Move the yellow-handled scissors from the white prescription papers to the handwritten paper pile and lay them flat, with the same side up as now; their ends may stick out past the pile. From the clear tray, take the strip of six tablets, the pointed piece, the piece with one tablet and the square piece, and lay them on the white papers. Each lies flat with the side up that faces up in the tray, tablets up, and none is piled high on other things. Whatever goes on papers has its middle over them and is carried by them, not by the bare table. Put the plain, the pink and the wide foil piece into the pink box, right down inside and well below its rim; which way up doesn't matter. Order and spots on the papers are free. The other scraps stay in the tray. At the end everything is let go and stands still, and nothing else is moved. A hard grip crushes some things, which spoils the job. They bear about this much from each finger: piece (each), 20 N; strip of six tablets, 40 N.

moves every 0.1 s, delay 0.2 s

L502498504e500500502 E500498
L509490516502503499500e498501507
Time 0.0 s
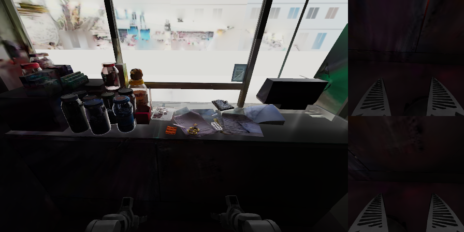C530 R566711346503586552600497498119e551607227 L446713344499588548600500501119e435607228 E500530

L521479532505506498500e496501514
L529467547508508498500e494501522
L538453560511511498500e492500530
L547441569513514498500e490498537
L555430573514516498500e489496545
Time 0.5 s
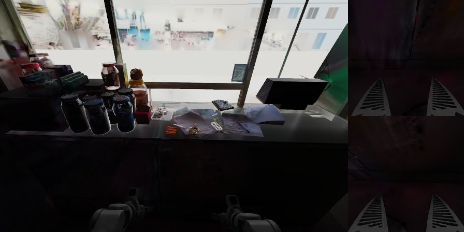C530 R566711346503586552600497498119e551607227 L453707354505585553600498494119e434607233 E500530

L561420572515519499500e488492550
L566412567516521500500e486487554
L568408559516522502500e485482557
L568406549516524504500e484476560
L566408537516525506500e483469560
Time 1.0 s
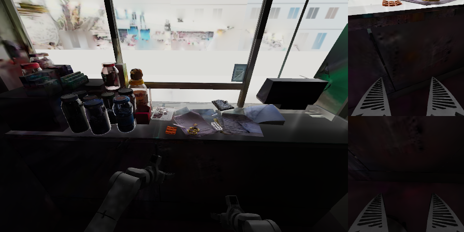C530 R566711346503586552600497498119e551607227 L488668389529568567591501460119e429603257 E500530

L560415524515525508500e483463558
L552423513513524511500e482456557
L540434505512523513500e482450554
L526446500511522515500e481444548
L510459497509520518500e481440542
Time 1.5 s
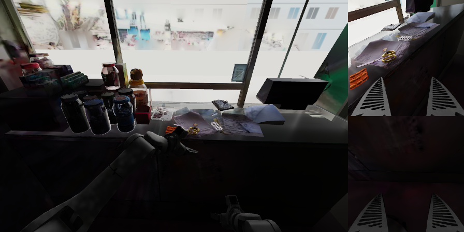C530 R566711346503586552600497498119e551607227 L522630398551558563563524426119e421586285 E500530

L494469496507518520500e481435536
L476477497505514521500e480432529
L458482501504510522500e479431521
L443485503502507522500e479431513
L431485504500504521500e478432505
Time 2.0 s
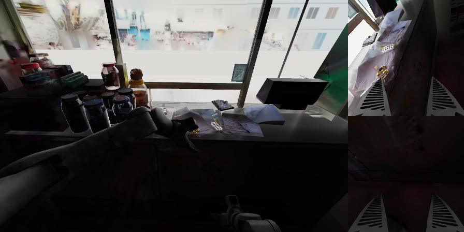C530 R566711346503586552600497498119e551607227 L523619392550570551523546414119e413557303 E500530

L421483504499500520500e478435497
L414480502498497518500e478438490
L412477498497495516500e478442483
L412474494496493513500e478447478
L415473489495491511500e479453474
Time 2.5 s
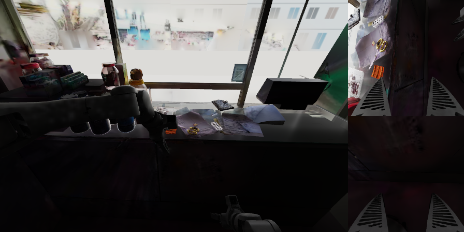C530 R566711346503586552600497498119e551607227 L492618389526585545503546411119e404529305 E500530

L421473484495490508500e481459472
L430474479495490506500e481465470
L439475476495489504500e483471469
L449478473495489501500e484476469
L458480472495491500500e485481470
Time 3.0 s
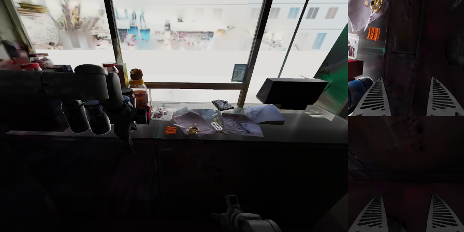C530 R566711346503586552600497498119e551607227 L448610379502593536510535407119e393507292 E500530

L467482474495492499500e487486472
L475486475496492498500e489490475
L481489477497493497500e490493477
L487491480497495497500e491495480
L492492484498496497500e494496484
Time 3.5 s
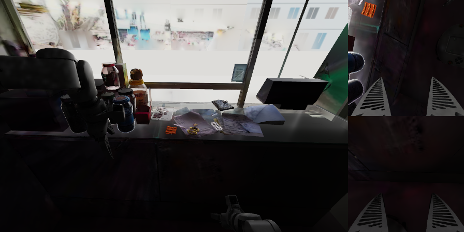C530 R566711345503586552600497498119e551607227 L429604364498597525524525406119e387499280 E500530

L496494488498497498500e496498489
L498495494e497499493
L499498497e499500496
hold
hold
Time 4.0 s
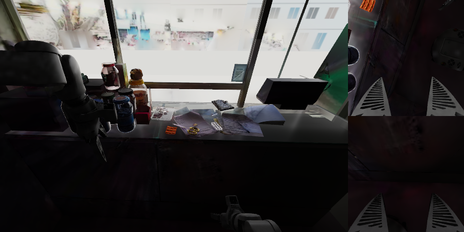C530 R566711345503586552600497498119e551607227 L426602358500598522529521407119e385498274 E500530

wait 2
B505501495
B510502490
B515502486
B519503484
B520504483
B521505483
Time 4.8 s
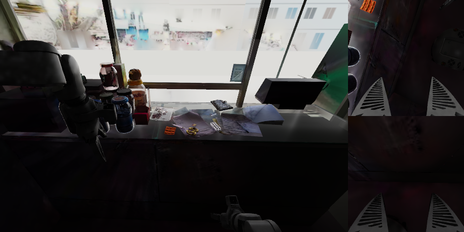C530 R570710352503586552600497499119e556606234 L430601364500598522530521407119e389497279 E500530

B521505483
B521505483
B521505483
B522505482
B522506483
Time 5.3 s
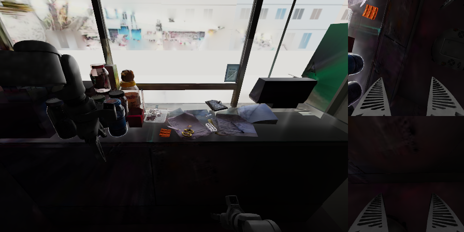C529 R570712349503586552600497499119e557607230 L430602359499598522531521407119e389498274 E500530

B522506483
B522506483
B521505483
B521505482
B521505482
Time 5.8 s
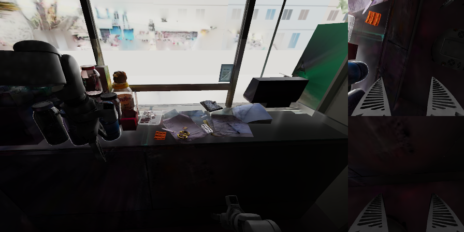C530 R570714347503586552600497498119e555610228 L430605359500598522529521407119e389501275 E500530

B521505482
B521506483
B521506483
B521506483
B521505483
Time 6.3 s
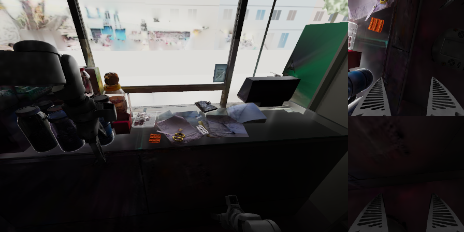C530 R566716345503586552600497498119e551611226 L426606357500598522530521407119e385502273 E500530

B521505483
B522505483
B522505483
B522505483
B521505483
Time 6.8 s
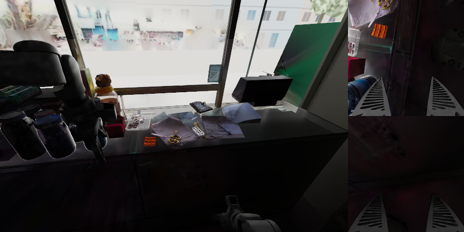C530 R567714349503586552600497498119e553609231 L427604361500598522530521407119e386500277 E500530

B521505483
B521505482
B521505482
B521505483
B521505483
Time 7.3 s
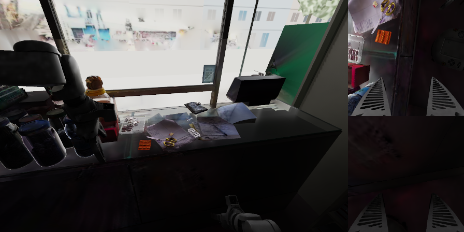C531 R569714347503586552600497499119e555610228 L429604358500598522530521407119e388501274 E500530

B521505483
B522504483
B522504482
B522504483
B522503483
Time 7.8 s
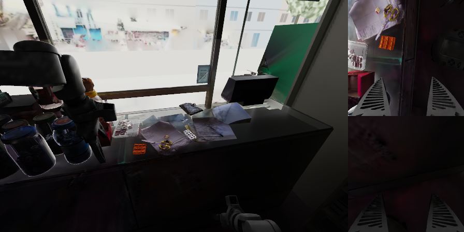C530 R570713350503586552600497498119e556609231 L431604361500598522530521407119e390500277 E500530

B522503483
B522502483
B522502483
B522502483
B522502482
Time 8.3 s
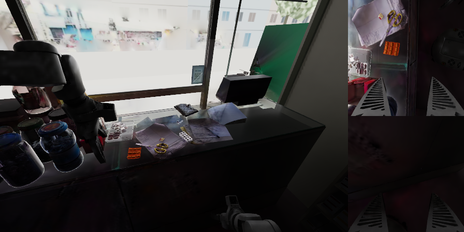C530 R567713350503586552600497498119e552609231 L427603363500598522529521407119e385500279 E500530

B522503482
B522503482
B522503483
B522503483
B522502483
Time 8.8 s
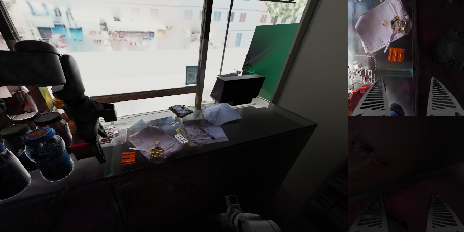C530 R568711347503586552600497498119e553607228 L428601360500598522529521407119e387498276 E500530

B522502483
B522502483
B522502483
B522503483
B522503483
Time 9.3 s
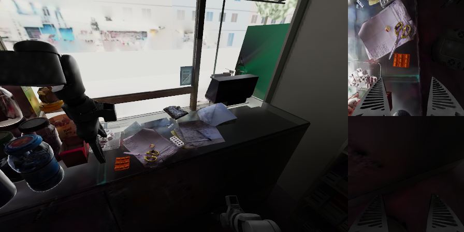C530 R570713352503586552600497499119e557609233 L430603362500598522531521407119e390500277 E500530

B522503483
B522503483
B522502483
B522502483
B522502483
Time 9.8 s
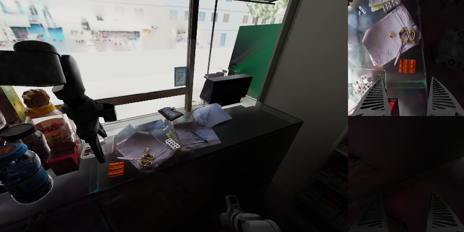C531 R568716348503586552600497498119e554611229 L428606359500598522530521407119e387502275 E500530

B522502483
B522503482
B522503483
B522503483
B522503483
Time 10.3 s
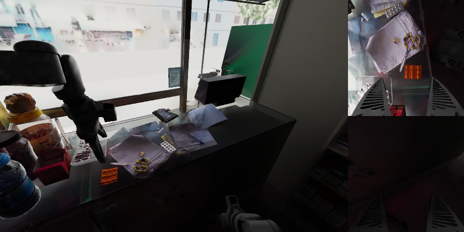C530 R567713349503586552600497499119e553609230 L427603360500598522530521407119e386500275 E500530

B522503483
B523503482
B523503482
B523503483
B522503483
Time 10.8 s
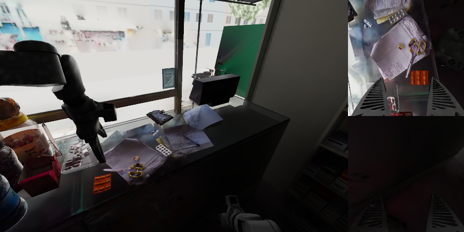C530 R569714350503586552600497499119e555609231 L429604360500598522530521407119e388500276 E500530

B522502483
B522502483
B522502483
B522503483
B522503483
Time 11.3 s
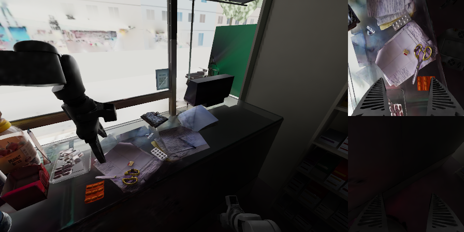C530 R566716350503586552600497499119e552612231 L426606361500598522530521407119e385503277 E500530

B522503483
B522503482
B523503482
B523503483
B523503483
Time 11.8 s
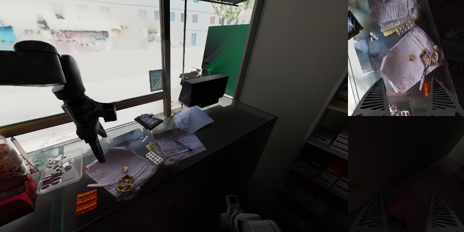C530 R566714346503586552600497499119e553609228 L426604357500598522531521407119e386500272 E500530

B523503483
B522503483
B522503483
B517502488
B512501493
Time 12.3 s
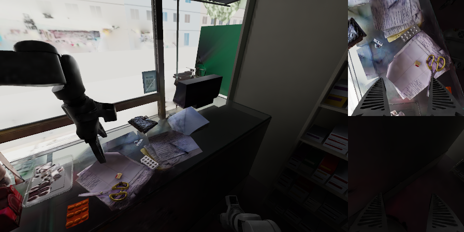C530 R566712350503586552600497498119e552607231 L426602361500598522530521407119e385498276 E500530

B508501496
hold
hold
hold
hold
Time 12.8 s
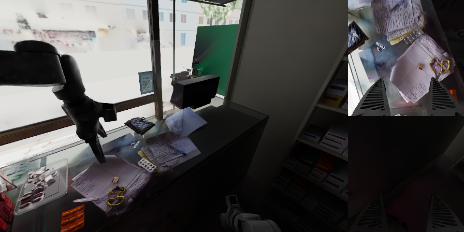C531 R567715346503586552600497498119e553610227 L428605358500598522530521407119e386502273 E500530

hold
L500509491498502499488
L500518482496503499488
L501528471494506500470
L501535464492507500476
L502538461491508500467e497505495
L501538461492508500479e499502497
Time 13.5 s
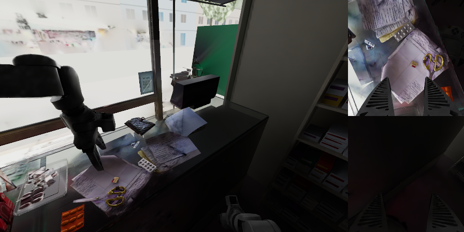C531 R567715346503586552600497498119e553610227 L427614349500599515525514404086e385505272 E500530

L503525473495507500475
L503520479496506500487
L501518483496505500486
L502516484496504500494
L501509492e503494503
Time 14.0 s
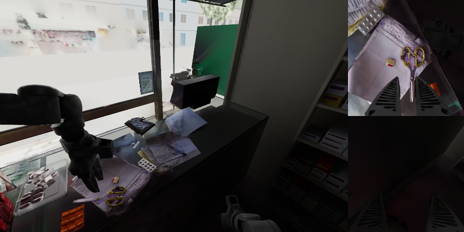C531 R567715346503586552600497498119e553610227 L426629333500600503515503401042e384507271 E500530

L501503497e503493502
L501496505
L501499502
hold
hold
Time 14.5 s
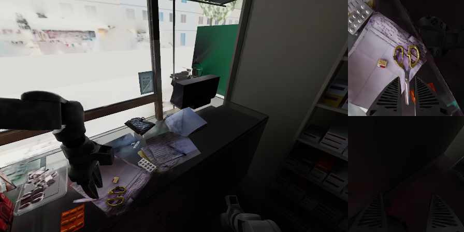C531 R567715346503586552600497498119e553610227 L427633329500600499512499401036e385507272 E500530

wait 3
L500509500501499500500
L500519500
L500523496
L499523495
L500519496e506498511
L500515496e506495510
L499505502500500500492
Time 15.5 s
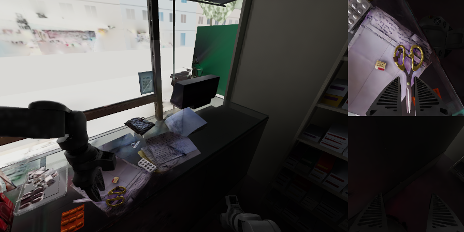C531 R567715346503586552600497498119e553610227 L427641330500600501513501401036e385509275 E500530

L499501500500500500492
L500501499500500500486
L500501499500500500491e504494503
L500500499500500500489e504492504
L500499499500500500490
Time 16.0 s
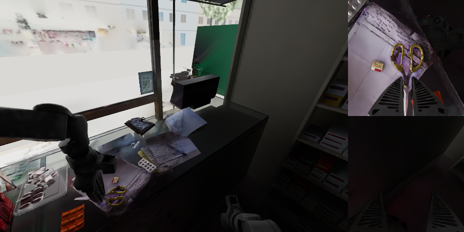C531 R567715346503586552600497498119e553610227 L427644329501600500513500401023e386508277 E500530

L500499499500500500492
hold
hold
hold
hold
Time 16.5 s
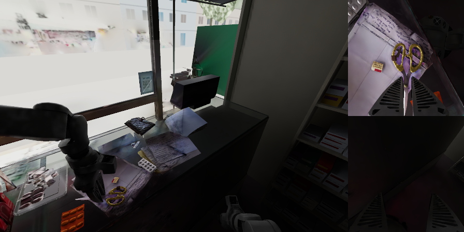C531 R567715346503586552600497498119e553610227 L427644329501600500513500401021e387506277 E500530

hold
hold
L500496500
L500491500
L502484501
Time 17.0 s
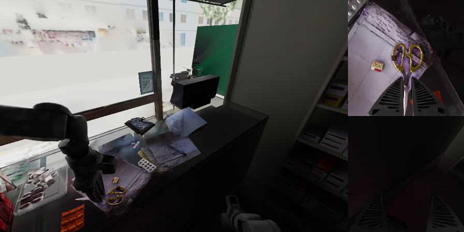C531 R567715346503586552600497498119e553610227 L427644329501600500513500401021e387506278 E500530

L502479503
L506478506
L509479509e509484506
L505489506e508488507
L500495506
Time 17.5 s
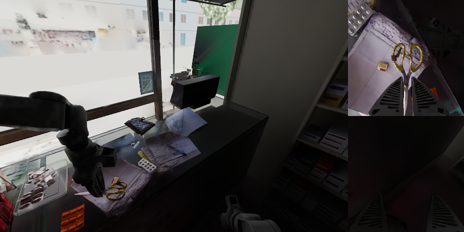C531 R567715346503586552600497498119e553610227 L429636330501600500513500401021e388502276 E500530

L500499502
hold
hold
L507499511500502500490
L514499520500504500490
L523502528499507501490
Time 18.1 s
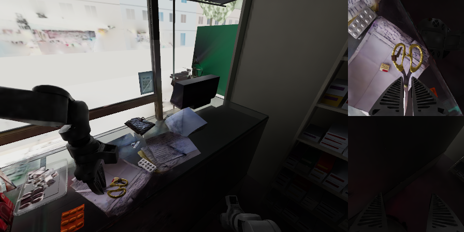C531 R567715346503586552600497498119e553610227 L431633332501600500513500401021e391499279 E500530

L530503534499508501490
L533504538499510501490
L534504539499510500490
L536504541498510500490
L536503541498510500490
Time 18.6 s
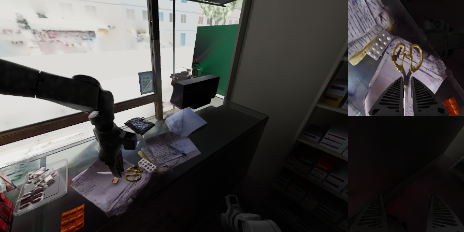C531 R567715346503586552600497498119e553610227 L442632348500600501502501400021e402496293 E500530

L536503541499511501490
L535503543500511501490
L535503543500510501490
L535503542500510500490
L533502538499510500490
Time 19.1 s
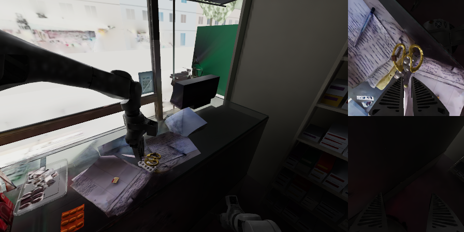C531 R567715346503586552600497498119e553610227 L462631372501600500483501401021e425501309 E500530

L530503535499509501490
L524511527500507501490
L520518520500506500490
L510523509499504500490
L504526501e518518503
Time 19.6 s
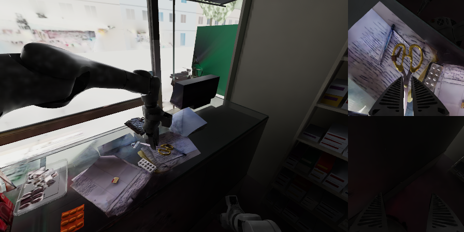C531 R567715346503586552600497498119e553610227 L476633391501600501470501405021e446511317 E500530

L500522498e512511501
L502514500
L501510499
L500508498
L500506499
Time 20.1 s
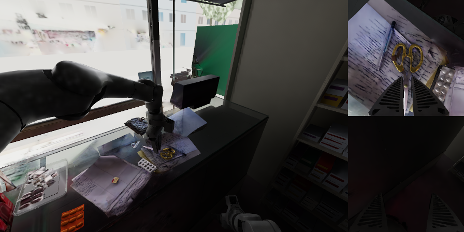C531 R567715346503586552600497498119e553610227 L478642392501600500467500405021e453519319 E500530

L500504499
L499503499500500500514
L499502499500500500513
L499501499500500501510e506499499
Le506499499
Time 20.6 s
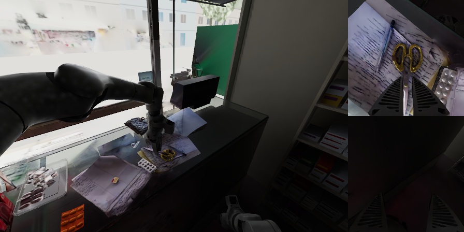C531 R567715346503586552600497498119e553610227 L478643392501600500467500405027e454520319 E500530

L502498502
hold
L497502499
L498501499
hold
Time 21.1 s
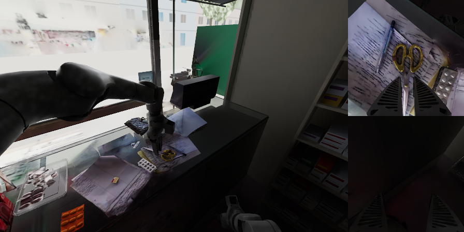C531 R567715346503586552600497498119e553610227 L478644392500600500467500405032e455520319 E500530

hold
hold
hold
hold
L500488500
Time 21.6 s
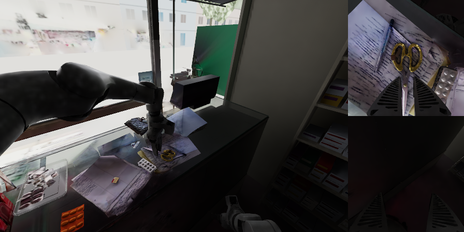C531 R567715346503586552600497498119e553610227 L478644392500600500467500405032e455519318 E500530

L500475500
L484468494500494500500
L470466488500488501500
L453478483501484502507
L446491480501483501507
L441498477500483501500
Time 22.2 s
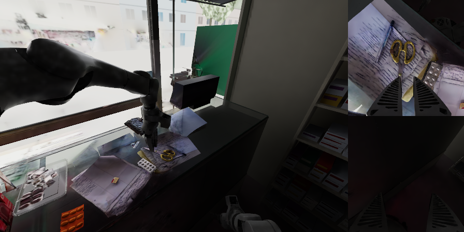C531 R567715346503586552600497498119e553610227 L471633388499600500476500403033e447509316 E500530

L442499477500483502500e462481485
L443500476501483502511e464484483
L444499477501483501511
L444500476500483501506
L444501476500483501500
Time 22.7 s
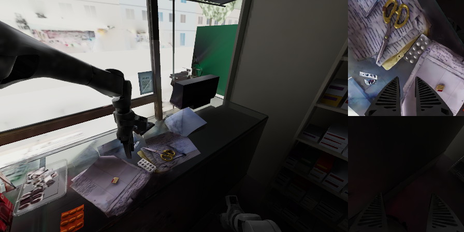C530 R570714349503586552600497499119e557610230 L445632378497600500506500400044e430498311 E500530

L444501476500483501511
L444500476500483501511
L445500476500483501506
L446501476500483501500
L446501476499483501514
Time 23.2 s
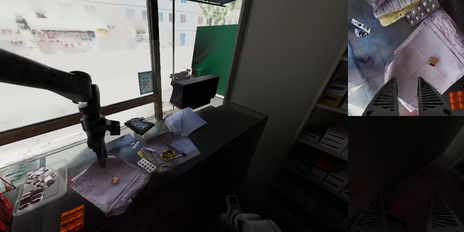C530 R570714349503586552600497499119e557610230 L417633366495600498534500406056e414496301 E500530

L446501476499483501514
L453500480500486501508
L461500484500488501500e480508483
L478499492500493501500e488507490
L491501495500497501500
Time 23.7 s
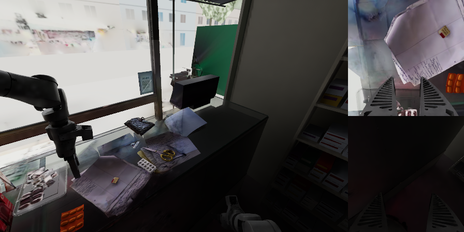C530 R570714349503586552600497499119e557610230 L392634355494600495558500418069e403498293 E500530

L497501498
L498500499
L498500499
L498500499
hold
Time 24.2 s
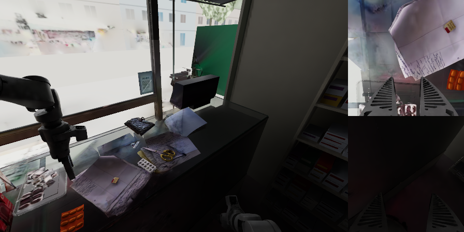C530 R570714349503586552600497499119e557610230 L389634354494600495561500421069e400499290 E500530

hold
B499504500
B497508500
B494512500
B492516500
B490518500
B490519500
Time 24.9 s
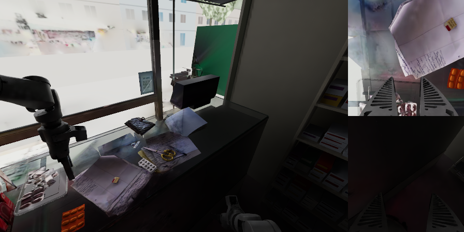C531 R567715346503586552600497498119e553610227 L385635352493600495560500420069e397500289 E500530

B490519500
B490519500
B489519500
B489519500
B489519500
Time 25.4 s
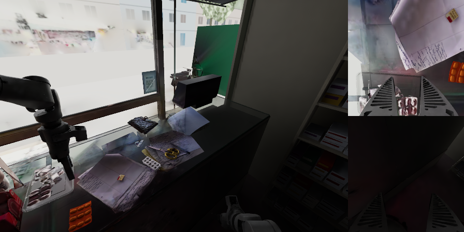C531 R567716345504586552600497497119e551611227 L385635353493600495559501419069e396500290 E500530

B489519500
B490519500
B490519500
B490519500
B490520500
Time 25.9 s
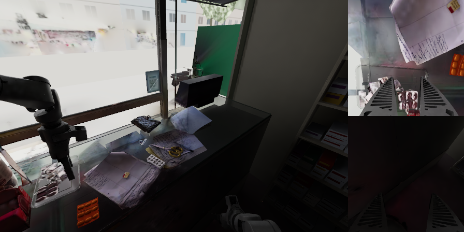C530 R566715348503586552600497498119e551610229 L384635354493600495560501420069e395500291 E500530

B489520500
B489520500
B489519500
B489519500
B490519500
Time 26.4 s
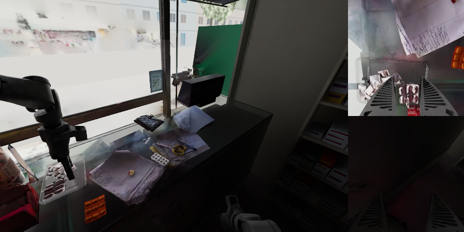C530 R569713346504586552600497497119e552608228 L387633356493600495559501419069e397498292 E500530

B490519500
B490519500
B490519500
B489519500
B489520500
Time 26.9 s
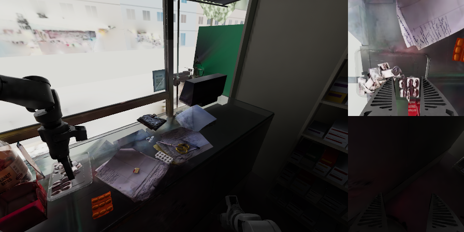C530 R568714348503586552600497499119e555610229 L387634353493600495561501420069e398499290 E500530

B489520500
B490520500
B490520500
B492515500
B495511500
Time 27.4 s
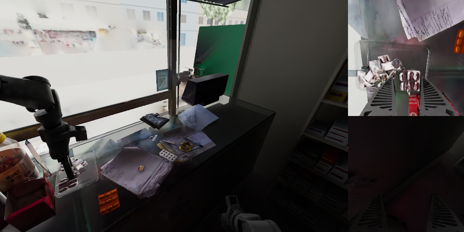C530 R569714349503586552600497499119e555610230 L387634354493600495561501420069e398499291 E500530

B497507500
hold
hold
hold
hold
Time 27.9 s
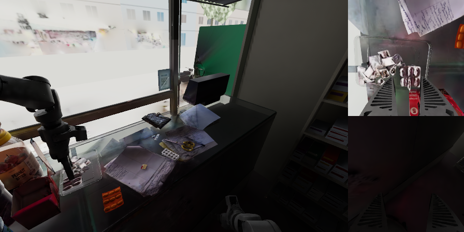C530 R568715349503586552600497499119e555611230 L387635353493600495561501421069e398500290 E500530

L499506495499499500500
L498512490499497500500
L499516487499497499500
L500516487499497499500
L501516491
L501515494
L502513496
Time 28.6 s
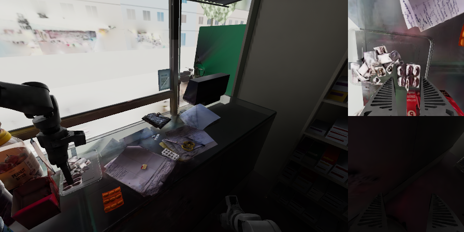C530 R568715349503586552600497499119e555611230 L385639350493600495563501423069e397502289 E500530

L502512498
L502510499
L502508499
L502504499
L502502500
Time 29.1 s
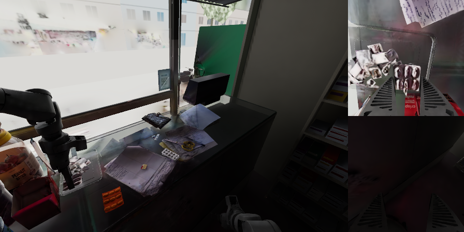C530 R568715349503586552600497499119e555611230 L385645349493600494564500423069e397505291 E500530

L502501500500500499494
L502501500500500499494
L502501499500500499488
L502501499500500499492
hold
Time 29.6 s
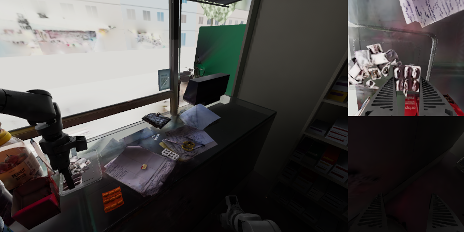C530 R568715349503586552600497499119e555611230 L385646349493600494564500423061e397505291 E500530

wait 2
L501501499499500500506
L501496499
L500492499
L500485500
L499480501
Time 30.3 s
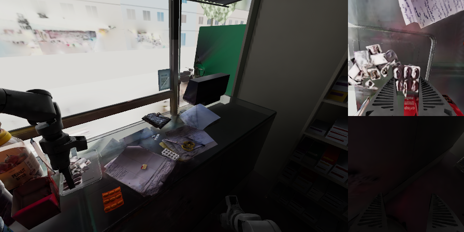C530 R568715349503586552600497499119e555611230 L386645349494600494564499423059e397505291 E500530

L504477502
L508477503
L506485502
L502494501e497500496
Le497502497
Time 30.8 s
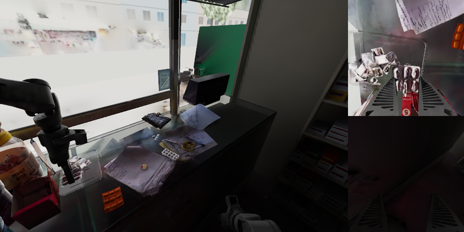C530 R568715349503586552600497499119e555611230 L388636349494600494564499423059e397501289 E500530

L498501497
L498500498
L498500498
hold
hold
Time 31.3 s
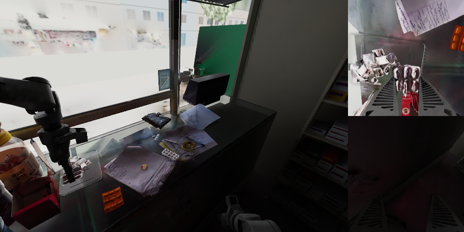C530 R568715349503586552600497499119e555611230 L389635349494600494564499423059e397501288 E500530

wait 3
L514500501
L529500502
L545501500
L553501499
L556502498
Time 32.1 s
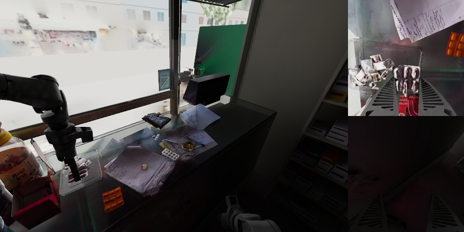C530 R568715349503586552600497499119e555611230 L397635351494600494564500423059e399500290 E500530

L556503498
L555504497
L556505497
L555505497e534496524
L554504498e540492524
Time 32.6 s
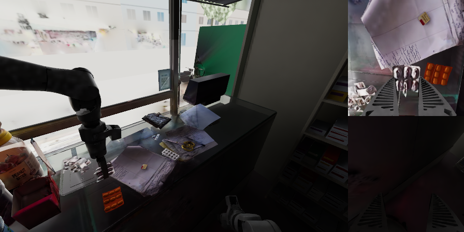C530 R568715349503586552600497499119e555611230 L424634353494600495564500423059e405500298 E500530

L557498508
L559498508
L551502503
L547502502e549490512
L540503502e548488508
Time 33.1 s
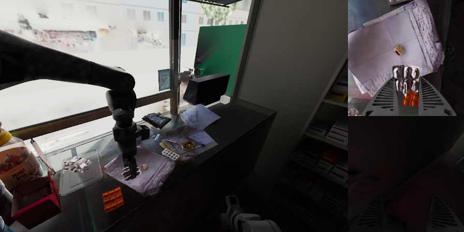C530 R568715349503586552600497499119e555611230 L453634353494600494564499423059e423499309 E500530

L540500511503501500500
L524510508
L511520504
L505520501e514505503
L502516501e514501502
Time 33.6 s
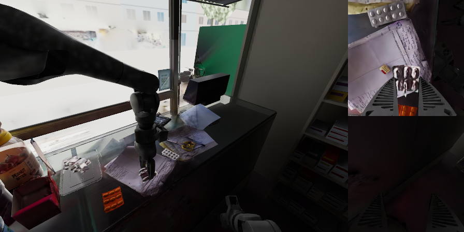C530 R568715349503586552600497499119e555611230 L471636354493600494564500423059e442498314 E500530

L505507504
L504505503
L502504502
L501503502
L501502502500499499514e507496499
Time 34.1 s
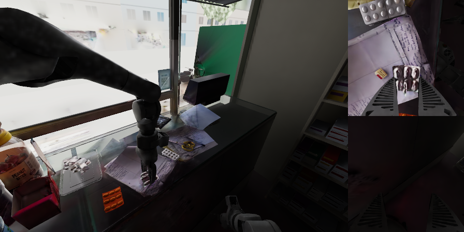C530 R568715349503586552600497499119e555611230 L472643354493600494563500423059e446500315 E500530

L501501502500499499509e508495498
L503498504501499499505
L503498504
L501499502
hold
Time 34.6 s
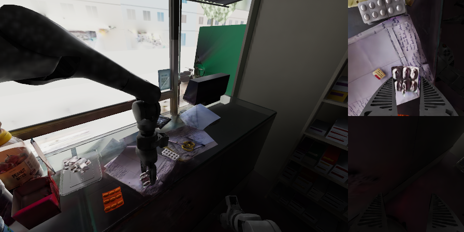C530 R568715349503586552600497499119e555611230 L472644354493600493564499423068e448499315 E500530

hold
hold
hold
hold
L500488500
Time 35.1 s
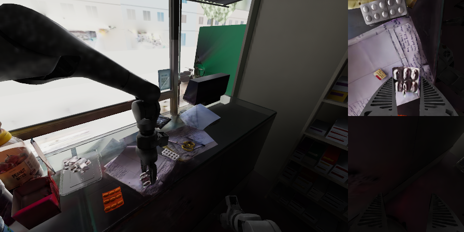C530 R568715349503586552600497499119e555611230 L472644354494600494565499424068e447498315 E500530

L499476500500501500500
L478474502500506501500
L458478506501510501500
L445488505501511500491
L443496507501511499491
L444500507500511498490e468494487
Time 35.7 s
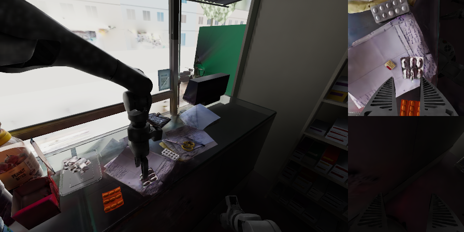C530 R568715349503586552600497499119e555611230 L461635356493600495556500417066e441493311 E500530

L444500508500511498495
L446499510501512498492
L446499509501512498495
L445499509501512498492
L444499511501511499494
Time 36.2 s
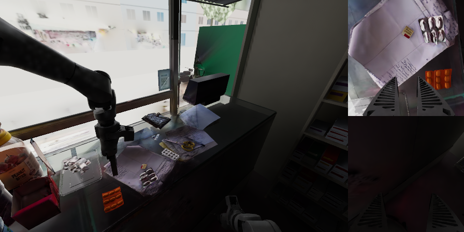C530 R568715349503586552600497499119e555611230 L431636358493600496538499407050e424491305 E500530

L444500511501511499492e464514486
L443500511501512499495e461519485
L442504506500510498492
L441505506500511498494
L444504507500511499488e478525493
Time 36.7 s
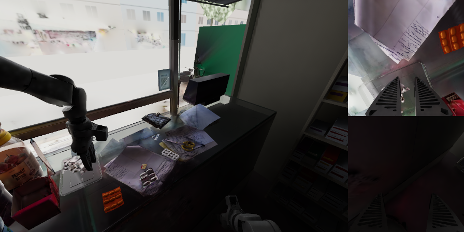C530 R568715349503586552600497499119e555611230 L402635363493600498516499401037e410496299 E500530

L447504505500510499491e481527495
L453507500500507499500
L460506500500506500500
L471503501499504500500
L477503500
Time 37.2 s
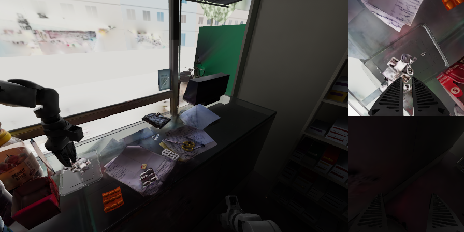C530 R568715349503586552600497499119e555611230 L377636366495600500499500400023e402506297 E500530

L487503500
L496503499
hold
hold
hold
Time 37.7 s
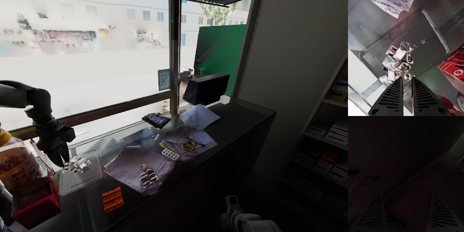C530 R568715349503586552600497499119e555611230 L369637366495600499496499400023e403511300 E500530

L501507500501501500500
L501514499
L498517497
L497516496
L497513499
L498511500
L499508500
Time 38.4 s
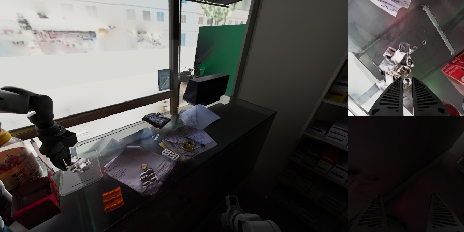C530 R568715349503586552600497499119e555611230 L370643366495600500496500400023e403513300 E500530

L499506500
L499503501
hold
L500500501500501500491
L500500501500501500491
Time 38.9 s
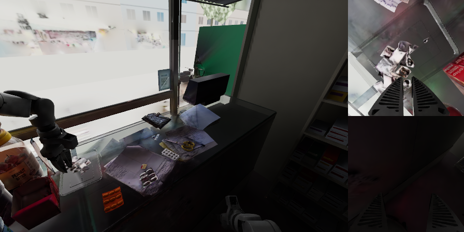C530 R568715349503586552600497499119e555611230 L370646366495600500496500400023e403515301 E500530

L500501500500500500495
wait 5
L499496500
L499491500
L500484500
L500480500
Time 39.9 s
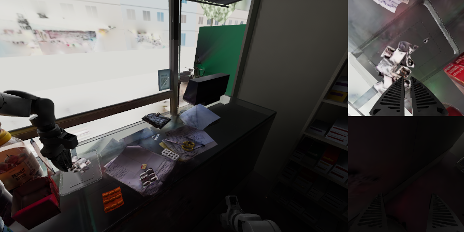C530 R568715349503586552600497499119e555611230 L370646366495600500495500400016e403516301 E500530

L504477501
L508477501
L505485501
L500493501
L497499499
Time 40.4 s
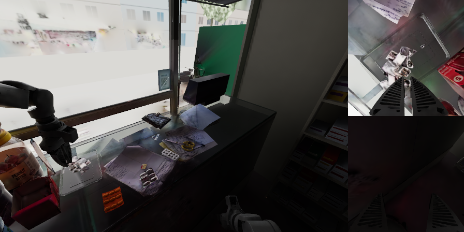C530 R568715349503586552600497499119e555611230 L373637367496600500495500400016e402509299 E500530

L497499498
L497499498
L497499498
L498500499
hold
hold
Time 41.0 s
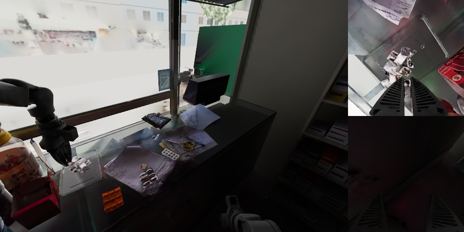C530 R568715349503586552600497499119e555611230 L373636367495600500495500400016e402508298 E500530

L513500500
L528499500
L546497502
L555496503
L561496503
L561497503e507489501
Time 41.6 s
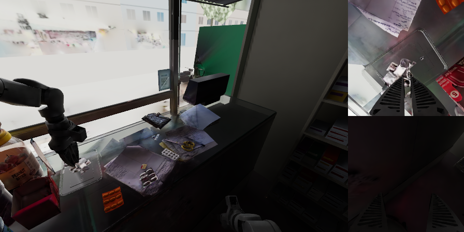C530 R568715349503586552600497499119e555611230 L385636366494600499495499400016e403504297 E500530

L562497503e509491504
L557500498
L555500499
L551500500
L543504499
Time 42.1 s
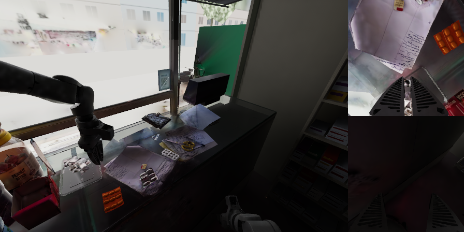C530 R568715349503586552600497499119e555611230 L414634367495600500495500400016e408498299 E500530

L537508498
L522516498
L511522498
L505520498
L503515499
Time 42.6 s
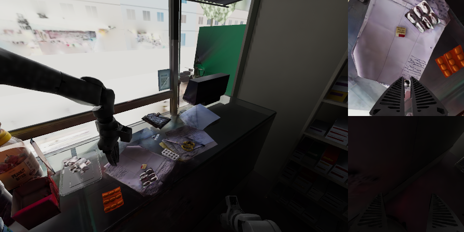C530 R568715349503586552600497499119e555611230 L431638368494600500495500400016e415498304 E500530

L502510500
L502507501
L503504501
L504503501
L504501501501500499511
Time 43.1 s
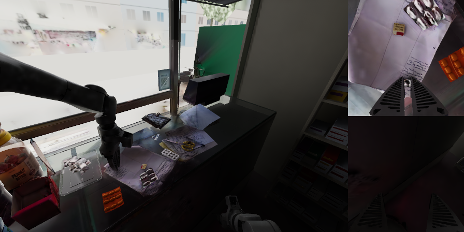C530 R568715349503586552600497499119e555611230 L431644367494600500495499400016e416502306 E500530

L504501501500500499511
L503500500500500500507
L503500500
L502500500
hold
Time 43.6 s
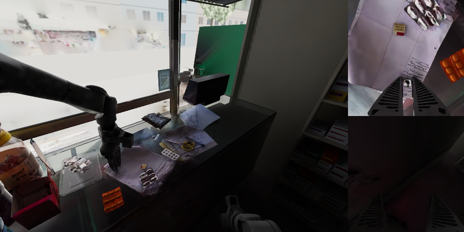C530 R568715349503586552600497499119e555611230 L431644367494600500495500400026e416502306 E500530

hold
L501489500
L501478500
L489474500500493499500
L477476499500485499500
L465486499500481499500
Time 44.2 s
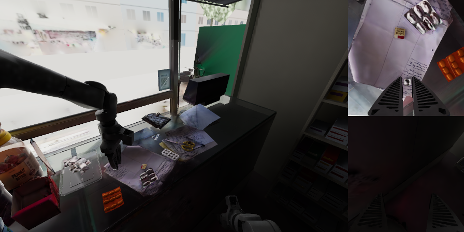C530 R569715349503586552600497499119e555611230 L432639367495600500496500400026e416500305 E500530

L461495499500481500500
L459501497500482500500
L460502497500482499500
L459502498501481499500
L459502497501481500500
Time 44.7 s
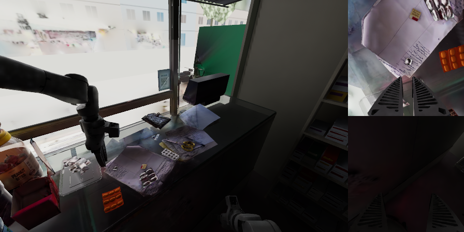C530 R568715349503586552600497499119e555611230 L416635366497600499526499403026e409499300 E500530

L459503496500481500500
L459503497500481499500
L459504496500482499500
L460504495500482500500
L461504495500481500500
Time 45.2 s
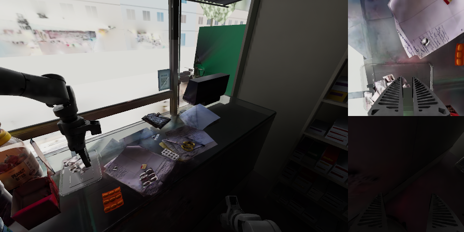C530 R568715349503586552600497499119e555611230 L399635366498600499552500415026e404502297 E500530

L460504496500481499500
L462504496500483500500
L466504495500484500500
L474503495500491500500e495510499
L479503495500497500500
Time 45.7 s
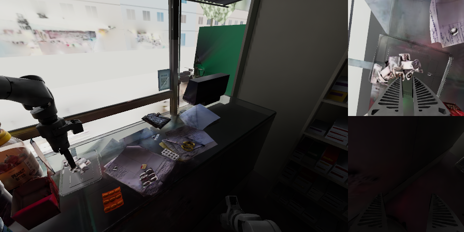C530 R568715349503586552600497499119e555611230 L380636365500600500576500435026e402507297 E500530

L488503496
L495501498
L497501499
L497501499
L498500499
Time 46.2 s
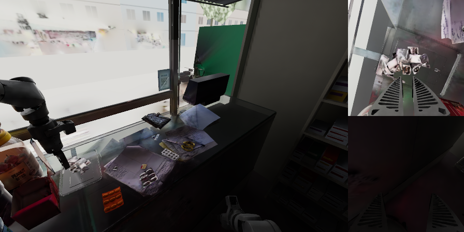C530 R568715349503586552600497499119e555611230 L373637364500600500581500442026e400509297 E500530

L498500499
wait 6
L500507500
L499513500
L500516500
L501515501
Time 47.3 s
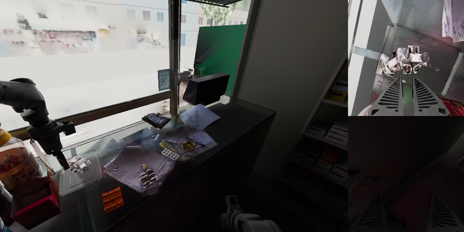C530 R568715349503586552600497499119e555611230 L372639364500600500581500441026e400510297 E500530

L502513501
L502511501
L502508501
L501506501
L503503503
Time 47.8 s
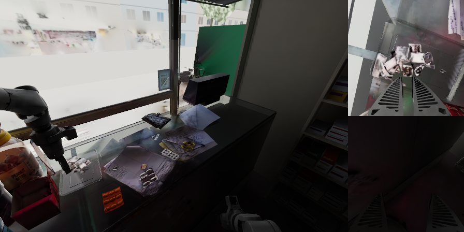C530 R568715349503586552600497499119e555611230 L372644363500600500581500441026e401514299 E500530

L504502505
L505501506
L505501506
L505501505
L505501504
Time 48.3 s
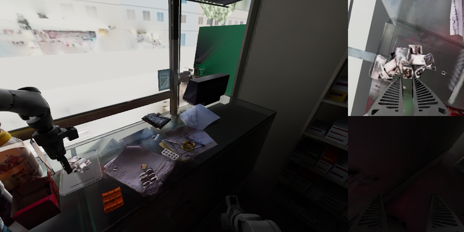C530 R568715349503586552600497499119e555611230 L372646365499600500581500441026e402515300 E500530

L505501503
L504501501
L503501500499500499492
L503500500499500499492
L502500501500500500495
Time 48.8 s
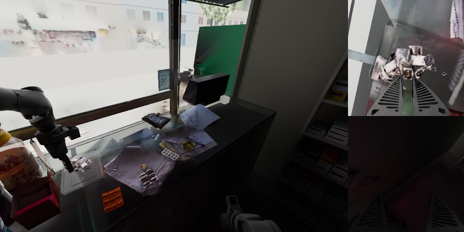C530 R568715349503586552600497499119e555611230 L373646366499600500581500441024e403515301 E500530

L501501501
hold
hold
hold
hold
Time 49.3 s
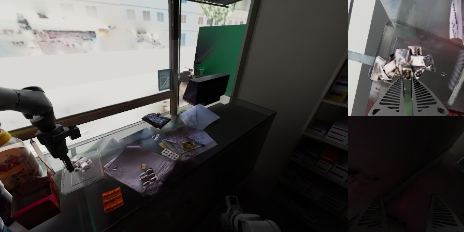C530 R568715349503586552600497499119e555611230 L374646366500600500580500441019e403515302 E500530

L500496500
L500491500
L500484500
L500480500
L504477501
L509477502
L506485502
L500494501
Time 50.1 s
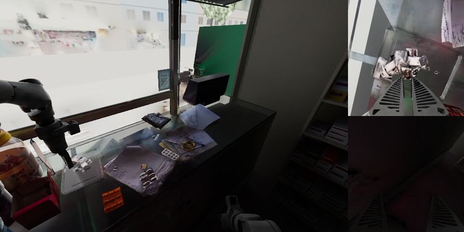C530 R568715349503586552600497499119e555611230 L376638366500600500581499441019e403511300 E500530

L497498499
L497499499
L498499499
L498499499
L498499499
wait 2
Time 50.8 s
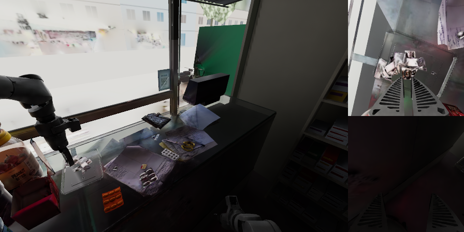C530 R568715349503586552600497499119e555611230 L377636367500600500581500441019e403509299 E500530

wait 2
L513500499
L526500497
L543498497
L551497496
L555497495
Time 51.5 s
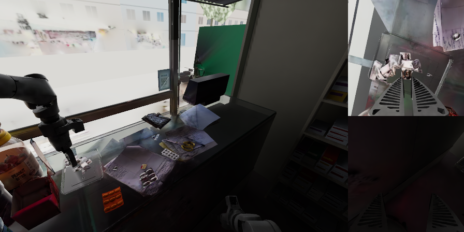C530 R568715349503586552600497499119e555611230 L383636366499600499581500441019e403507298 E500530

L554498494
L553499493
L554501491
L552502491
L550502491
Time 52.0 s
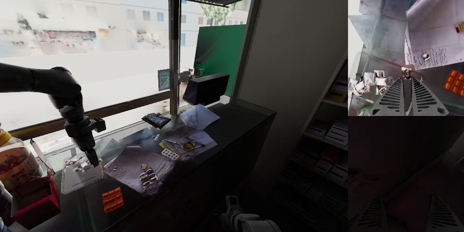C530 R568715349503586552600497499119e555611230 L410634364500600501581500441019e404504298 E500530

L546502491e519491512
L541502492e523487512
L536500504
L531507503
L519516500
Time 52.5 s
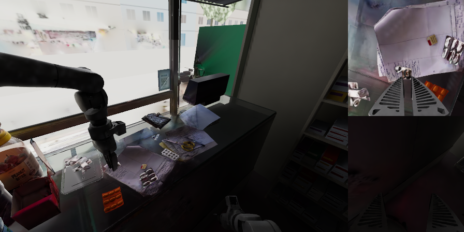C530 R568715349503586552600497499119e555611230 L433635360500600499581500441019e410502303 E500530

L509520501e512501508
L504518501e512499507
L506509506
L506506505
L504506502
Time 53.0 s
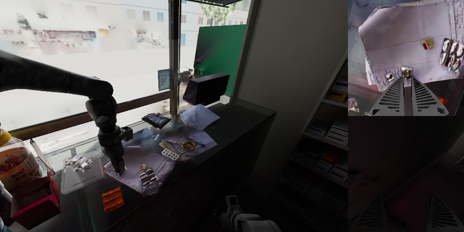C530 R568715349503586552600497499119e555611230 L438642359499600499581500441019e415503306 E500530

L502505501
L502504501e506496502
L502502502501500499510e507495502
L505498505501500499510
L505499504501500499507
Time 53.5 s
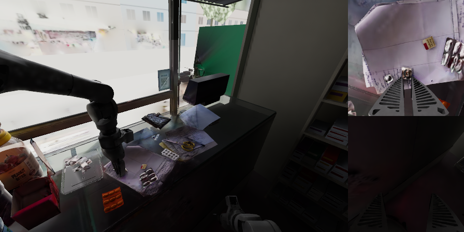C530 R568715349503586552600497499119e555611230 L438645360499600499581500441021e417503307 E500530

L504499502
hold
hold
hold
hold
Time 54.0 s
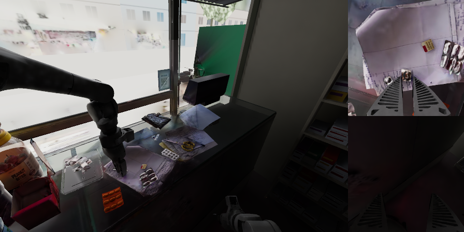C530 R568715349503586552600497499119e555611230 L439644361500600500581500441028e418502307 E500530

hold
L500490500
L500479500
L485474500499505500496
L471474502499510500500
L455485503500512501500
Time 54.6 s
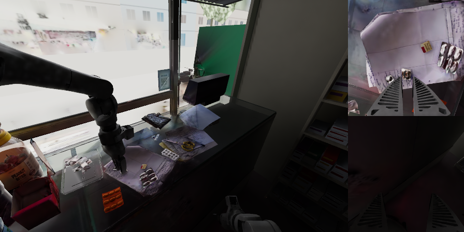C530 R568715349503586552600497499119e555611230 L439639361500600500579500439027e417499306 E500530

L450495504500513500500e486493487
L450500506500513499500e487497489
L451499510502514499500
L450500509502513499500
L451500508501513499500
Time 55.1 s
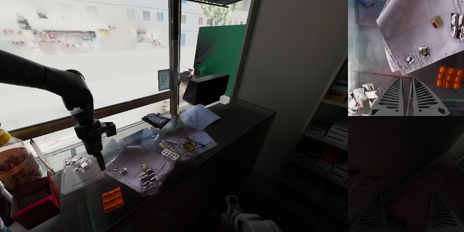C530 R568715349503586552600497499119e555611230 L415636362499600498563499423024e411496300 E500530

L453500509501512499500
L457501507501511500500
L463502505500509500500e486516495
L469503503500508500500e487517496
L475506498499503500500
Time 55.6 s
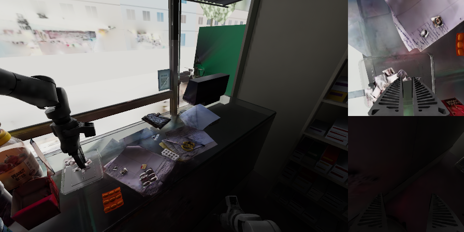C530 R568715349503586552600497499119e555611230 L394636365500600500546500411024e406499297 E500530

L480504499
L488502500
L495501500
L498500500
L498500500
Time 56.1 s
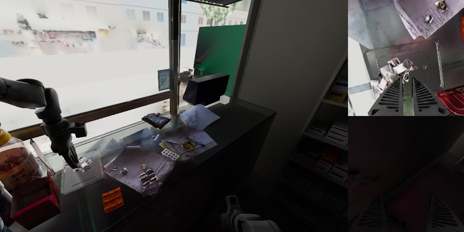C530 R568715349503586552600497499119e555611230 L384637365500600499540500409024e403504297 E500530

L498500500
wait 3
L499506500500498500500
L498513500501496499500
L498516499500495499500
L499515498500496500500
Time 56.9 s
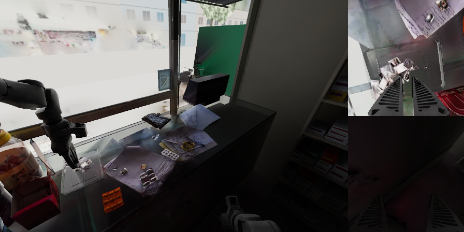C530 R568715349503586552600497499119e555611230 L383638366500600500541500409024e403505297 E500530

L500513499
L501511499
L501508499
L501506500
L503503501
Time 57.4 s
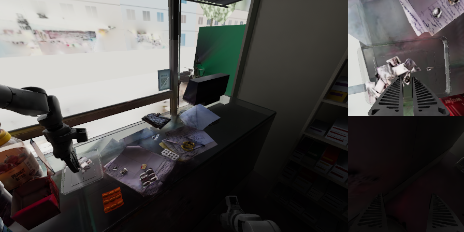C530 R568715349503586552600497499119e555611230 L382644365500600500544500410024e403509299 E500530

L504501502
L505500502
L505501502
L504501501
L502501500
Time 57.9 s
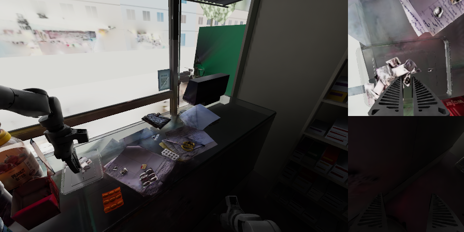C530 R568715349503586552600497499119e555611230 L383645366500600500544500410024e403509299 E500530

L502500500500499500492
L502500500500499500492
hold
hold
hold
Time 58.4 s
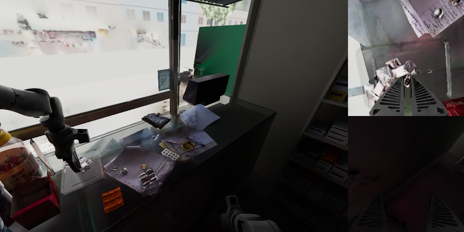C530 R568715349503586552600497499119e555611230 L383646366500600500545500411017e403509299 E500530

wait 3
L499496500
L499491500
L499485499
L499481498
L503479500
L508479501
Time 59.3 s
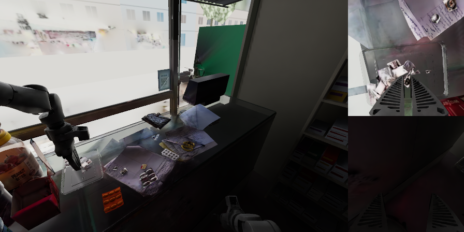C530 R568715349503586552600497499119e555611230 L385641366500600500545500411017e403507298 E500530

L505487500
L500495500
L498500498
L498501498
L497501498
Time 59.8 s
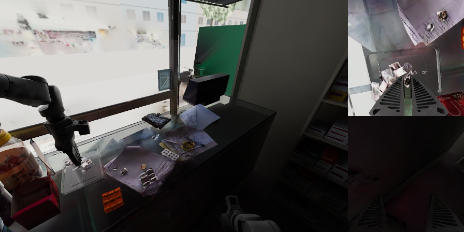C530 R568715349503586552600497499119e555611230 L387635367500600501545500411017e403503297 E500530

L497501498
L498500499
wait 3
L513500498
L526500496
L544499494
L554497493
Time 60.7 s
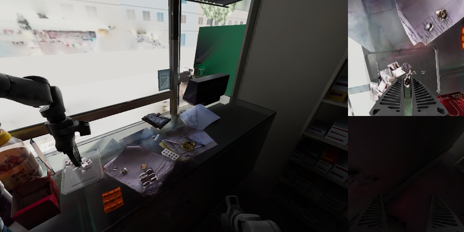C530 R568715349503586552600497499119e555611230 L389635366499600500545500411017e403502296 E500530

L558497491
L558497491
L557498490
L556500489e508500507
L554501487e509503509
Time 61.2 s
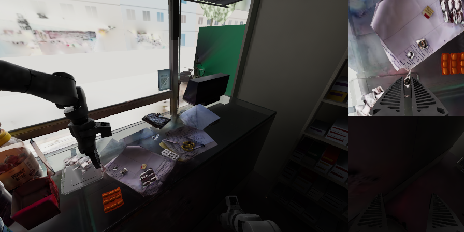C530 R568715349503586552600497499119e555611230 L413635363500600501545501411017e406497296 E500530

L552504484
L547503486
L544503488
L536506489
L531510490
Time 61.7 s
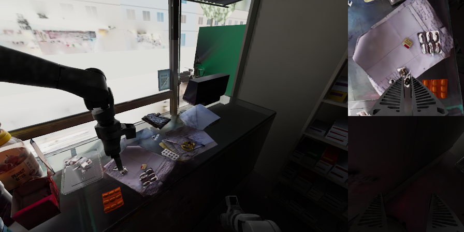C530 R568715349503586552600497499119e555611230 L442633359500600501546501411017e412497301 E500530

L518516493
L508521495
L504519497e507506507
L505515498e507503505
L504508502
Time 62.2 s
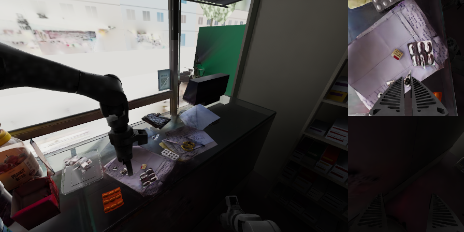C530 R568715349503586552600497499119e555611230 L451640356499600500545501411017e417500306 E500530

L504505501
L503504499
L503503499
L503502499500500499509
L502501500500500499509
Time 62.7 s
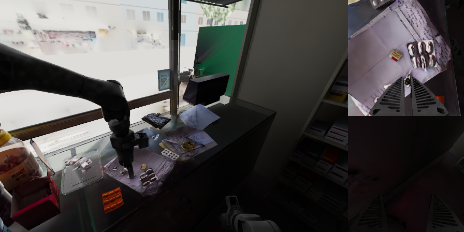C530 R568715349503586552600497499119e555611230 L452643356499600500545501411017e419501308 E500530

L502501499500500499506
L503501499
L502500500e503498501
hold
L502499502
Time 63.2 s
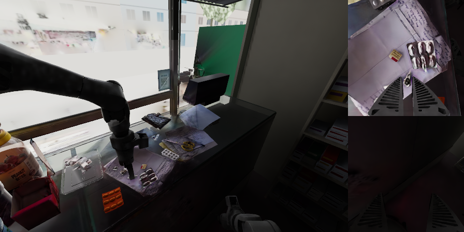C530 R568715349503586552600497499119e555611230 L452644356500600501545501411025e419501308 E500530

L501499500
L500500500
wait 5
L500489500
L500477500
L484474504499507502500
L469476509499514503500
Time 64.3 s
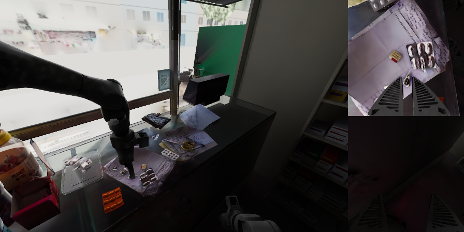C530 R568715349503586552600497499119e555611230 L453643356500600501545500411025e419500307 E500530

L462485515499517502500
L459493518500518502500
L456498519500517502508
L456499519500517502508
L455500519500517502505
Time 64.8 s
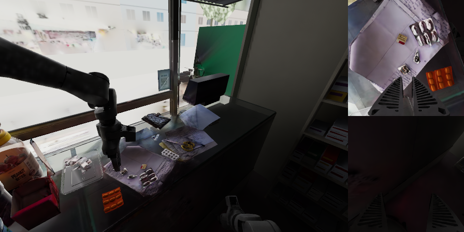C530 R568715349503586552600497499119e555611230 L435635361495600499521500402026e417494303 E500530

L455500518500518502500
L454500517500518502507
L454501516501517502507
L453503515501517503505e486516498
L452503514500517503500e487519500
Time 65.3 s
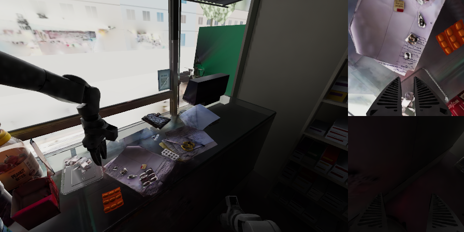C530 R568715349503586552600497499119e555611230 L411635370491600501489500401035e413497302 E500530

L455505512499516502510
L455505512500516502509
L462505510500514502505
L468504508500511502500
L476503506500506502500
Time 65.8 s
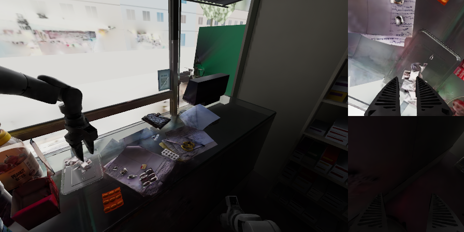C530 R568715349503586552600497499119e555611230 L389635378487599506460501408045e409505303 E500530

L482503504
L490502502
L495502500
hold
hold
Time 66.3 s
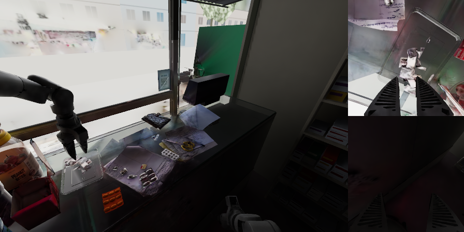C530 R568715349503586552600497499119e555611230 L380636380486599507454500411045e410510306 E500530

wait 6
L500507499
L500514499
L500516499
L498514500
L498512501
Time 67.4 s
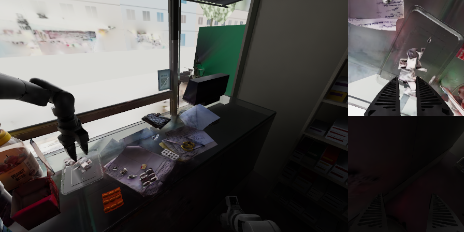C530 R568715349503586552600497499119e555611230 L380640380486599507453500412045e411512306 E500530

L498511500
L499508500
L499506500
L499503501
hold
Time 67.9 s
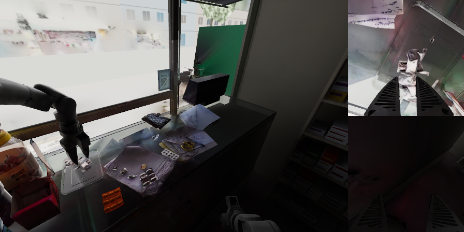C530 R568715349503586552600497499119e555611230 L380645380486599507453500412045e412515308 E500530

L499500501501500500495
L500499500500500500495
L499499500500500500489
L499500500500500500492
hold
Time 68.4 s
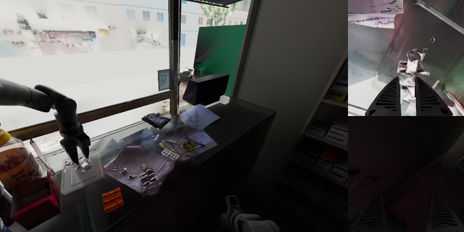C530 R568715349503586552600497499119e555611230 L379645380486599507453500412039e412516308 E500530

hold
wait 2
L501496499
L501492500
L500484500
L500480500
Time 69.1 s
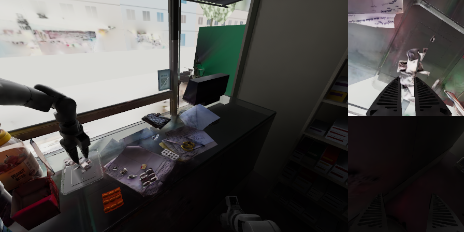C530 R568715349503586552600497499119e555611230 L379645380486599507453500412035e411515307 E500530

L503477497
L506477493
L503484497
L498491501
L496497500
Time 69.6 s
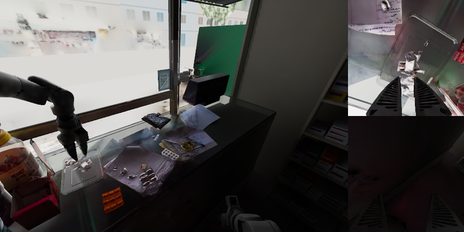C530 R568715349503586552600497499119e555611230 L382636378487599507453500412035e409509304 E500530

L496498500
L496498500
L496499500
L497499500
hold
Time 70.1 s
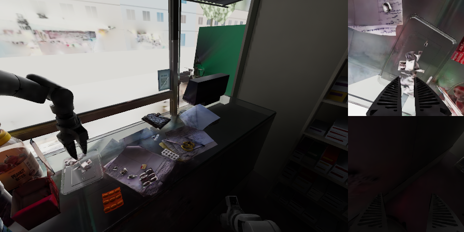C530 R568715349503586552600497499119e555611230 L382635378487599507453500412035e408507303 E500530

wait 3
L501494490500492500500
L503487480501485501500
L506481478502482500500
L507479479502481500500
L507480478501480500500
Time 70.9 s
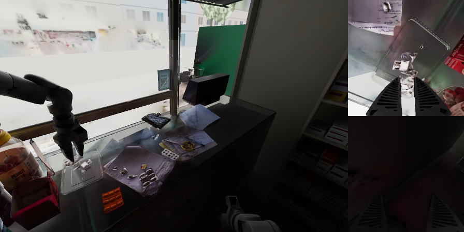C530 R568715349503586552600497499119e555611230 L381633372484599505465499406035e405503298 E500530

L507480477501480500500e484489475
L506480476501481501500e484491476
L505482475501481501500
L505482475501481500500
L505482476501480500500
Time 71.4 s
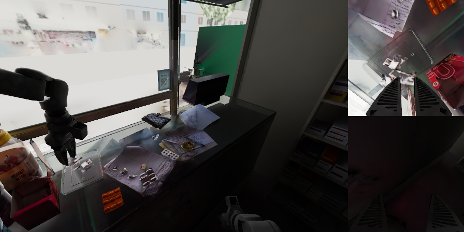C530 R568715349503586552600497499119e555611230 L383624361481598500495499400035e399496288 E500530

L503484474501480501500
L501486472500481501500
L499490471500481500500
L496492472500480500500
L494495471500480500500
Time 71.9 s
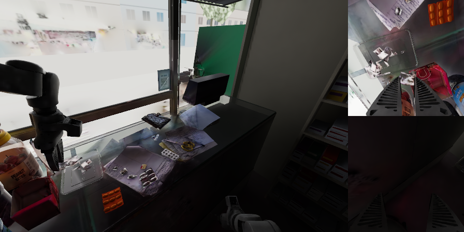C530 R568715349503586552600497499119e555611230 L384617346480598493532500405035e396491279 E500530

L492498471500481501500
L492502472500481500500
L492505473500480500500
L493517477500487500500
L494529480500494500500
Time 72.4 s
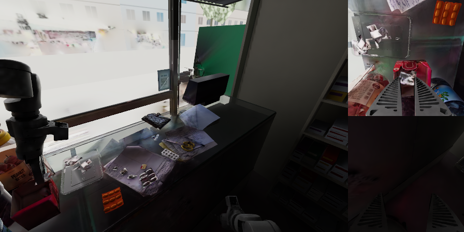C530 R568715349503586552600497499119e555611230 L380616332482597486560500420035e392492273 E500530

L498532488e494514501
L499531496e497513506
L500525498
L501520497
L501513498
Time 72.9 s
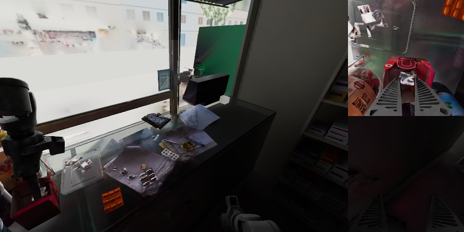C530 R568715349503586552600497499119e555611230 L377628325483597485569501428035e389499272 E500530

L501509499
L502506501
L502504501
L502502500500500499509
L502501501500500499509
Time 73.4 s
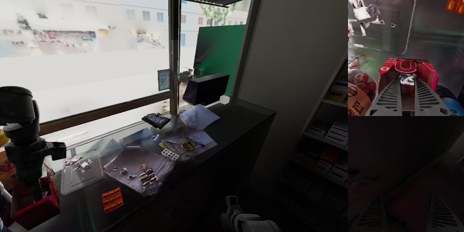C530 R568715349503586552600497499119e555611230 L377633324483597484569500428035e388502273 E500530

L502501501500500499506
L502501501
hold
hold
hold
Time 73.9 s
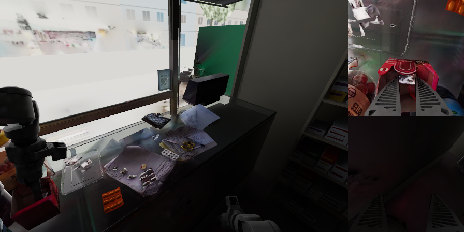C530 R568715349503586552600497499119e555611230 L377634324484597484569500428042e388501273 E500530

hold
L501485500
L501471501
L503456514501501501500
L505449522502502501500
L509465533502509501500
L513483543503516499500
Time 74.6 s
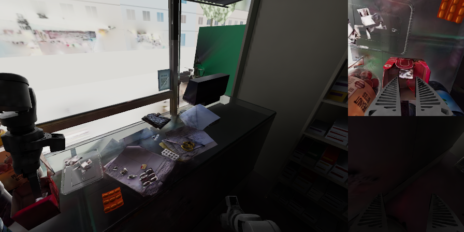C530 R568715349503586552600497499119e555611230 L379625325485597483569498428042e390496272 E500530

L512500542501519499496
L508506543501519499500
L501515542501519499500
L496522540501519499500
L491526538501519499491
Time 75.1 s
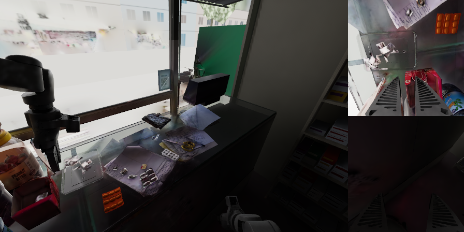C530 R568715349503586552600497499119e555611230 L385616348484598493546501411039e397491281 E500530

L488528537500519499491
L487529536500519499486
L487530535500519499491
L488527530500517499500
L489525525500515499500
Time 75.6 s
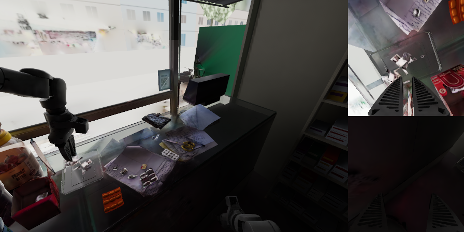C530 R568715349503586552600497499119e555611230 L381627369486599501515503401022e402500294 E500530

L491519518499508500500
L493515512499503500500e517520520
L497509505
L498503502
hold
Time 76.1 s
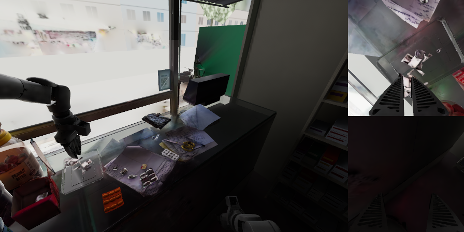C530 R568715349503586552600497499119e555611230 L377636379488599503498503400019e408511304 E500530

hold
hold
L500507500499499502500
L500514501499498504500
L499516500499498504500
L500515499
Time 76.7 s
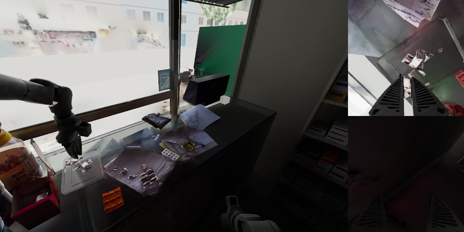C530 R568715349503586552600497499119e555611230 L377637380488599503498502400019e410512306 E500530

L500513499
L499510500
L499507500
L500506500
L498503501
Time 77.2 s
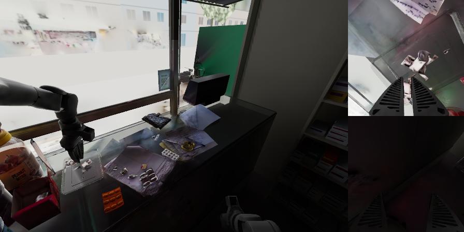C530 R568715349503586552600497499119e555611230 L377644380484599501499501400019e412516308 E500530

L496501501
L496500501
L497500500e505502503
L496500500
L495499502
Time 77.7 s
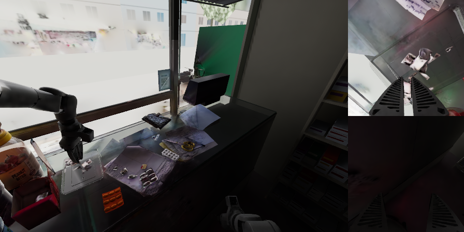C530 R568715349503586552600497499119e555611230 L376645380484599501500502400019e413518309 E500530

L495500500
L496501499
L497500499
hold
L500500499499500500491
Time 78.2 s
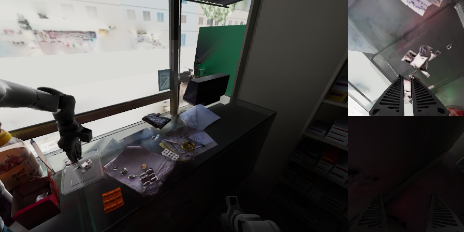C530 R568715349503586552600497499119e555611230 L374645380484599502500502400019e414519310 E500530

L500500499499500500491
L501500500500500500495
hold
hold
L498500500
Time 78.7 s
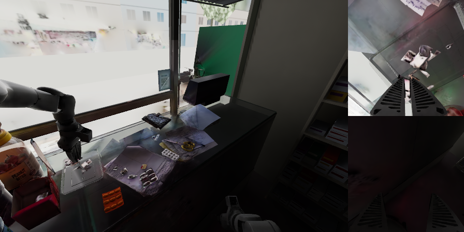C530 R568715349503586552600497499119e555611230 L374645380484599501500501400013e414519310 E500530

L498500500
hold
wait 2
L499496500
L499492500
L500484500
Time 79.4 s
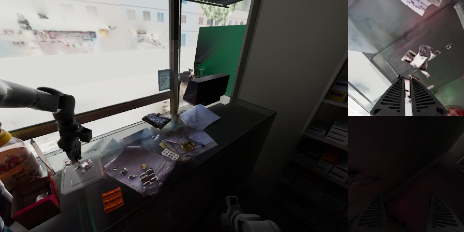C530 R568715349503586552600497499119e555611230 L373645380484599501500501400013e414518310 E500530

L500480499
L503477497
L505477494
L504485497
L501493501
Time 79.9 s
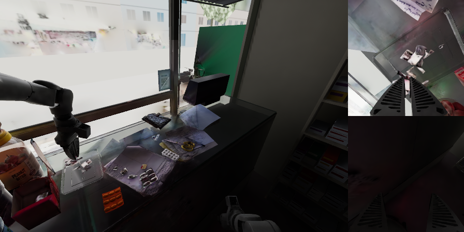C530 R568715349503586552600497499119e555611230 L374638378484599501500501400013e412513308 E500530

hold
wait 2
L503491488500495501500
L508484476500490502500
L513474469500485502500
L517470464501482502500
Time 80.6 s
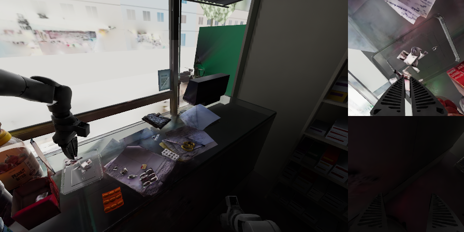C530 R568715349503586552600497499119e555611230 L375635375483599500502500400013e410508305 E500530

L517468461501481503500
L517467462500482503500
L513471459500482503500e486482472
L509475455499481503500e483487471
L500485451499481502500
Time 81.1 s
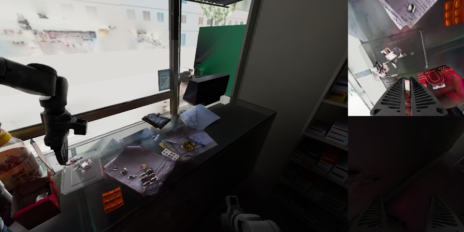C530 R568715349503586552600497499119e555611230 L382622356479597493532500405013e405491292 E500530

L493491451499481502500
L490498452499481502500
L488503453499482502500
L489516463499489501500
L492526475500495500500
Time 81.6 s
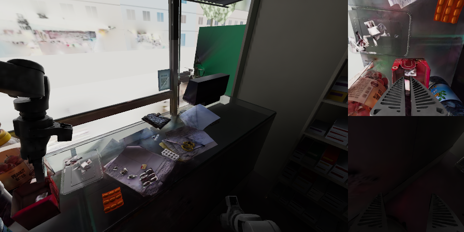C530 R568715349503586552600497499119e555611230 L379616328478596481564500423013e397489279 E500530

L494530485
L495529492
L496523495
L497518497
L498512500
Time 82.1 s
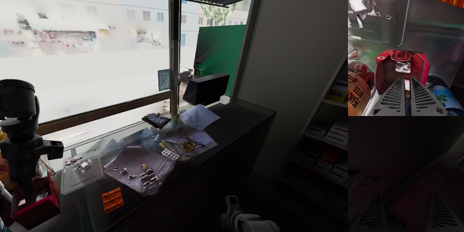C530 R568715349503586552600497499119e555611230 L375628318479595479570500428013e391496274 E500530

L500508501
L500505502
L500503502
L500502502501500500511
L500501502501500500511
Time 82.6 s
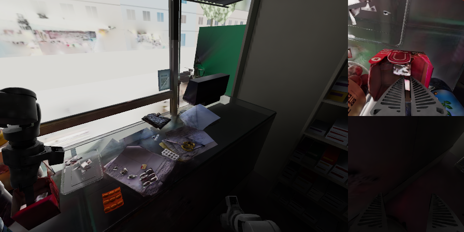C530 R568715349503586552600497499119e555611230 L375633317479595479570500428013e390499275 E500530

L501500501500500499507
hold
L500500502
hold
hold
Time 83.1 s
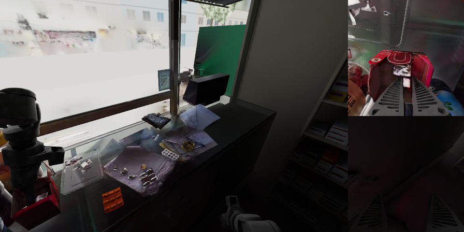C530 R568715349503586552600497499119e555611230 L375633317479595479570499428022e390499275 E500530

hold
hold
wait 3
L503487502
L505474504
L508461513
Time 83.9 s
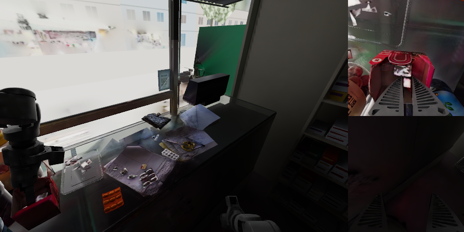C530 R568715349503586552600497499119e555611230 L375632318479596479570499428022e390498275 E500530

L511454519
L512466535503506500500
L513481547504512499500
L513496550503514498500
L510503551502514498500
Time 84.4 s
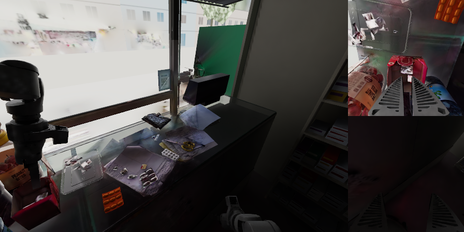C530 R568715349503586552600497499119e555611230 L380617327479596481567500426022e395489276 E500530

L500515548502514497500
L492523546502514497500
L485529542502514496500
L480532539501514496500
L479532534501513497500
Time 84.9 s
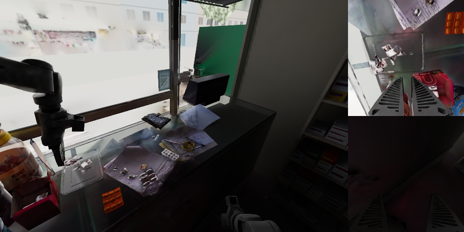C530 R568715349503586552600497499119e555611230 L382620355482598493545502411022e402493289 E500530

L481530529501512498500
L484525525501510498500
L487522521500508498500
L490517515500505499500
L492514509
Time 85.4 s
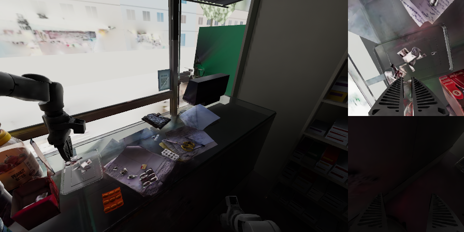C530 R568715349503586552600497499119e555611230 L373632372487599500526503403022e405506300 E500530

L497508505
L500504501e507504506
hold
L501497504
L500498503
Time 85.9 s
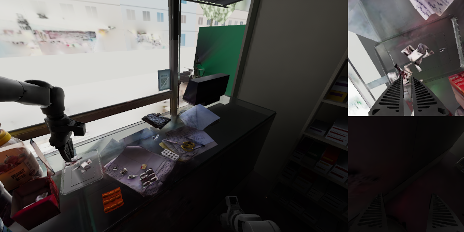C530 R568715349503586552600497499119e555611230 L371637375487599499523502403022e409513305 E500530

hold
hold
hold
L500506501500502500500
L499513502501503500500
L500516501500503500500
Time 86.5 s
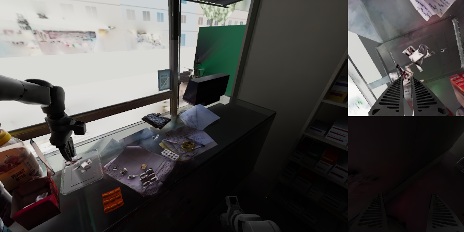C530 R568715349503586552600497499119e555611230 L371637376487599500522503403022e409513306 E500530

L499516499
L500513499
L500512499
L501509500
L501507499
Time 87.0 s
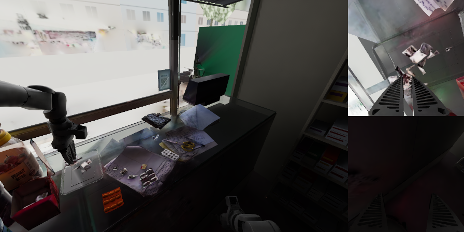C530 R568715349503586552600497499119e555611230 L370643377487599501519503402022e410516307 E500530

L500504499
L498502499
L496502499
L496502499
L496502498
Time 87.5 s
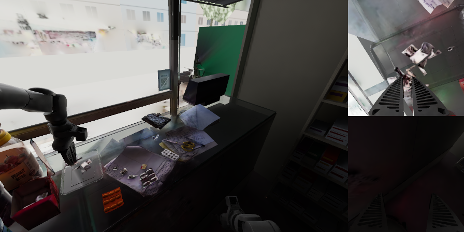C530 R568715349503586552600497499119e555611230 L370645377487599501519503402022e410518308 E500530

L496501497
L496501497
L495502497
L497502497
L499501498
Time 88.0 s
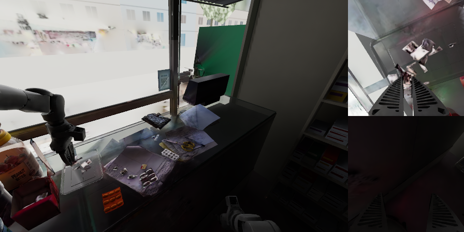C530 R568715349503586552600497499119e555611230 L368645377487599501519504402022e410519308 E500530

L500501498
L500501498
L500501498
L500501499
hold
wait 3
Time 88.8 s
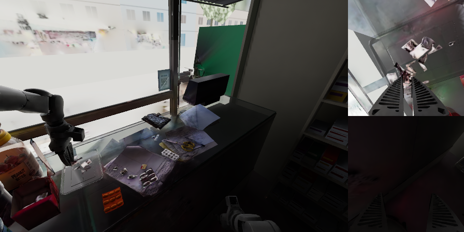C530 R568715349503586552600497499119e555611230 L367645376487599501519503402022e410520308 E500530

L500500500501501500495
L500500500501501500495
L499499499500500501490
L498500500500500501493
hold
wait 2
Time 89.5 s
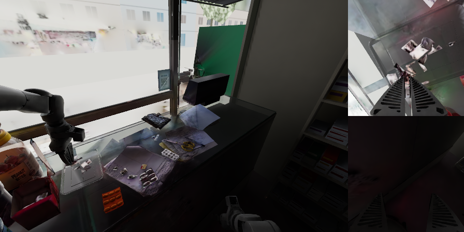C530 R568715349503586552600497499119e555611230 L367645376487599501519504402012e410519307 E500530

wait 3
L504498500
L507495501
L507488501
L505482500
L505476499
L504473499
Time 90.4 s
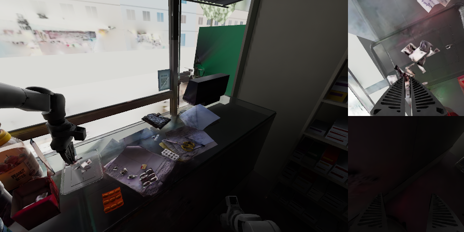C530 R568715349503586552600497499119e555611230 L369643376487599501518504402012e409516306 E500530

L502482501
L501492501
hold
hold
hold
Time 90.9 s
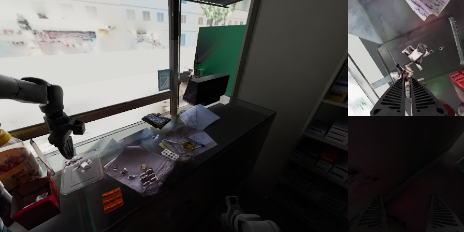C530 R568715349503586552600497499119e555611230 L371635376487599502518504402012e408510304 E500530

hold
L504494490499496501500
L510487480499492502500
L517476472499488503500
L521470467499486503500
L525467464499485503500
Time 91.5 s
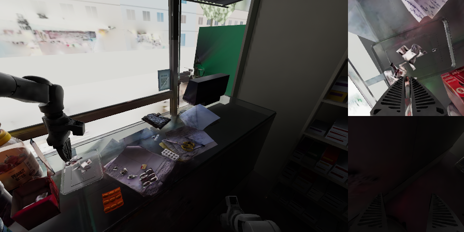C530 R568715349503586552600497499119e555611230 L373632369484599498526502403012e406504300 E500530

L525467463499485503500
L518470460499485503500
L510473456498485503500
L495482455498484503500
L484490454498484503500e483499475
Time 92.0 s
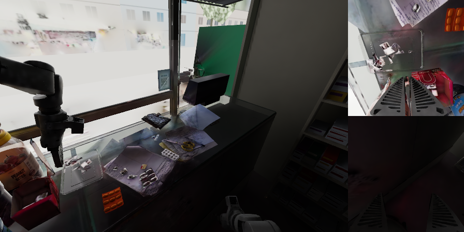C530 R568715349503586552600497499119e555611230 L382619349480597489550501413012e403491288 E500530

L479502458498486502500e481507479
L479510461497487501500
L483519474499493501500
L487526484
L492528490
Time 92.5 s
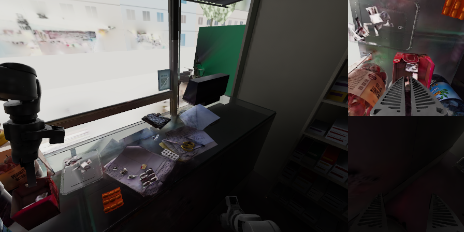C530 R568715349503586552600497499119e555611230 L373619327479596479569500428012e396491279 E500530

L495526493
L496521495
L497515497e493515498
L499510500e494512498
L502509497
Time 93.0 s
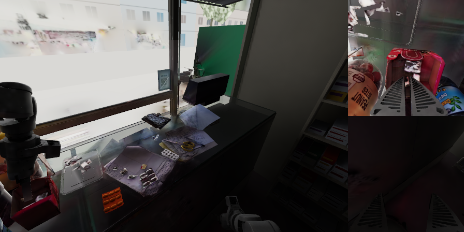C530 R568715349503586552600497499119e555611230 L369630323478595480570501428012e392497277 E500530

L501505498
L500503500
L500502501500500500509
L500501501500500500509
L499500501500500500506
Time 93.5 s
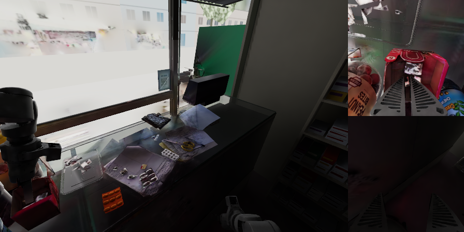C530 R568715349503586552600497499119e555611230 L369633322479596479570500428012e390500277 E500530

hold
hold
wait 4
L504486503
L507471506
L515458513
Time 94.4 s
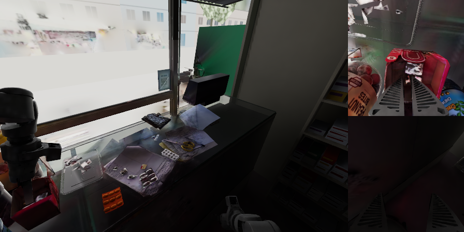C530 R568715349503586552600497499119e555611230 L369632322479596479570500428020e391499277 E500530

L522452518
L531465522500500501527
L536480523500500501527
L528495513499499501537
L520499508499499501525
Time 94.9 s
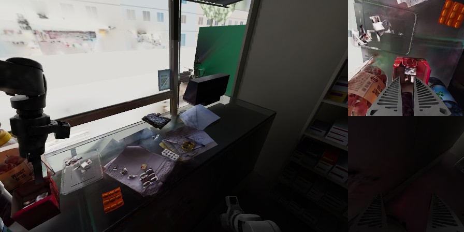C530 R568715349503586552600497499119e555611230 L381614332479596481569500428038e397490280 E500530

L510501503499499501513e514493512
Le510493506
L497498502
L499498501
hold
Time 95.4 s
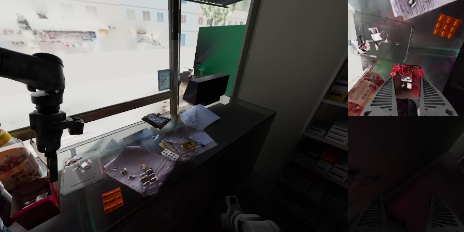C530 R568715349503586552600497499119e555611230 L389613335479596479570500428068e403488287 E500530

hold
hold
hold
hold
hold
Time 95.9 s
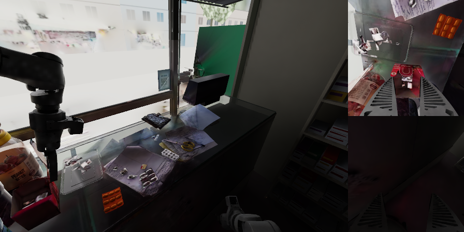C530 R568715349503586552600497499119e555611230 L388613335479596480570500428068e403488286 E500530

hold
hold
hold
hold
hold
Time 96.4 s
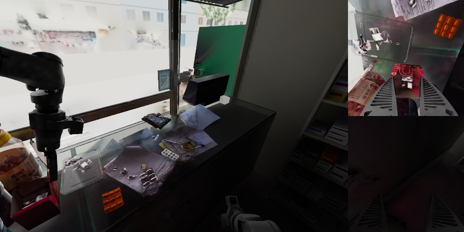C530 R568715349503586552600497499119e555611230 L388613335479596480570500428068e403488286 E500530

hold
hold
hold
hold
hold
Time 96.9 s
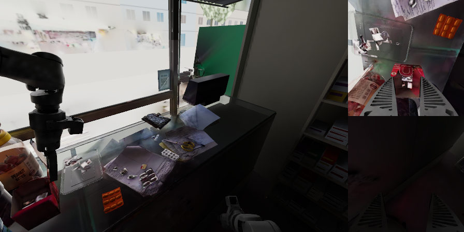C530 R568715349503586552600497499119e555611230 L388613335479596480570500428068e403488286 E500530

done
